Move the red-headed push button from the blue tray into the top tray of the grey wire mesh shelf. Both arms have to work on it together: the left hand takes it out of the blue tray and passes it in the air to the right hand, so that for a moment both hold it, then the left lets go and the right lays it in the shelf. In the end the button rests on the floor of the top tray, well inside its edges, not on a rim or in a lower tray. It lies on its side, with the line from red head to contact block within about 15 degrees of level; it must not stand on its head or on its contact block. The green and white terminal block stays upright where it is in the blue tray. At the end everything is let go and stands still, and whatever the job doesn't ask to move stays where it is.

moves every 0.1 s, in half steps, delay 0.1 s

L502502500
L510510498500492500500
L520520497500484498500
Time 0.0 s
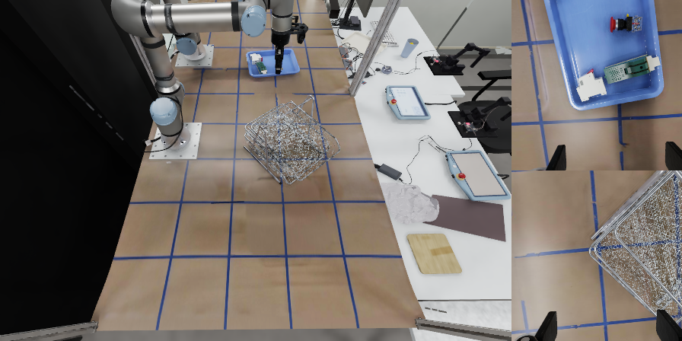C561 R527663466502600498490498401087 L506668596492600503495503400087

L534534493500474498500
L546550491498464498500
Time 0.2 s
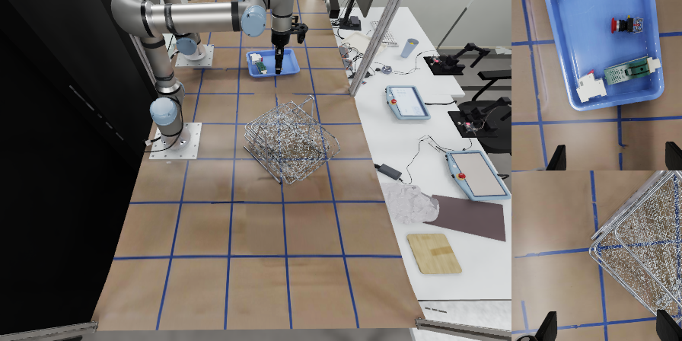C561 R527663466502600498490498401087 L507669596492600503498503400087

L558564488498452496500
L568578486498444496500
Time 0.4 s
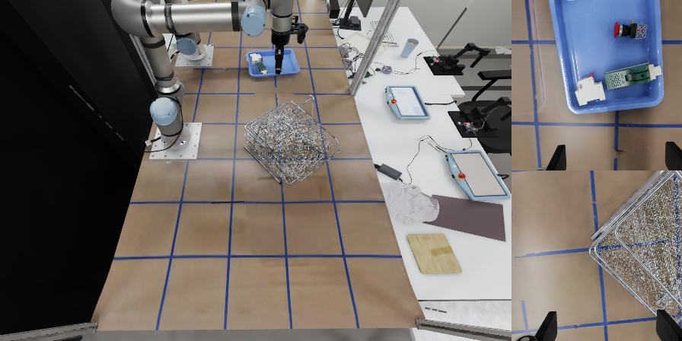C561 R527663466502600498490498401087 L509672595492600502505502400087

L576592484498434496500
L582604482496426496500
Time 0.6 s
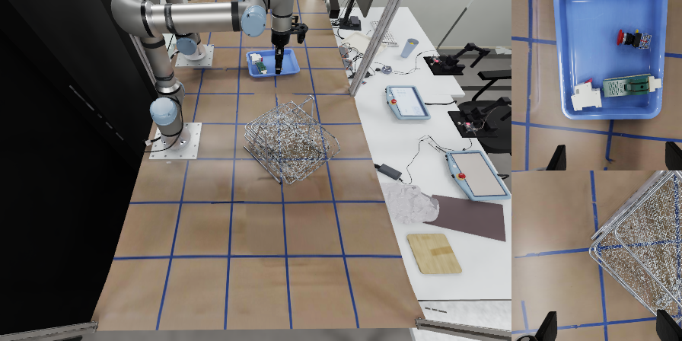C561 R527663466502600498490498401087 L513676594493600501516502401087

L585614480496420498500
L585622478496416498500
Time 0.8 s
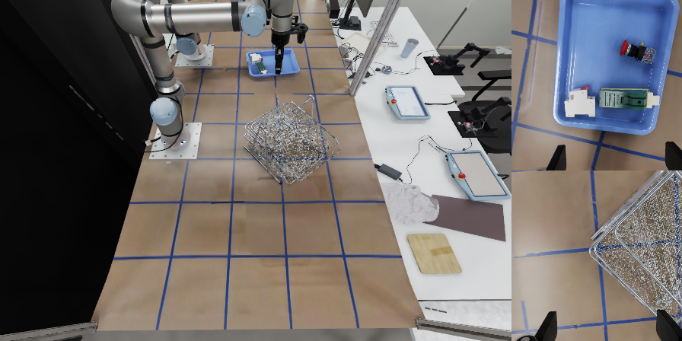C561 R527663466502600498490498401087 L517680594493600500527502404087

L583630476494412500500
L581634474494410500500
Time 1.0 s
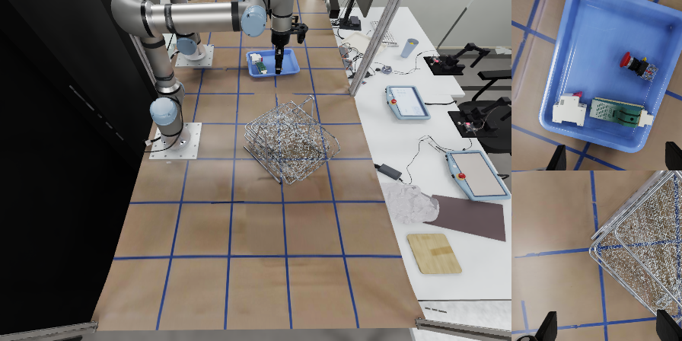C561 R527663466502600498490498401087 L522687593494600498543500410087

L575638474494408500500
L571638474494410502500
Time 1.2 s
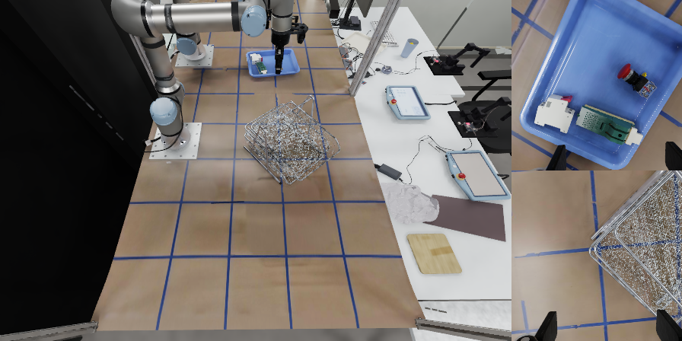C561 R527663466502600498490498401087 L528697591495600495562499422087

L563638474494410502500
L557634474494414504500
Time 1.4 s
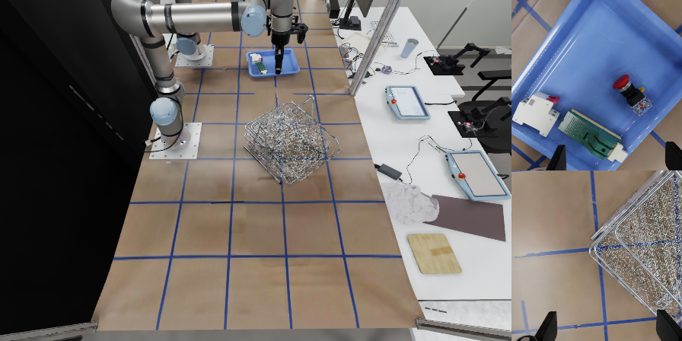C561 R527663466502600498490498401087 L533705589496600493576499435087

L549628475494418504500
L541620477494424504500
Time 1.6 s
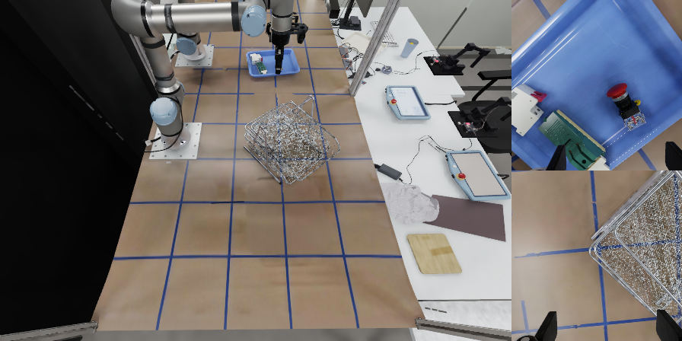C561 R527663466502600498490498401087 L536713588497600491587498450087

L535610479494430504500
L527598481494438504500
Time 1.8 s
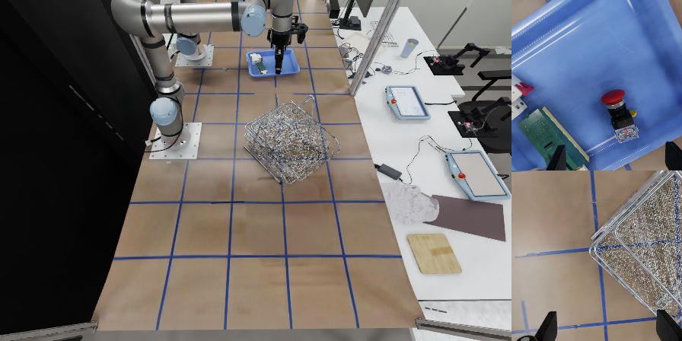C561 R527663466502600498490498401087 L538719587497599490592499461087

L522584483494446504500
L516568486494458504500
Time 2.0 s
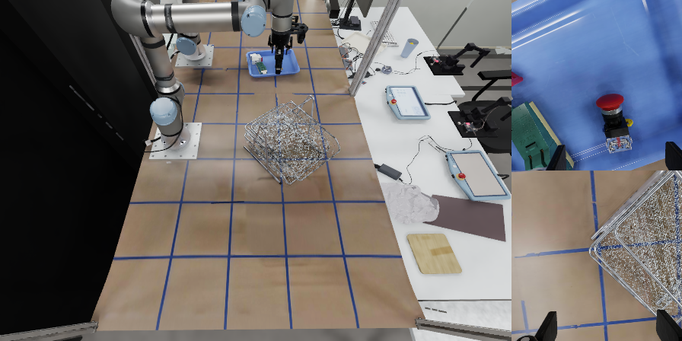C561 R527663466502600498490498401087 L540725586498599489597499475087

L512550490496470502500
L508532492498480502500
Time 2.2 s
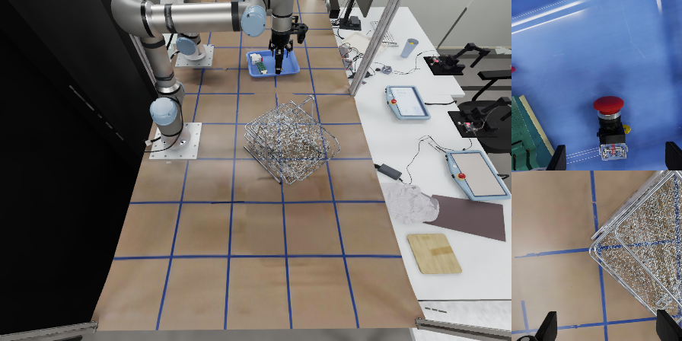C561 R527663466502600498490498401087 L542731585499599487599500488087

L504520496498488500500
L502510498500494500500
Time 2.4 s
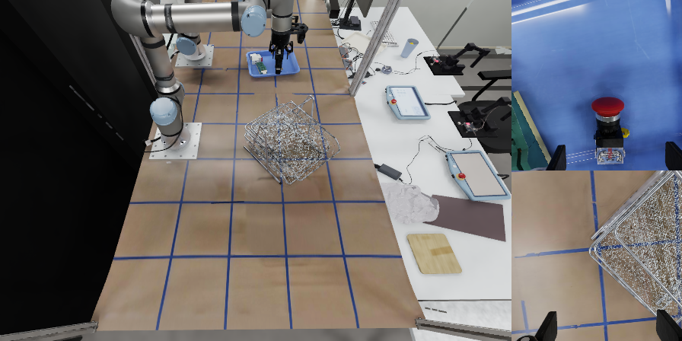C561 R527663466502600498490498401087 L542733584499599486600500492087

L500506498
hold
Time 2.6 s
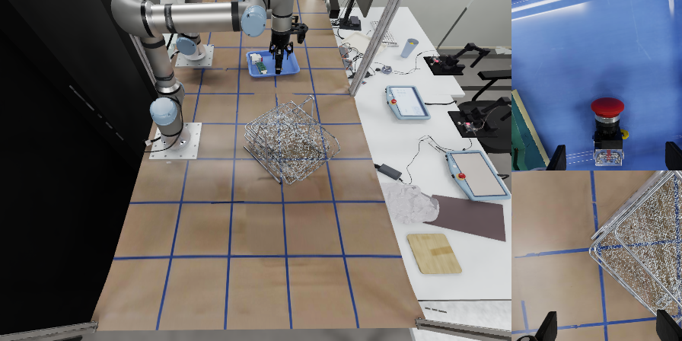C561 R527663466502600498490498401087 L543734584499599486600500494087

hold
hold
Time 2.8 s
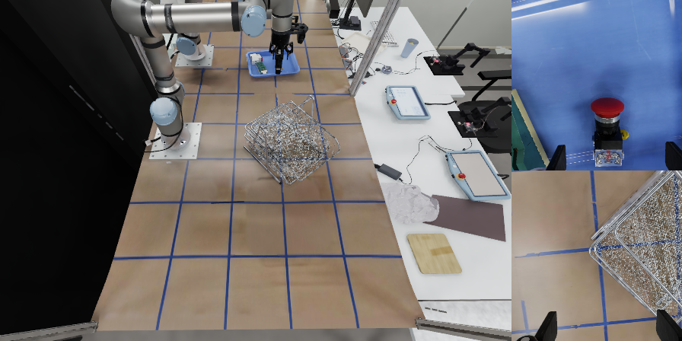C561 R527663466502600498490498401087 L543734584499599486600500494087

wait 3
R498500506502508502468 L498510502500500500465
R496500512504518504468 L496522502500500500465
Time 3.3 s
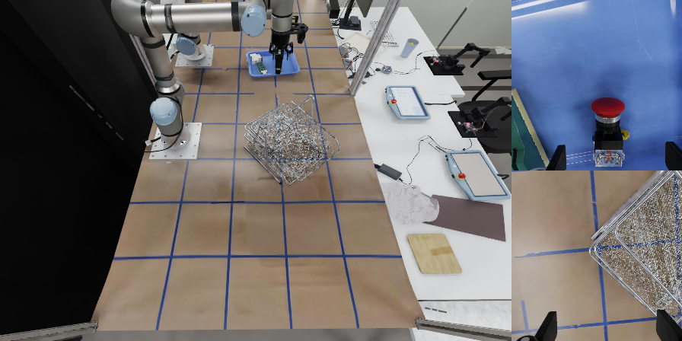C561 R527663466502600498490498401087 L543734584499599486600500494087

R493500520508530506468 L496532504500502500465
R489498528510538508490 L496540504
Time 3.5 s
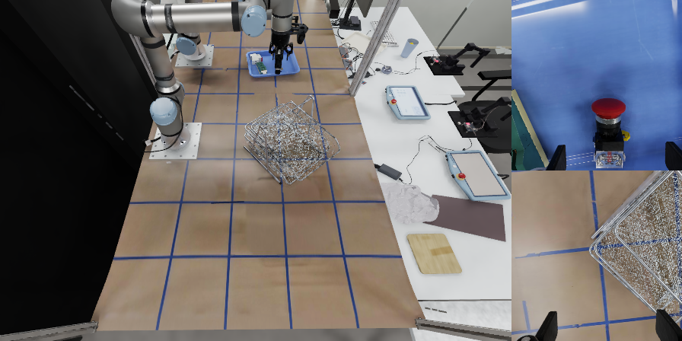C561 R527663466501600498489498401087 L542735584499599486600500494087

R487498534512544510485 L496544504500502500478
R485498538512548510500 L498546504500502500493
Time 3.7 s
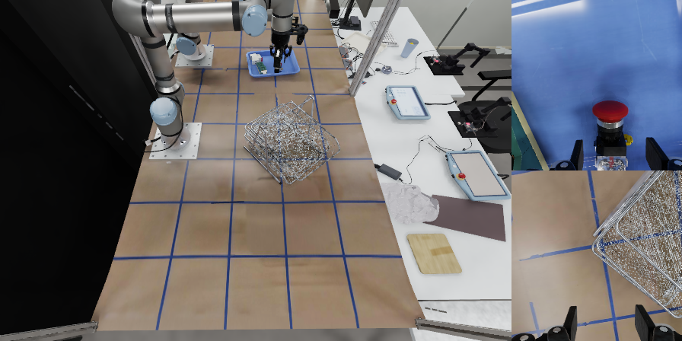C561 R526663467500600500482500402055 L542737584499599486600500494059

R485500540512550512500 L498546504
R485500540512552512500 L500548504
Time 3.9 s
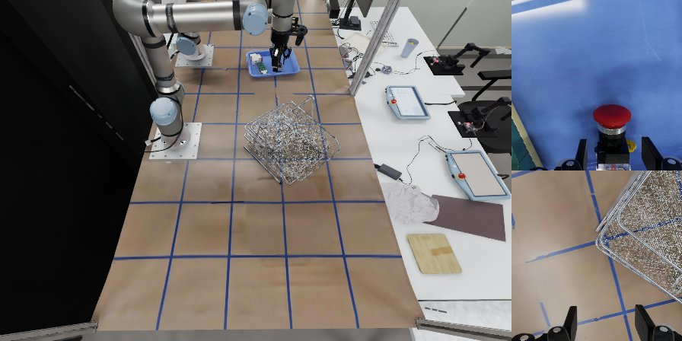C561 R525663470497600503470502405055 L542740584499599486600500493052

R485500542512552512500 L500542504498500500491
R485498542514552512500 L500538504498500500491
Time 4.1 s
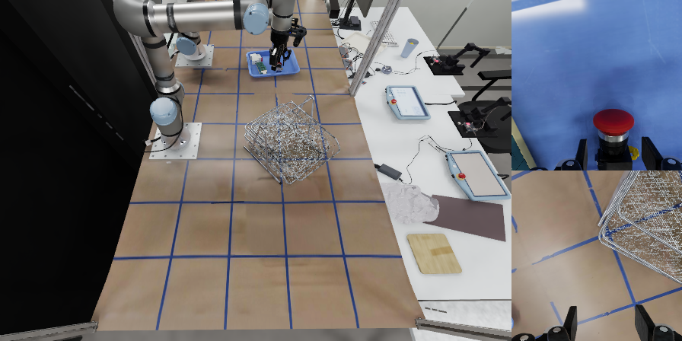C561 R524663472496600505463503407055 L542743584499599486600500493052

R485498542514552510500 L500530502498500500491
R485498540514552510500 L500522502
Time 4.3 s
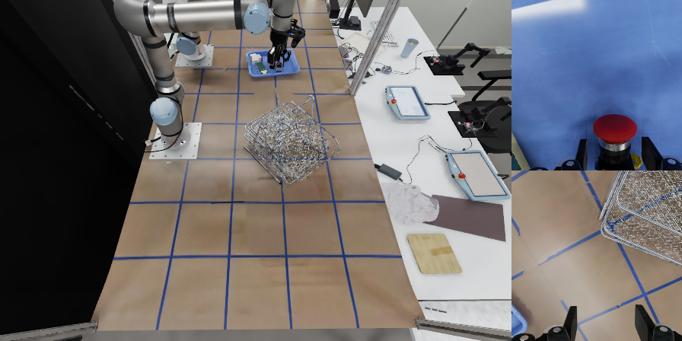C561 R523663475494599509450505413055 L542746584499599486600500493048

R485498540514552510500 L500512502500500500460
R485498540512552512500 L502506502500500500460
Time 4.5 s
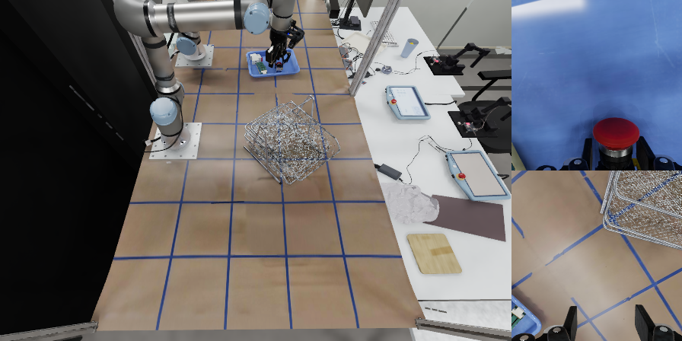C561 R522663477493599513441506419055 L542747584499599486600500493043

R485498540512552512500 L502500502500500500460
R485498540512552512500 L502498502500500500460
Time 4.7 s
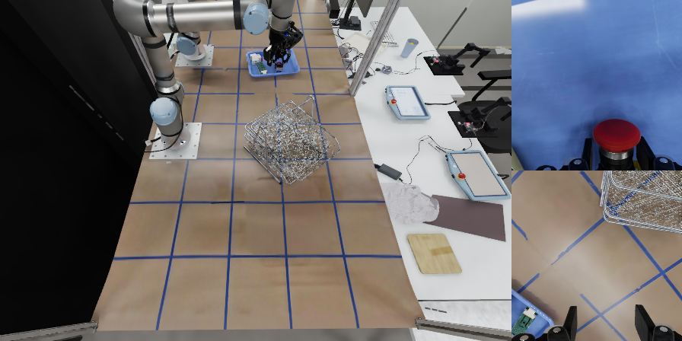C561 R522663479493599516435507425055 L542748584499599486600500493043

R483496540514552512500 L502496502500500500470
R483496540514552510500 L502496502500500500470
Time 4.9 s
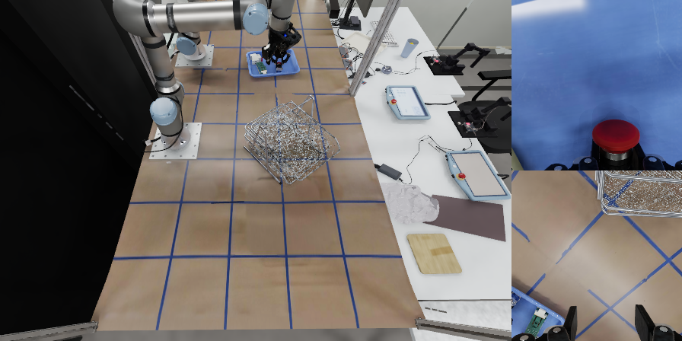C561 R521663482492598520425507435055 L542748584499599486600500493030

R485490538514552510500 L502490502500500500470
R487484534514552510500 L502482502
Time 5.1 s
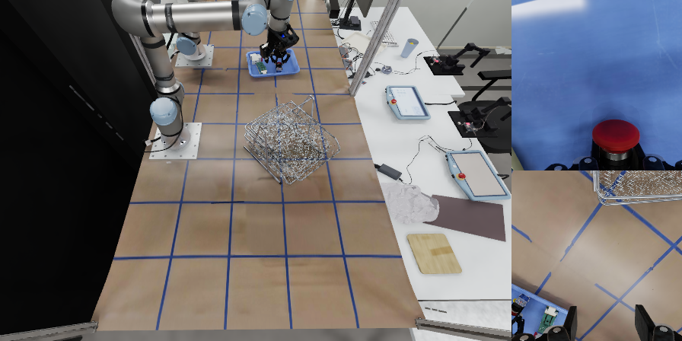C561 R520663485492597523418507443055 L542748584499599486600500493030

R489476530512552510500 L502472502
R491472528512552512500 L502460502
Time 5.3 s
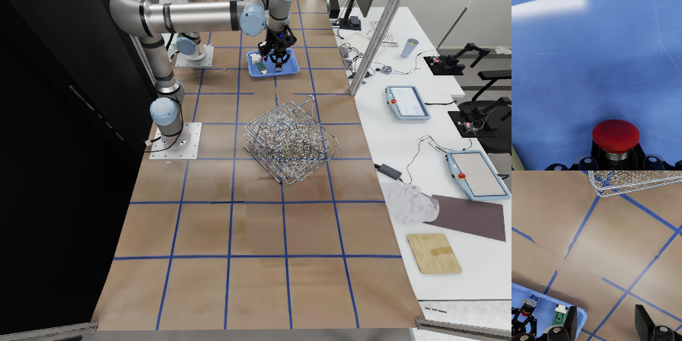C561 R519663487493596527412507453055 L541747584498599486600501493030

R491466526512552512500 L504454502
R493464524514552512500 L504450502
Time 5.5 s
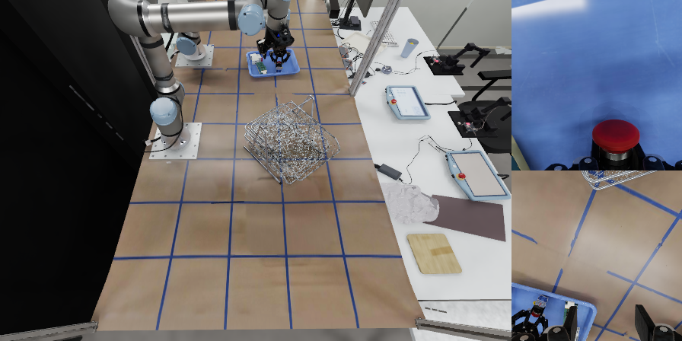C561 R518661489494595530407506463055 L541746584498599486600501493030

R493464520514552512500 L504448502
R493464518514552510500 L504446502
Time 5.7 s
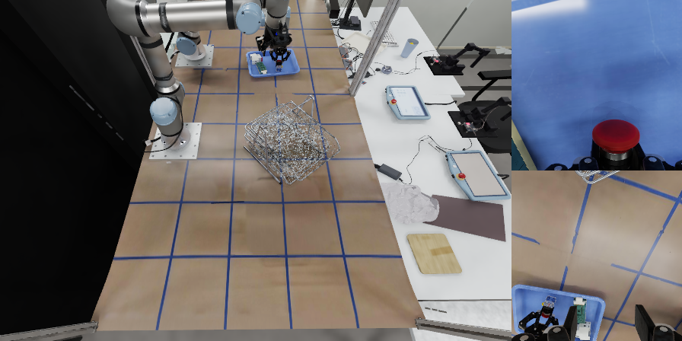C561 R518659490495594533404504473055 L541743584498599486600501493030

R494464516512548510500 L502446502
R494462514512544508500 L502444502
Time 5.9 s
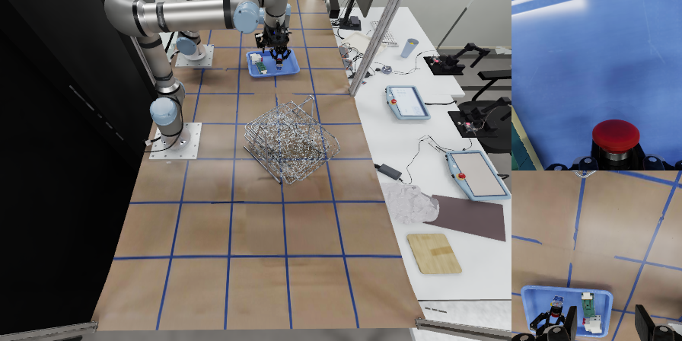C561 R518657491497593536401503484055 L541740584498599486600501493030

R496470510508532506500 L502456502
R498478506506520504500 L504468502
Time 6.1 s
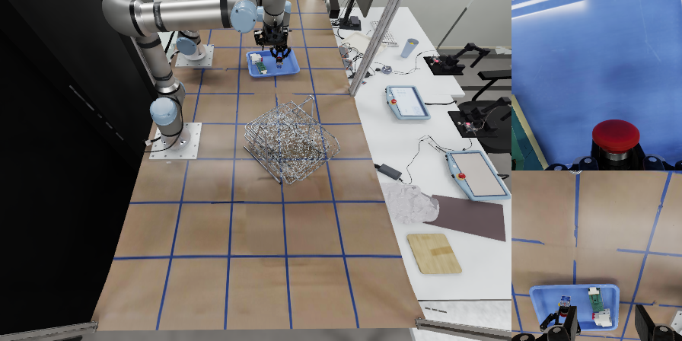C561 R517655492498592539400501493055 L541737584498599486600501493030

R498488502504512502500 L504480502
R500492500 L504486502
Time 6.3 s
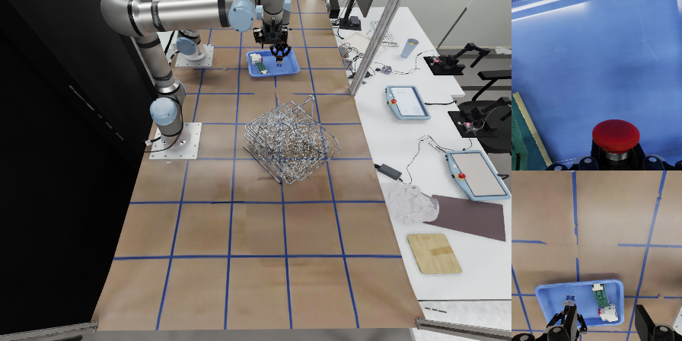C561 R517653493500592540400500498055 L541736584498599486600501493030

R500496500 L504490502
L502492502
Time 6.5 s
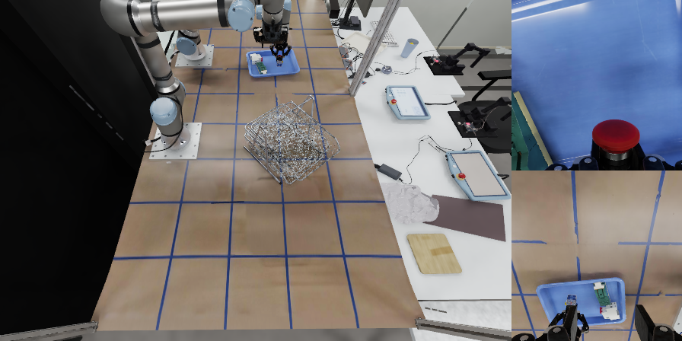C561 R517653493500591541400500500055 L541735584498599486600501493030

L502494502
L502496502
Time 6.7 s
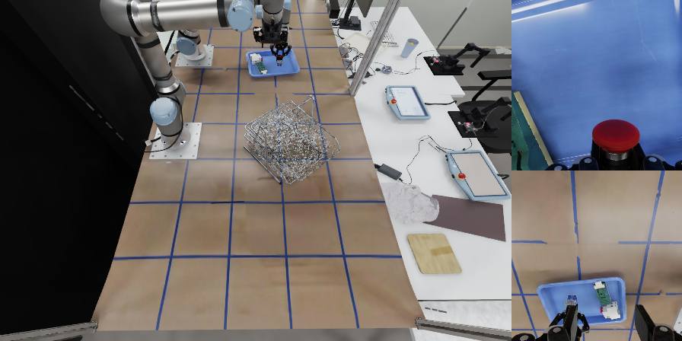C561 R517653493500591541400500500055 L541735584499599486600500493030

hold
hold
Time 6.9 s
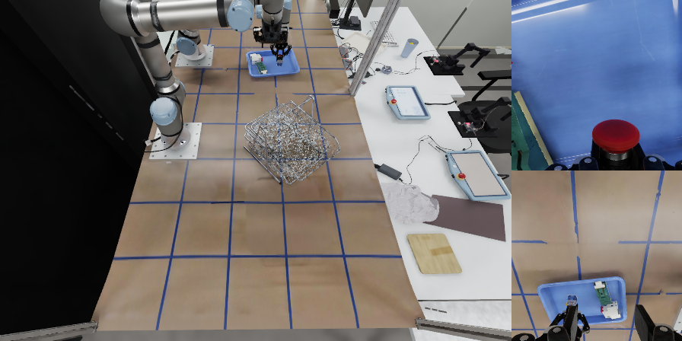C561 R517653493500591541400500501055 L542734584499599486600500493030

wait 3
L503488482
L514448434500498500490
L520388359502496500490
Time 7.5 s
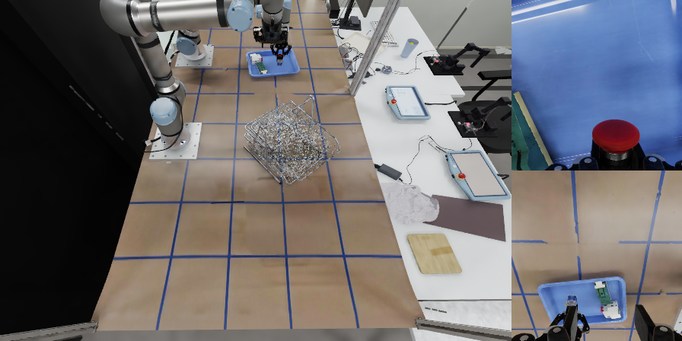C561 R517653493500591541400500501055 L542734584499599486600500493030

L514318276
L508338300
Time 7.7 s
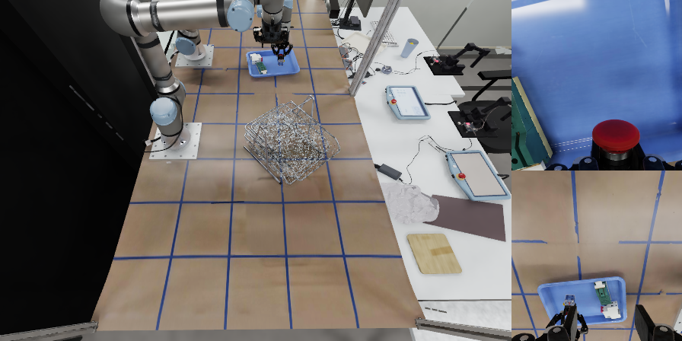C561 R517653493500591541400500500055 L543731581499599486600500494030

L479290246502494500490
L473338307
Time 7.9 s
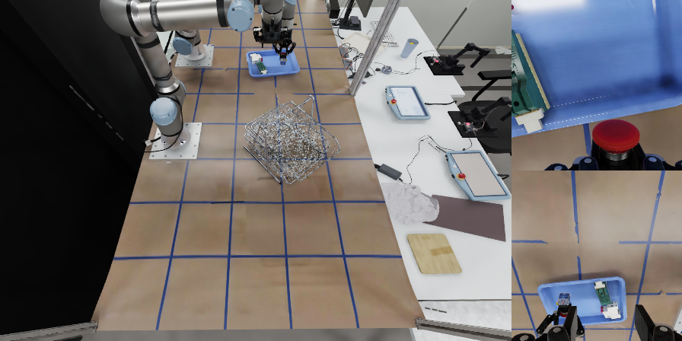C561 R517653493500591541400500500055 L545720567499599486600500494030

L435292262500494500490
L441338318
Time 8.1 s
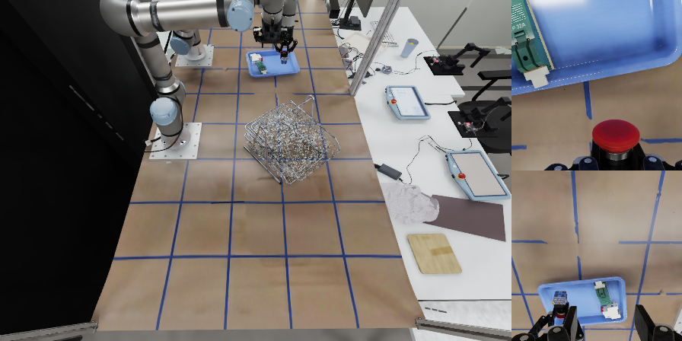C561 R517653493500591541400500500055 L543706551499599487600500496030

L402296281498494500490
L417344334
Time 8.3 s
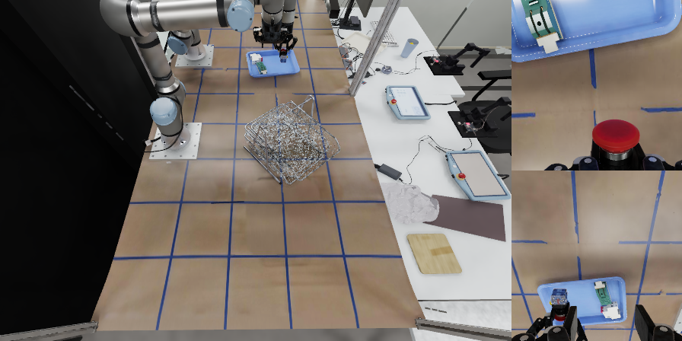C561 R517653493500591541400500500055 L540695538499599487600500497030

L383316315
L406362365
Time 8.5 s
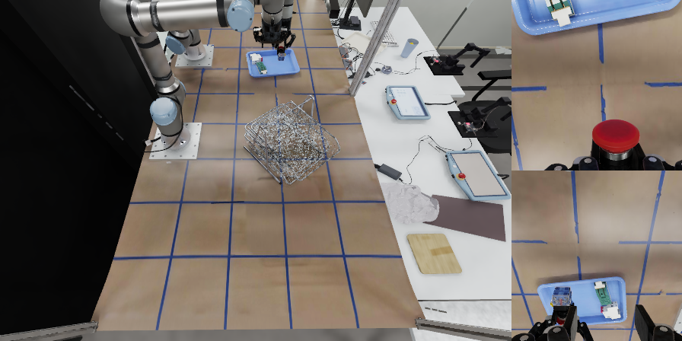C561 R517653493500591541400500500055 L534685527500599486600500498030

L388352363500496500490
L399376389
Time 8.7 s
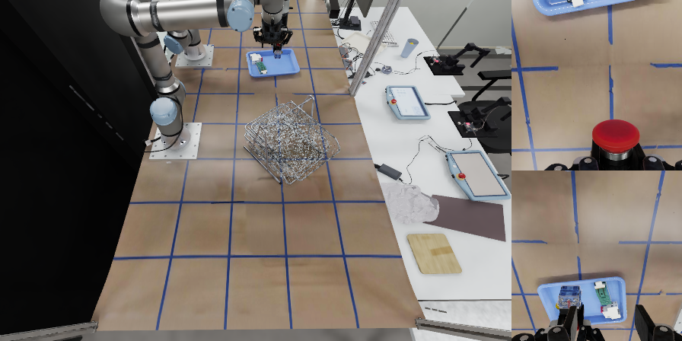C561 R517653493500591541400500500055 L528675518500599486600500499030

L422408420
L447440449
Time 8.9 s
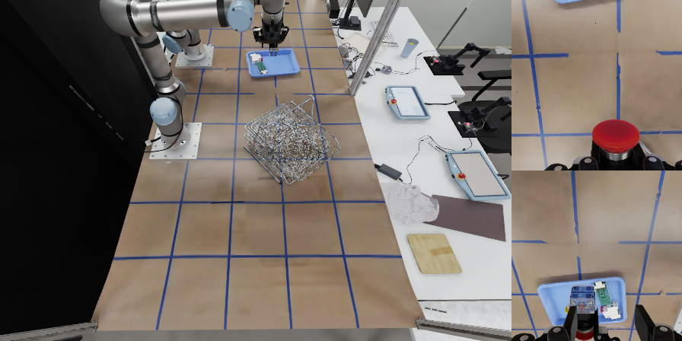C561 R517653493500591541400500500055 L522668511500599486600500499030

L469466473
L484484486
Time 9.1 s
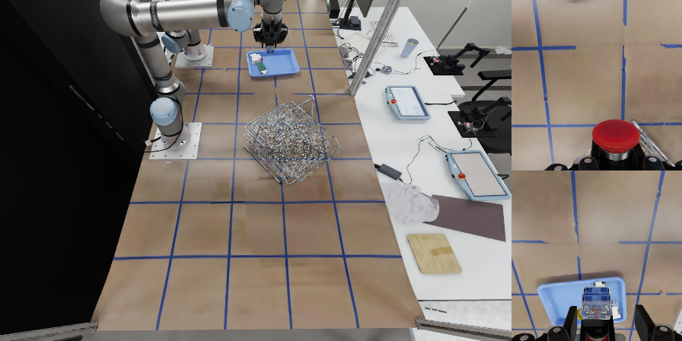C561 R517653493500591541400500500055 L519663507500599486600500500030

L492494494
L500500498
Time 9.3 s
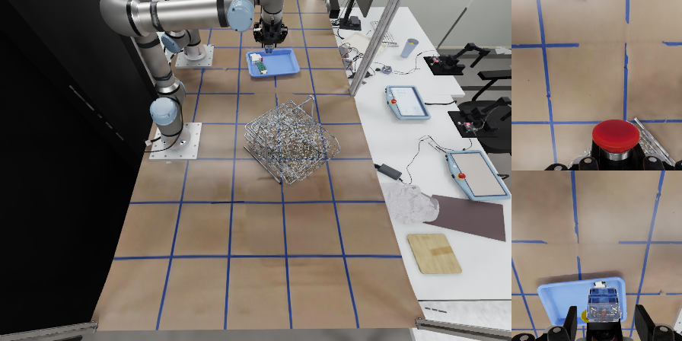C561 R517653493500591541400500500055 L517662506500599486600500500030

L504504502
L506506504
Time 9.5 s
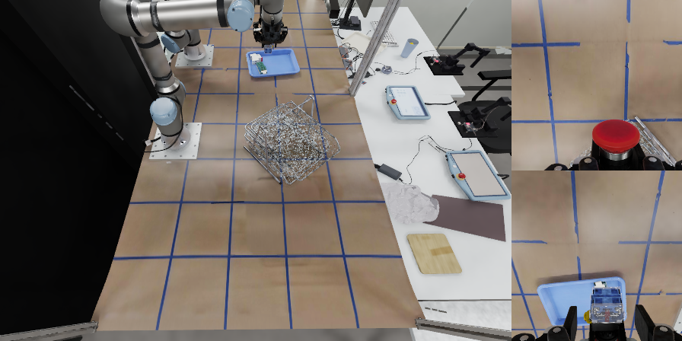C561 R517653493500591541400500500055 L516661505500599486600500500030

L506506504
L506506504
L506506504
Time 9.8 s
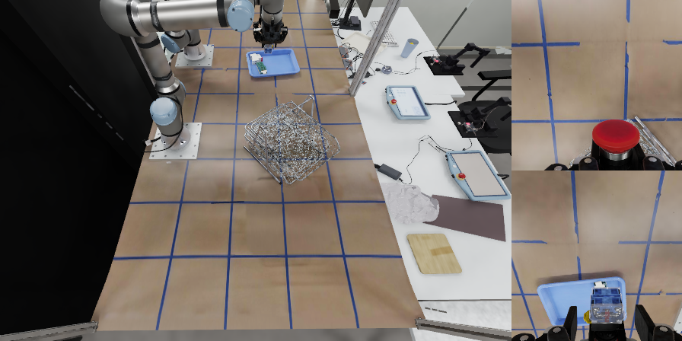C561 R517653493500591541400500500055 L517661505500599486600500500030

L502506504
L500504502
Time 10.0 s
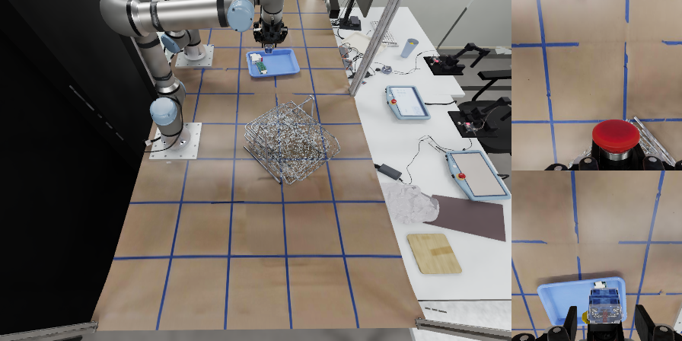C561 R517653493500591541400500500055 L517661506500599486600500500030

L500504500
hold
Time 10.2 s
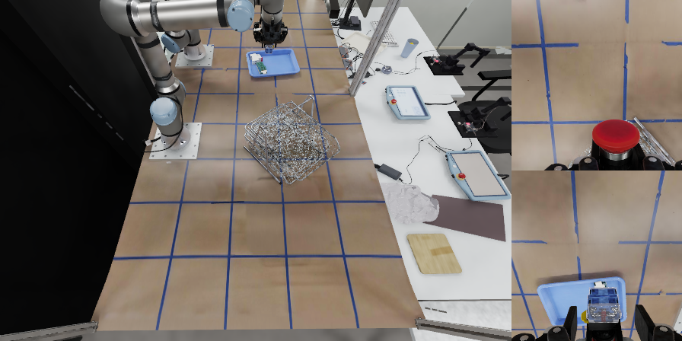C561 R517653493500591541400500500055 L517662506500599486600500500030

hold
hold
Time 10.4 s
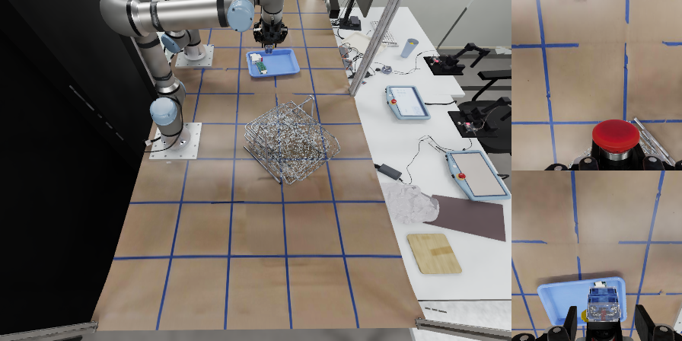C561 R517653493500591541400500500055 L517662506500599486600500500030

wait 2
L498486494
L498476488
L498466484
L497460480
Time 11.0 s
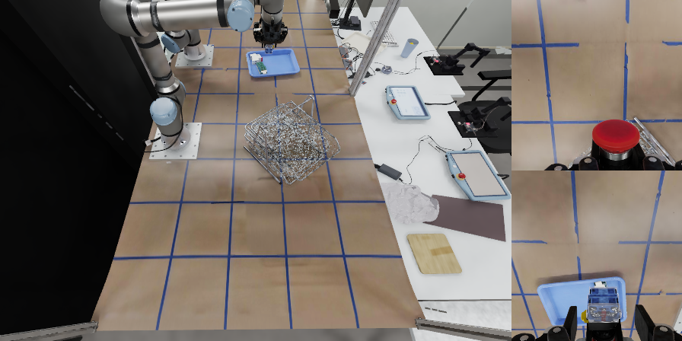C561 R517653493500591541400500500055 L517661506500599486600500500030

L497458480
L497458480
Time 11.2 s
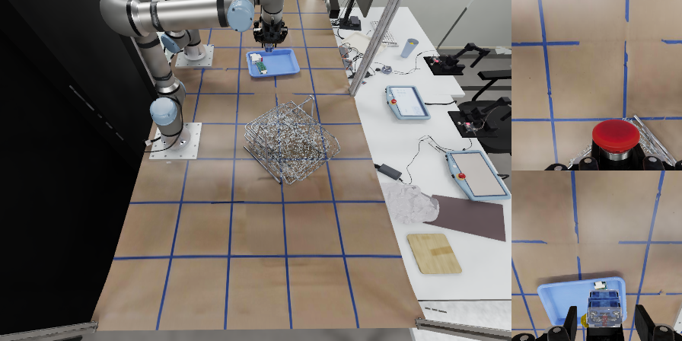C561 R517653493500591541400500500055 L517659504500599486600500500030

L500466484
L500472488
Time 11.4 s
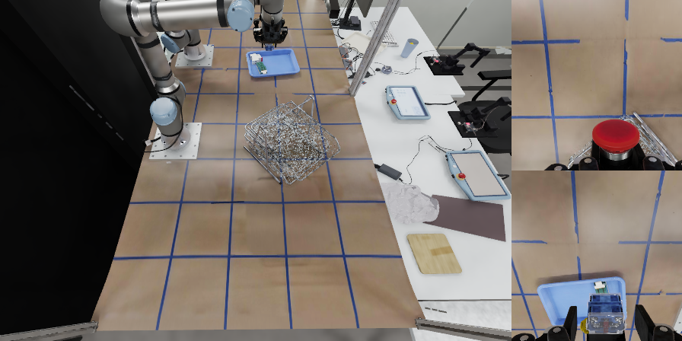C561 R517653493500591541400500500055 L517657503500599486600500500030

L500476490
L500482492
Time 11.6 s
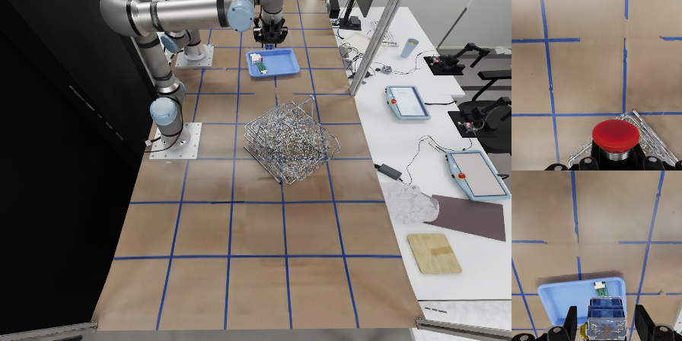C561 R517653493500591541400500500055 L517655502500599486600500500030

L500486494
R500500500500500500460 L500490496
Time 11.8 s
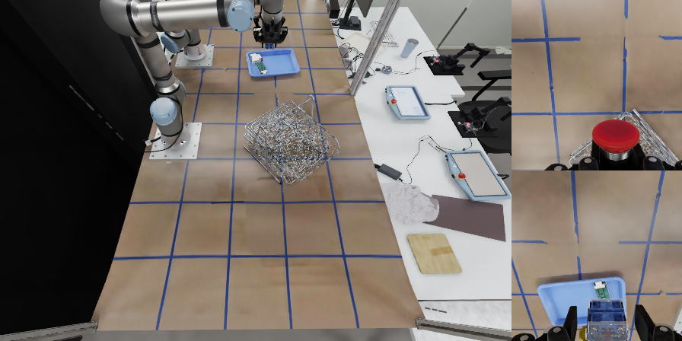C561 R517653493500591541400500500055 L517653502500599486600500500030

R500500500500500500460 L500494498
R500500500500500500460
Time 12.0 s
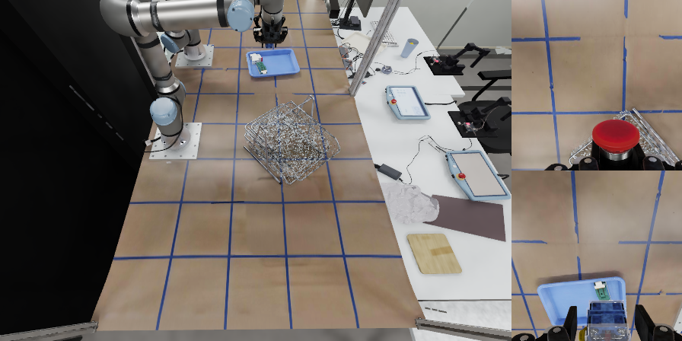C561 R517653493500591541400500500055 L517653502500599486600500500030

hold
R500500500500500500462
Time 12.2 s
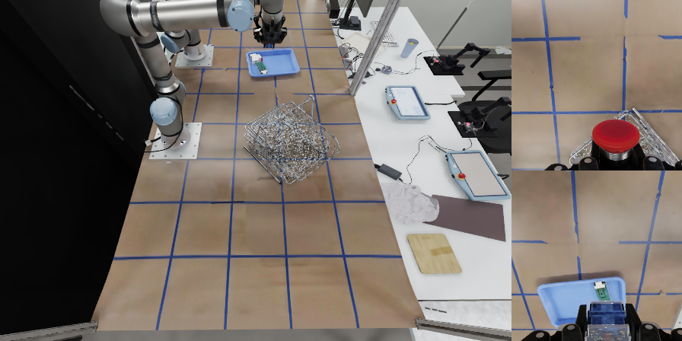C561 R517653493500591541400500500038 L517653502500599486600500500030

R500500500500500500463
R500500500500500500463
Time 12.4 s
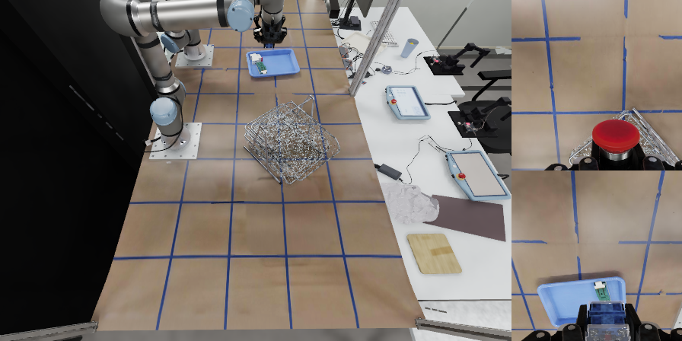C561 R517653493500591541400500500037 L517653502500599486600500500030

hold
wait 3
R500498500 L500498500500500500533
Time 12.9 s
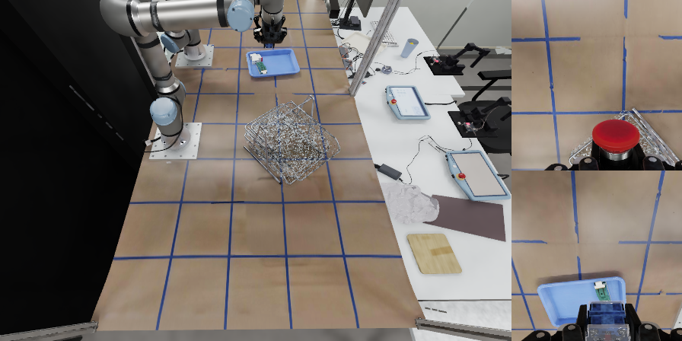C561 R517653493500591541400500500037 L517653502500599487600500500030

L500498500500500500533
R500496500 L500496500500500500533
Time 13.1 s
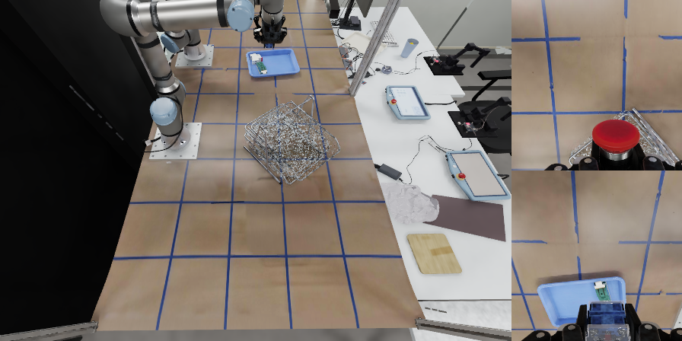C561 R517653493500591541400500500037 L517653502500599487600500500030

L500496500500500500533
R498492496 L498494504500500500526
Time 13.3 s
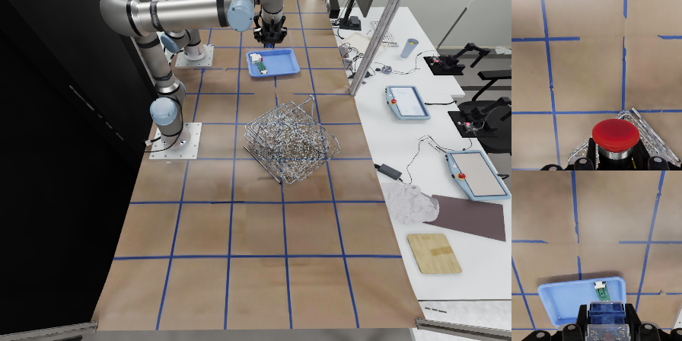C561 R517653493500591541400500500037 L517652501500599486600500500043

R500488492 L498490508500500500512
R500480484 L498482516
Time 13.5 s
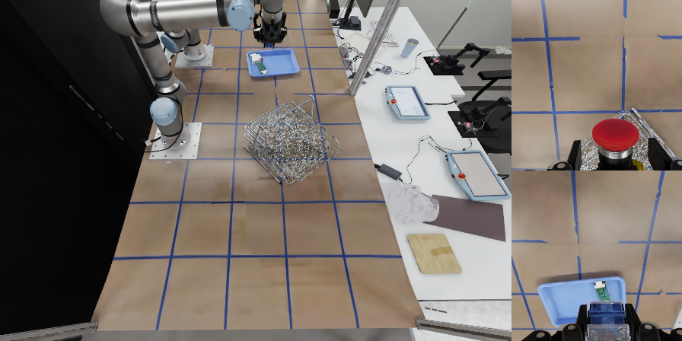C561 R517652493500591541400500500037 L517652501500599486600500500062

R499474478 L501474522
R499470472 L501470528
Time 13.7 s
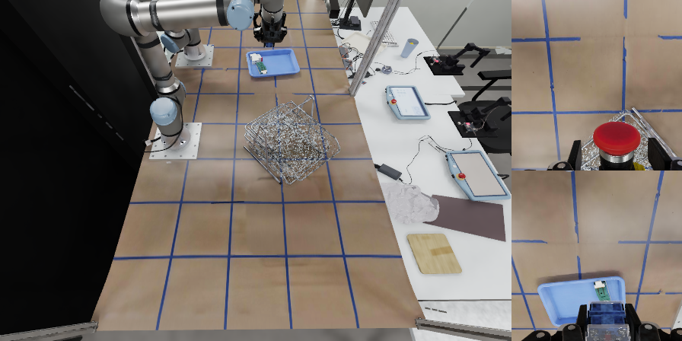C561 R517651492500591541400500500037 L517651502500599486600500500062

R499466470 L501466532
R499464468 L501466532
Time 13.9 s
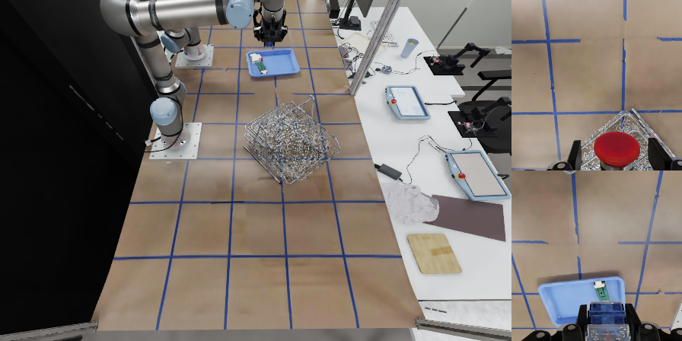C561 R517650491500591541400500500037 L517650503500599486600500500063

R499464468 L501464534
R499472476 L501474526
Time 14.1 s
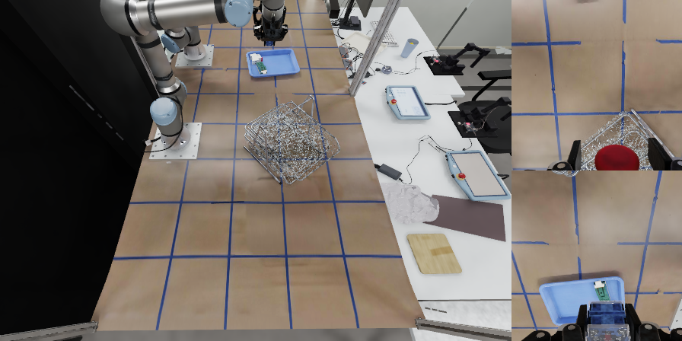C561 R517648489500591541400500500037 L517647505500599486600500500063

R499480482 L501482520
R500488490 L500490512
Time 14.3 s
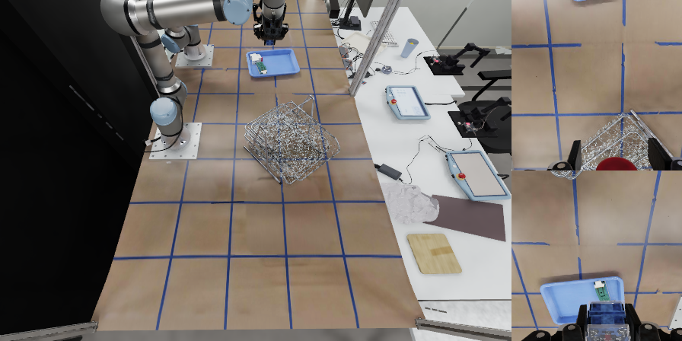C561 R517646487500591541400500500037 L517645507500599486600500500063

R500492494 L500494508
R498496496 L502496506
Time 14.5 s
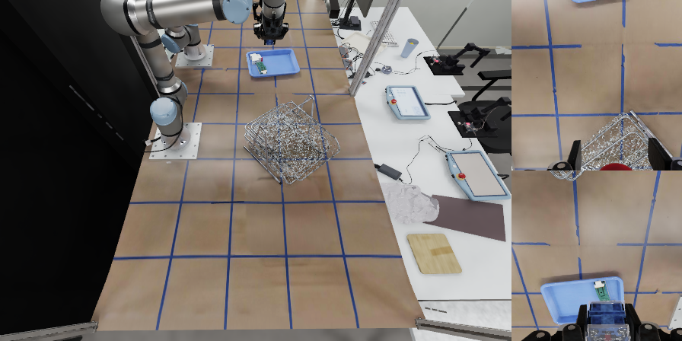C561 R517645486500591541400500500037 L517645507500599486600500500063

R498496498 L502498504
hold
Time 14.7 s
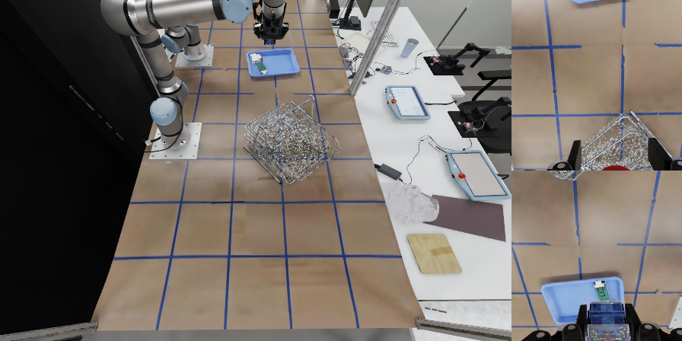C561 R517645486500591541400500500037 L517644508500599486600500500063

hold
hold
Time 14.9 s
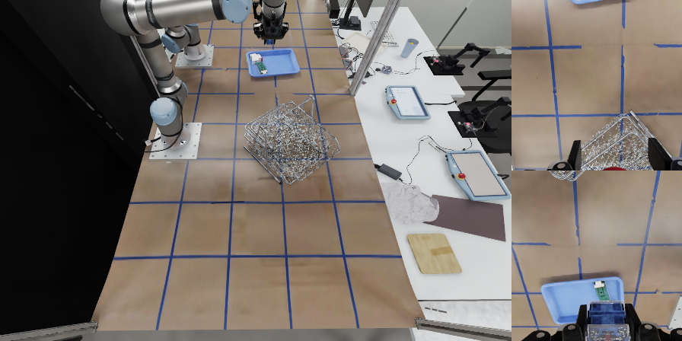C561 R517645486500591541400500500037 L517644508500599486600500500063

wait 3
R508504492498498500490
R529508471498496500490
R562518434496490500490
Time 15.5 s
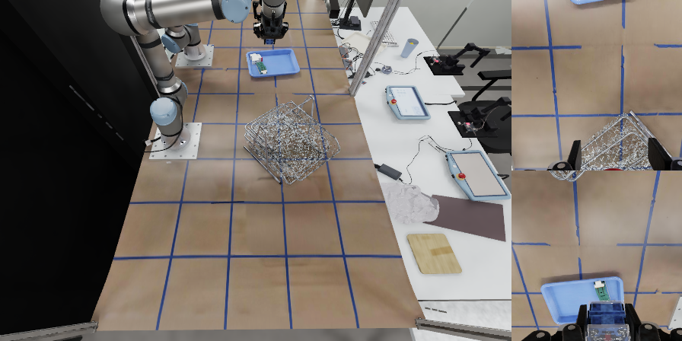C561 R517644486500591541400500500037 L517644508500599486600500500063

R597530389494486500490
R628544340494480500490
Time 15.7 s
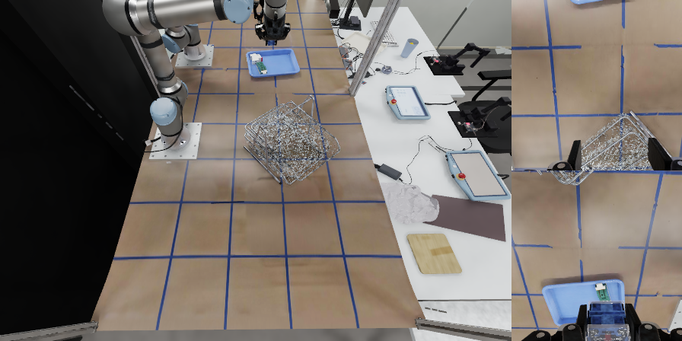C561 R519645484500591541400500499037 L517644508500599486600500500063

R648560294494474500490
R619552327494478500490
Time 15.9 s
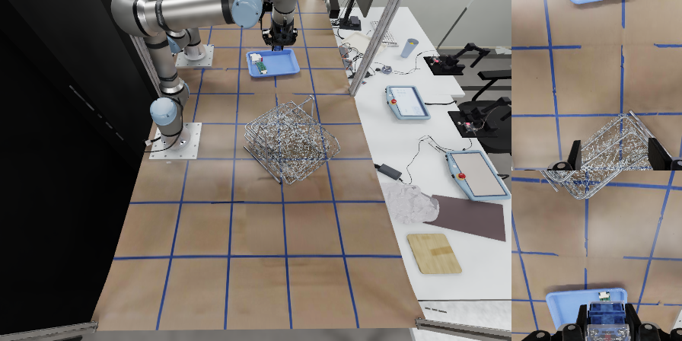C561 R527647474498592539400501495037 L517644508500599486600500500063

R622566296496476500490
R619578267496472502490
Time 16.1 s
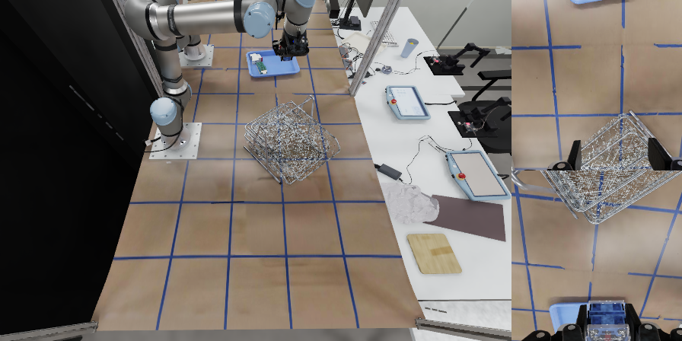C561 R536650462497593538401501490037 L517644508500599486600500500063

R593566307498478502490
R592582273500474502490
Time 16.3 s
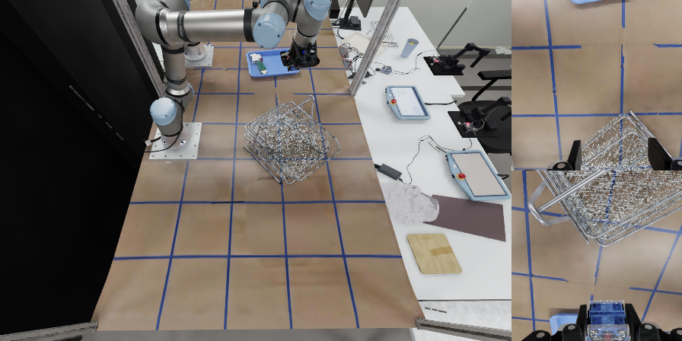C561 R541653454495593537401501486037 L517644508500599486600500500063

R581594252502472502490
R560578298502478502490
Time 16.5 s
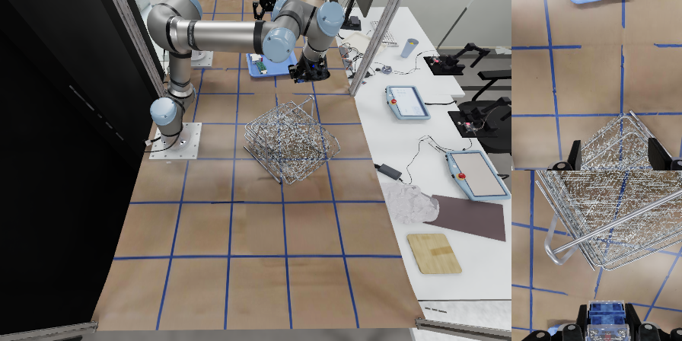C561 R548658437492593536402500479037 L517644508500599486600500500063

R552588280504476502490
R538594279506476502490
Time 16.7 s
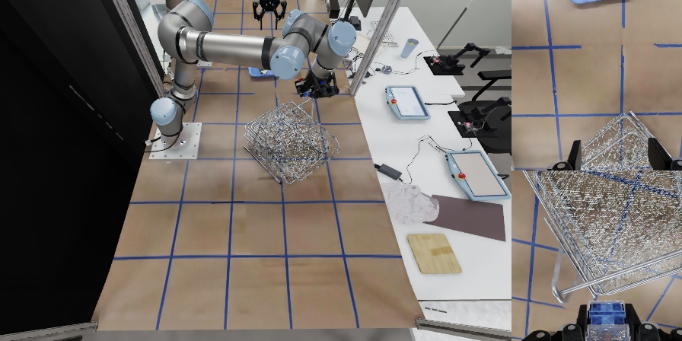C561 R552662426491593536403500475037 L517644508500599486600500500063

R528598277506476502490
R516592295508478502490
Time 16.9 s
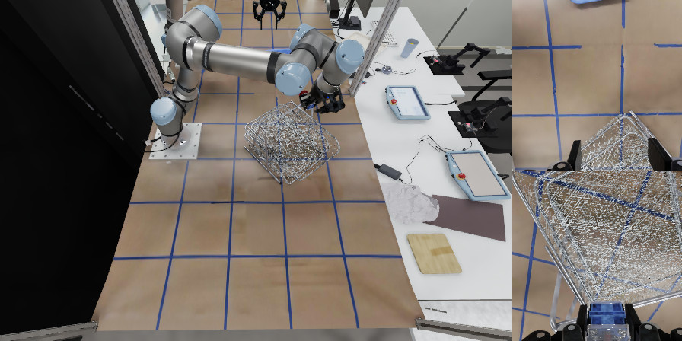C561 R555668411488593536405500470037 L517644508500599486600500500063

R507574340506482502490
R503552392504488502490
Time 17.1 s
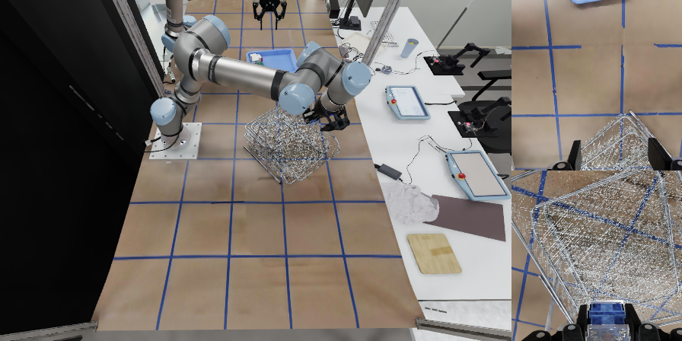C561 R557674398486592537406500465037 L517644508500599486600500500063

R500532436502492502490
R501520466
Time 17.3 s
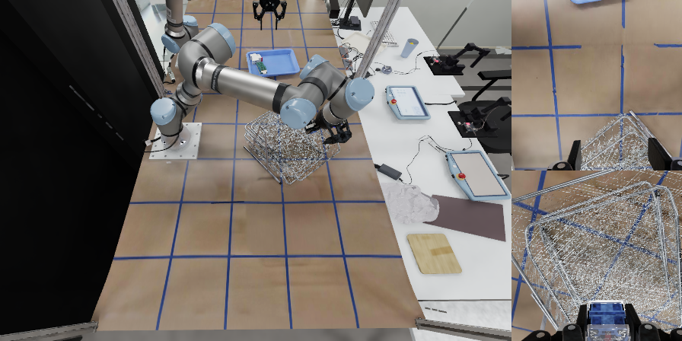C561 R557677391485592537407500463037 L517644508500599486600500500063

R500512484
R500508492
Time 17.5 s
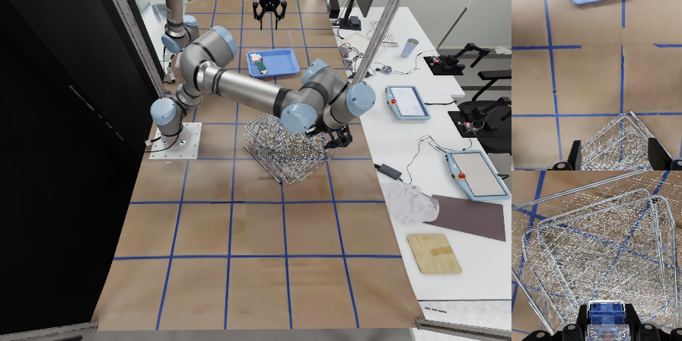C561 R557678388484592537408500461037 L517644508500599486600500500063

R500506496
R500506498
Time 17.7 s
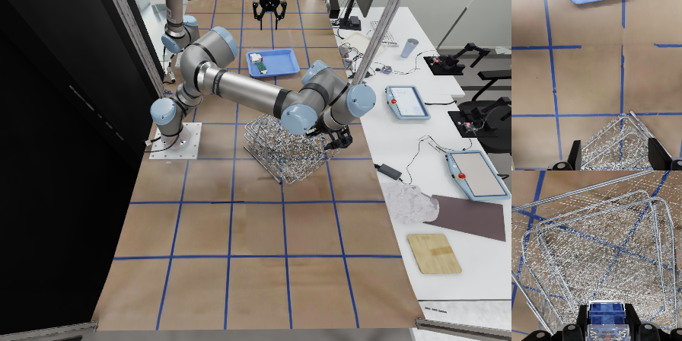C561 R557679387484592537408500461037 L517644508500599486600500500063

hold
hold
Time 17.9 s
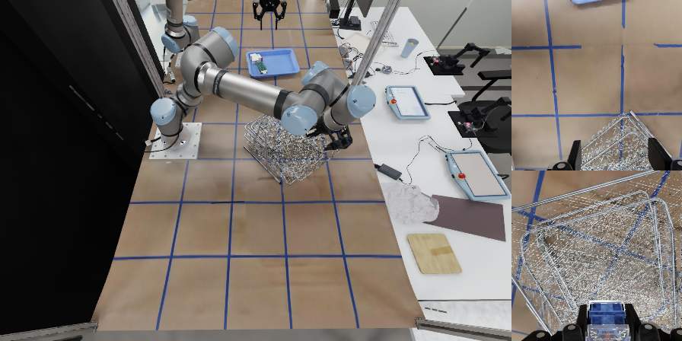C561 R557679387484591537408500461037 L517644508500599486600500500063

hold
hold
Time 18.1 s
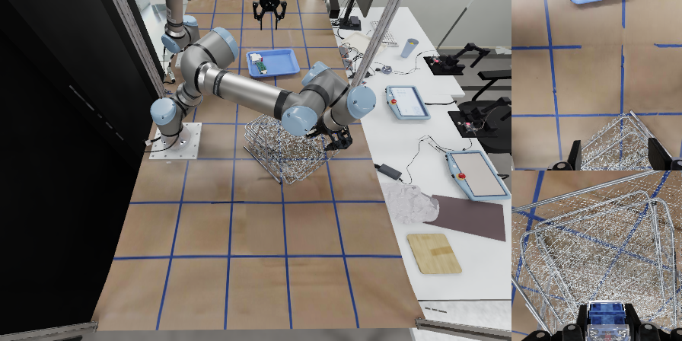C561 R557679387484591537408500461037 L517644508500599486600500500063

hold
R500510502
R500522502
R500532502
R500538502
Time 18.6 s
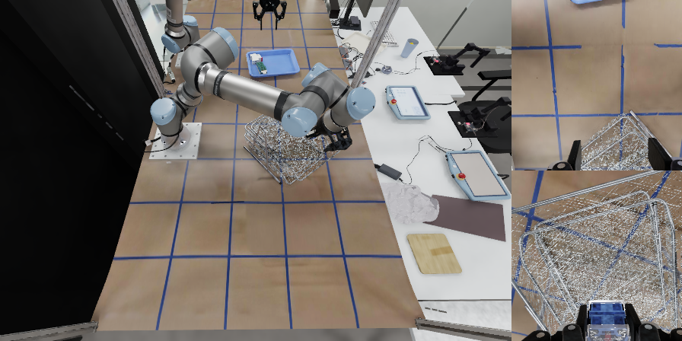C561 R557680387484591537408500461037 L517644508500599486600500500063

R500540502
R500540502
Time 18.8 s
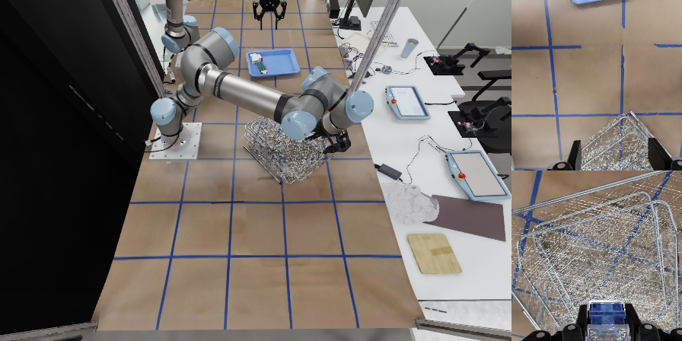C561 R557683387484591537408499461037 L517644508500599486600500500063

R500542502
R500542502
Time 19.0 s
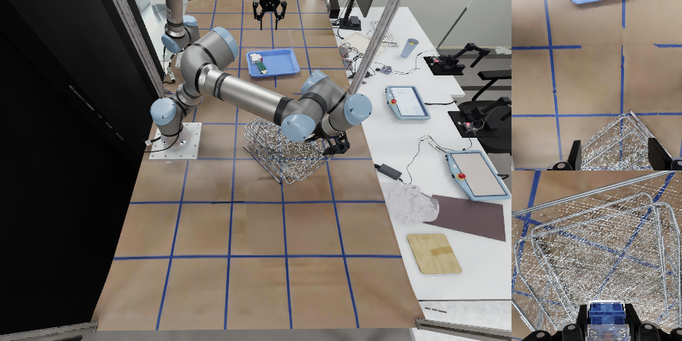C561 R557686387484591537408499461037 L517644508500599486600500500063

R500542502
R502542502
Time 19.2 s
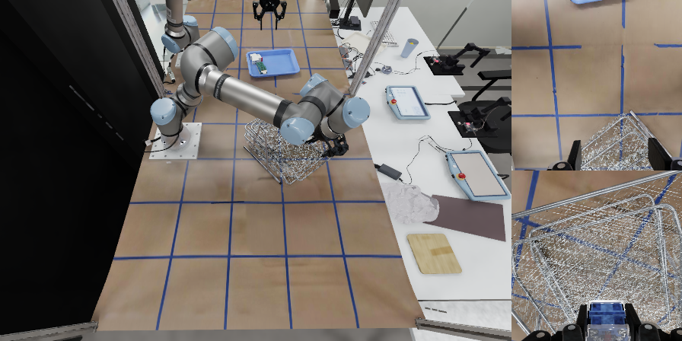C561 R557689387484591537408499461037 L517644508500599486600500500063

R502542502
R502542502
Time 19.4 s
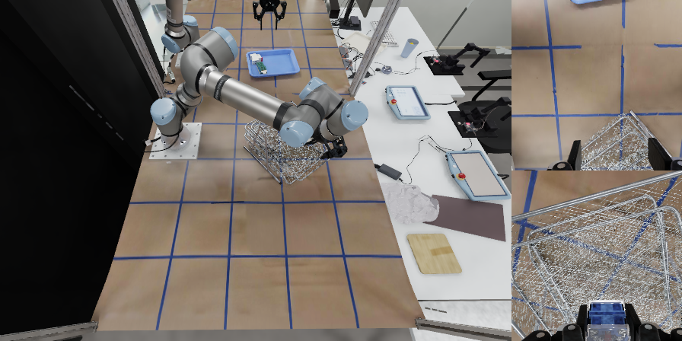C561 R557692387484591537408500461037 L517644508500599486600500500063

R500544502
R500544504
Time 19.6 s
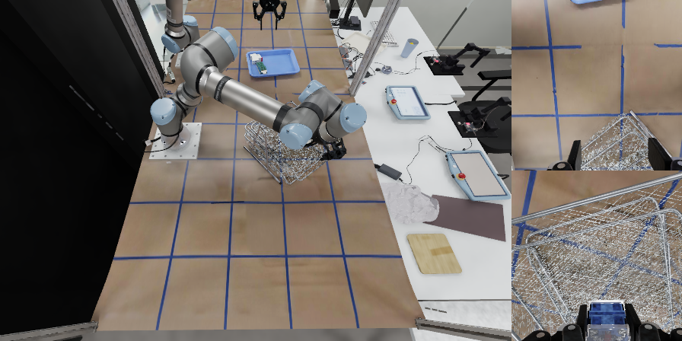C561 R557694387484591537408500461037 L517644508500599486600500500063

R500546504
R500546504
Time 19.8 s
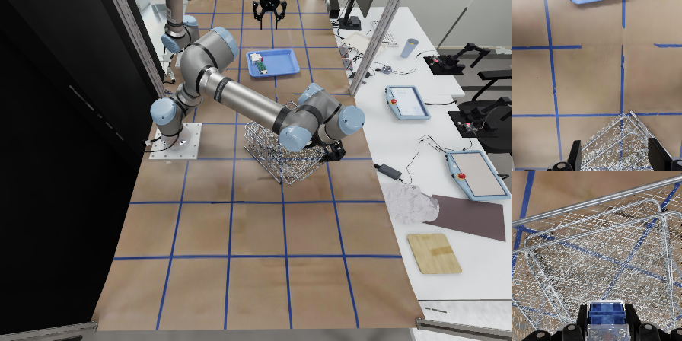C561 R557697387484591537408500461037 L517644508500599486600500500063

R500546502
R502548502
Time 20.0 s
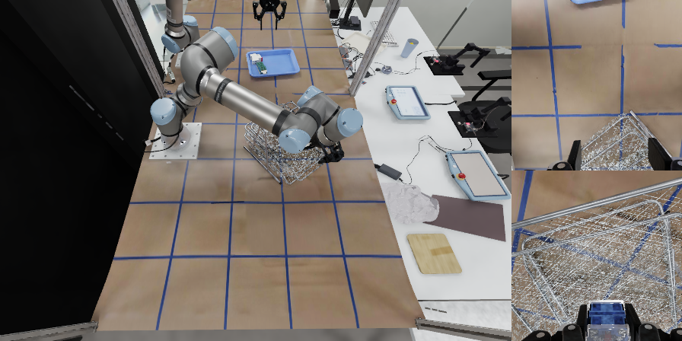C561 R557700387484591537408500461037 L517644508500599486600500500063

R502546502
R502546502
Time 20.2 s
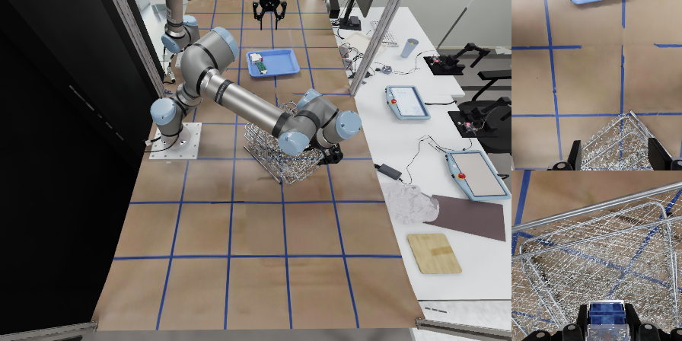C561 R557702387484591537408500461037 L517644508500599486600500500063

R500538502
R500532502
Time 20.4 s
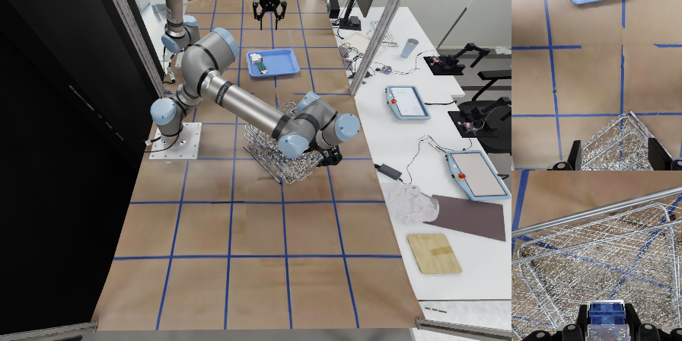C561 R557705387484591537408500461037 L517644508500599486600500500063

R500522502
R500516502
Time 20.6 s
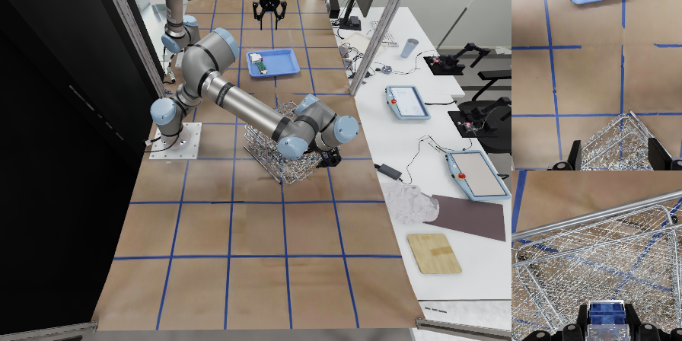C561 R557707387484591537408500461037 L517644508500599486600500500063

R500510502
R502506502
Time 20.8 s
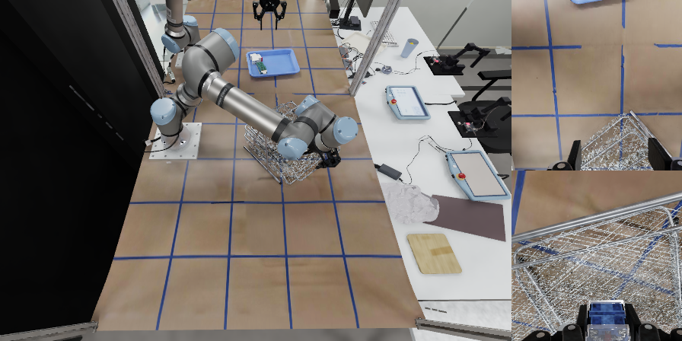C561 R557708387484591537408500461037 L517644508500599486600500500063

R502504502502500500533
R502500502502500500533
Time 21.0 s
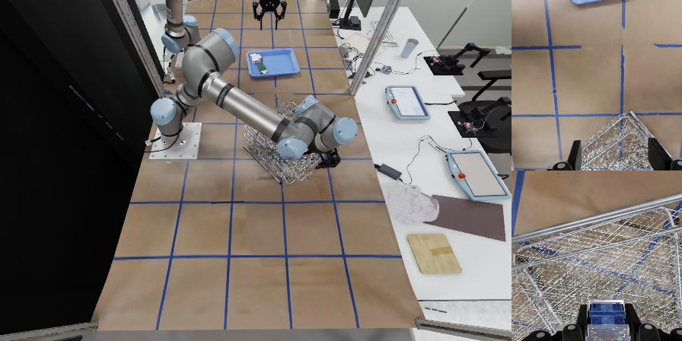C561 R557709387484591537408500461037 L517644508500599486600500500063

R502498502500500500533
R500496500500500500533
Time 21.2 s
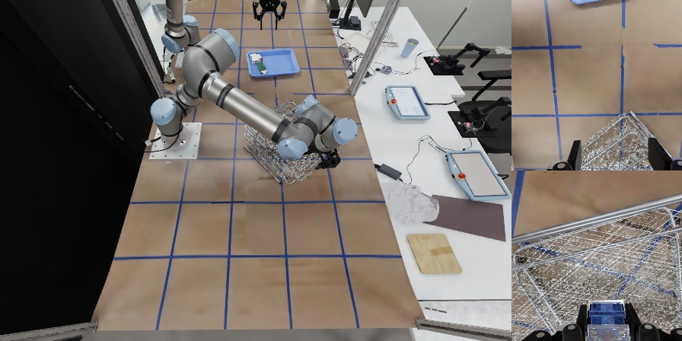C561 R557709387484591538408500461041 L517644508500599486600500500063

R500488500500500500525
R500482500500500500508
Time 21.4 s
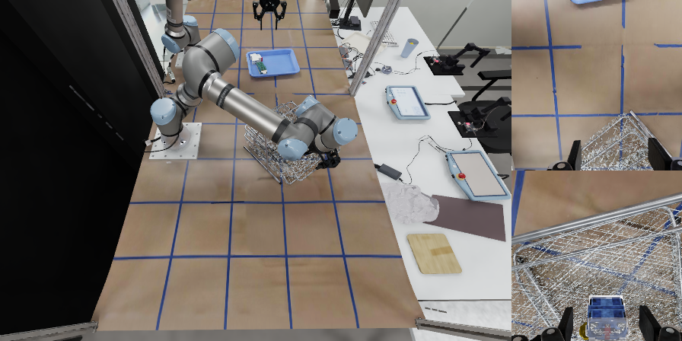C561 R557709387484591538408500461062 L517644508500599486600500500063

R500472500
R500462500
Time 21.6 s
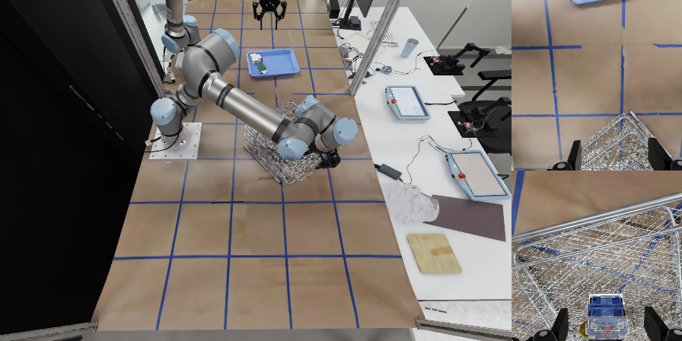C561 R557709387484591538408500461070 L517644508500599486600500500063

R500454500
R500448500
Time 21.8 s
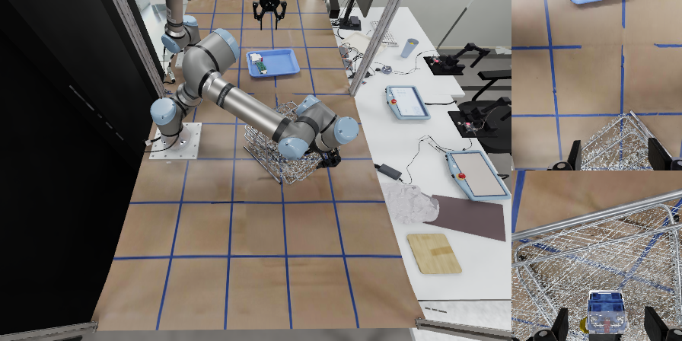C561 R557707387483591538408500461070 L517644508500599486600500500063

R500446500
R500444500
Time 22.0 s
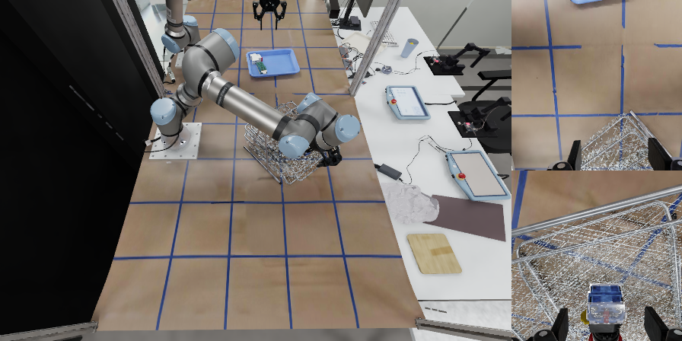C561 R557705387483591538408500461070 L517644508500599486600500500063

R500444498
R500444498
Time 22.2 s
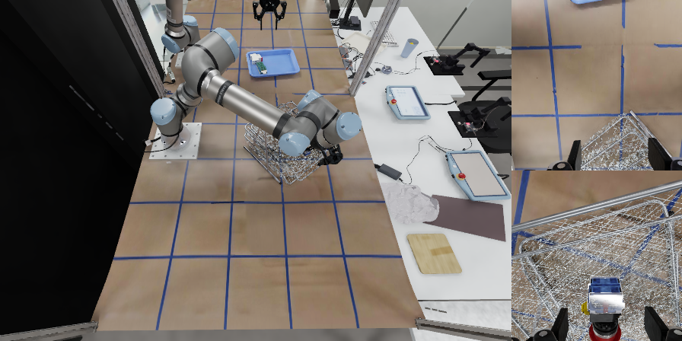C561 R557702387483591538408500461070 L517644508500599486600500500063

R500444498
R500446498
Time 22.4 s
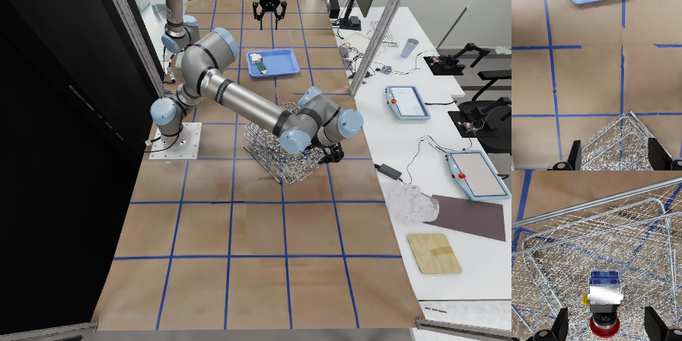C561 R557700387483591538408500461070 L517644508500599486600500500063

R500456500
R500468500
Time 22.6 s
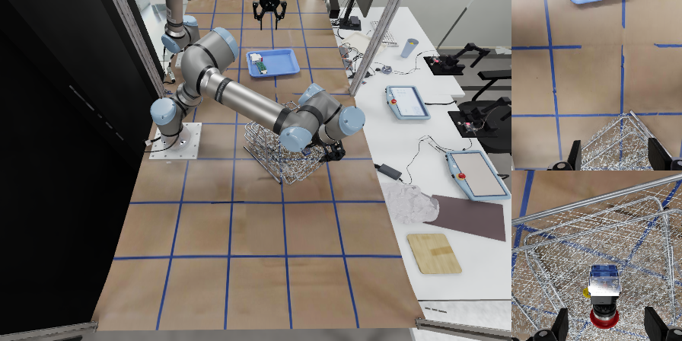C561 R557696387483591538408500461070 L517644508500599486600500500063

R500478500
R500486500
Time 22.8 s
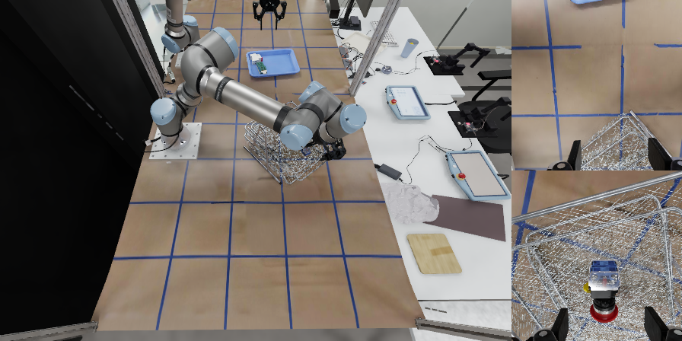C561 R557694387483591538408500461070 L517644508500599486600500500063

R500490498
R500494498
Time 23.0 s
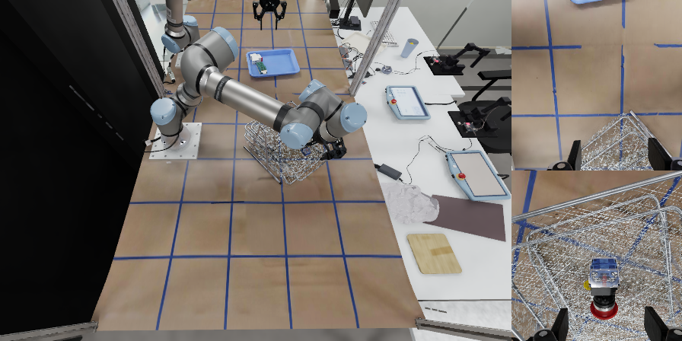C561 R557693387484591538408500461070 L517644508500599486600500500063

hold
hold
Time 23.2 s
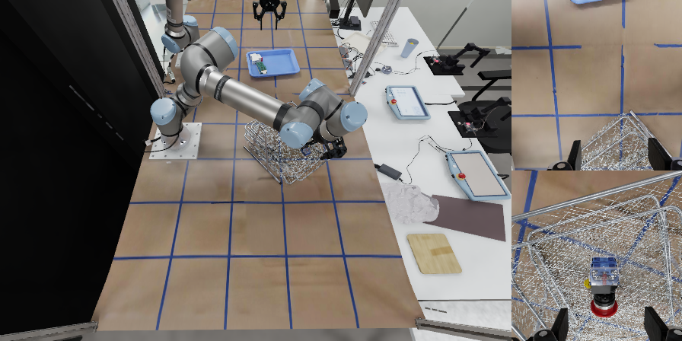C561 R557692387484591538408500461070 L517644508500599486600500500063

hold
R498504500
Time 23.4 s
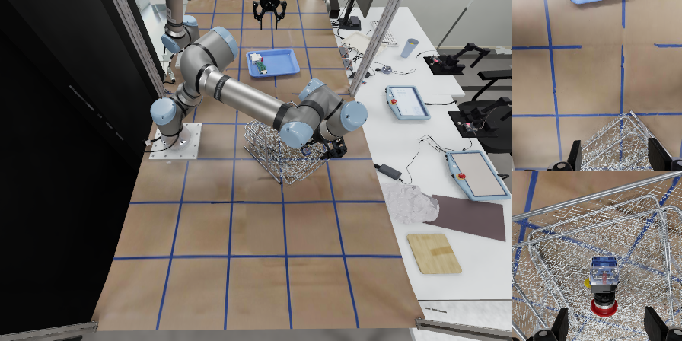C561 R557692387484591538408500461070 L517644508500599486600500500063

R498504500
R500504500
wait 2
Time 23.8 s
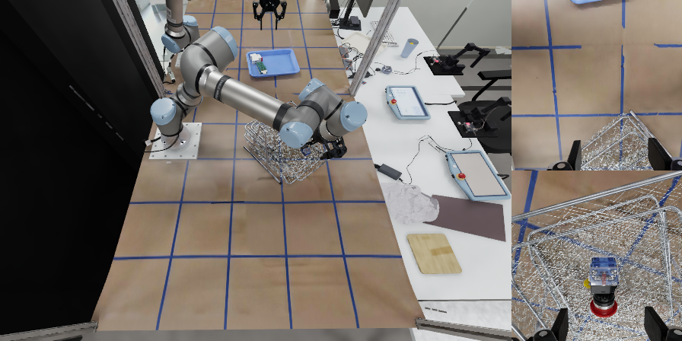C561 R557692387484591538408500461070 L517644508500599486600500500063

hold
hold
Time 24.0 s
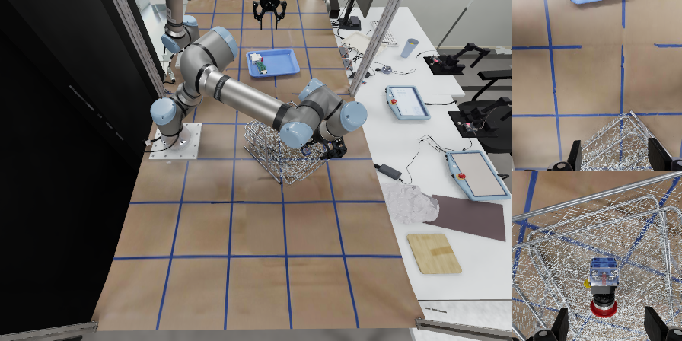C561 R557693387484591538408500461070 L517644508500599486600500500063

hold
hold
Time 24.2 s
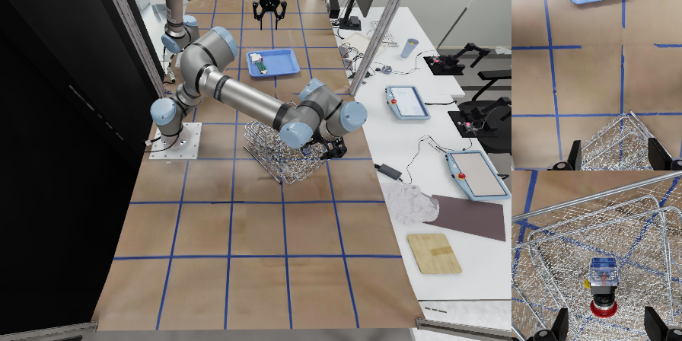C561 R557693387484591538408500461070 L517644508500599486600500500063

hold
hold
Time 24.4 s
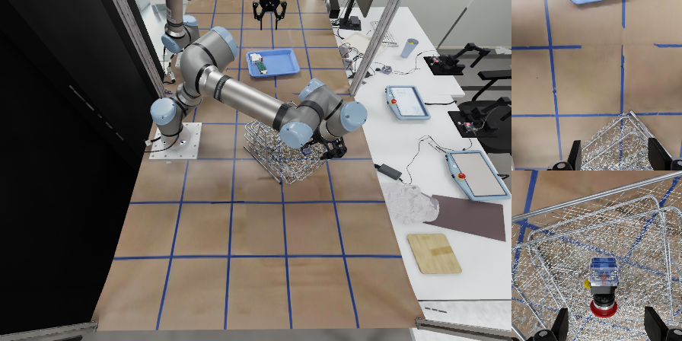C561 R557693387484591538408500461070 L517644508500599486600500500063

hold
hold
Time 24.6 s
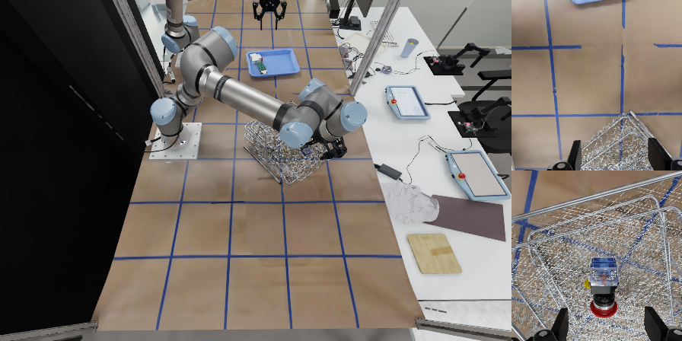C561 R557693387484591538408500461070 L517644508500599486600500500063

hold
hold
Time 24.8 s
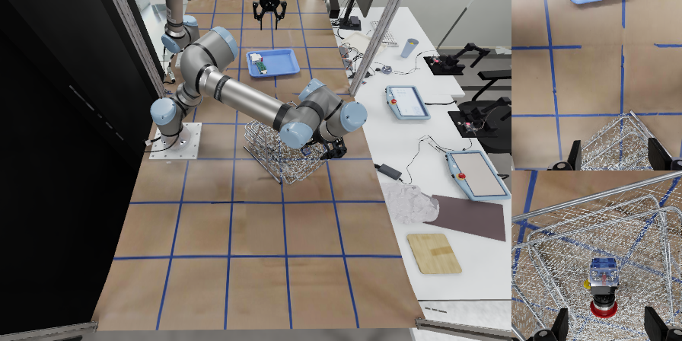C561 R557693387484591538408500461070 L517644508500599486600500500063

hold
hold
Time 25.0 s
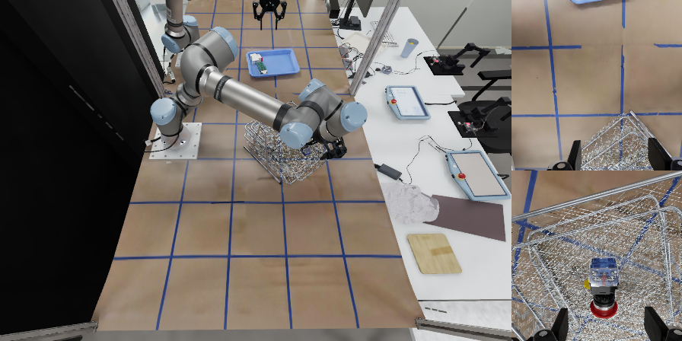C561 R557693387484591538408500461070 L517644508500599486600500500063

done
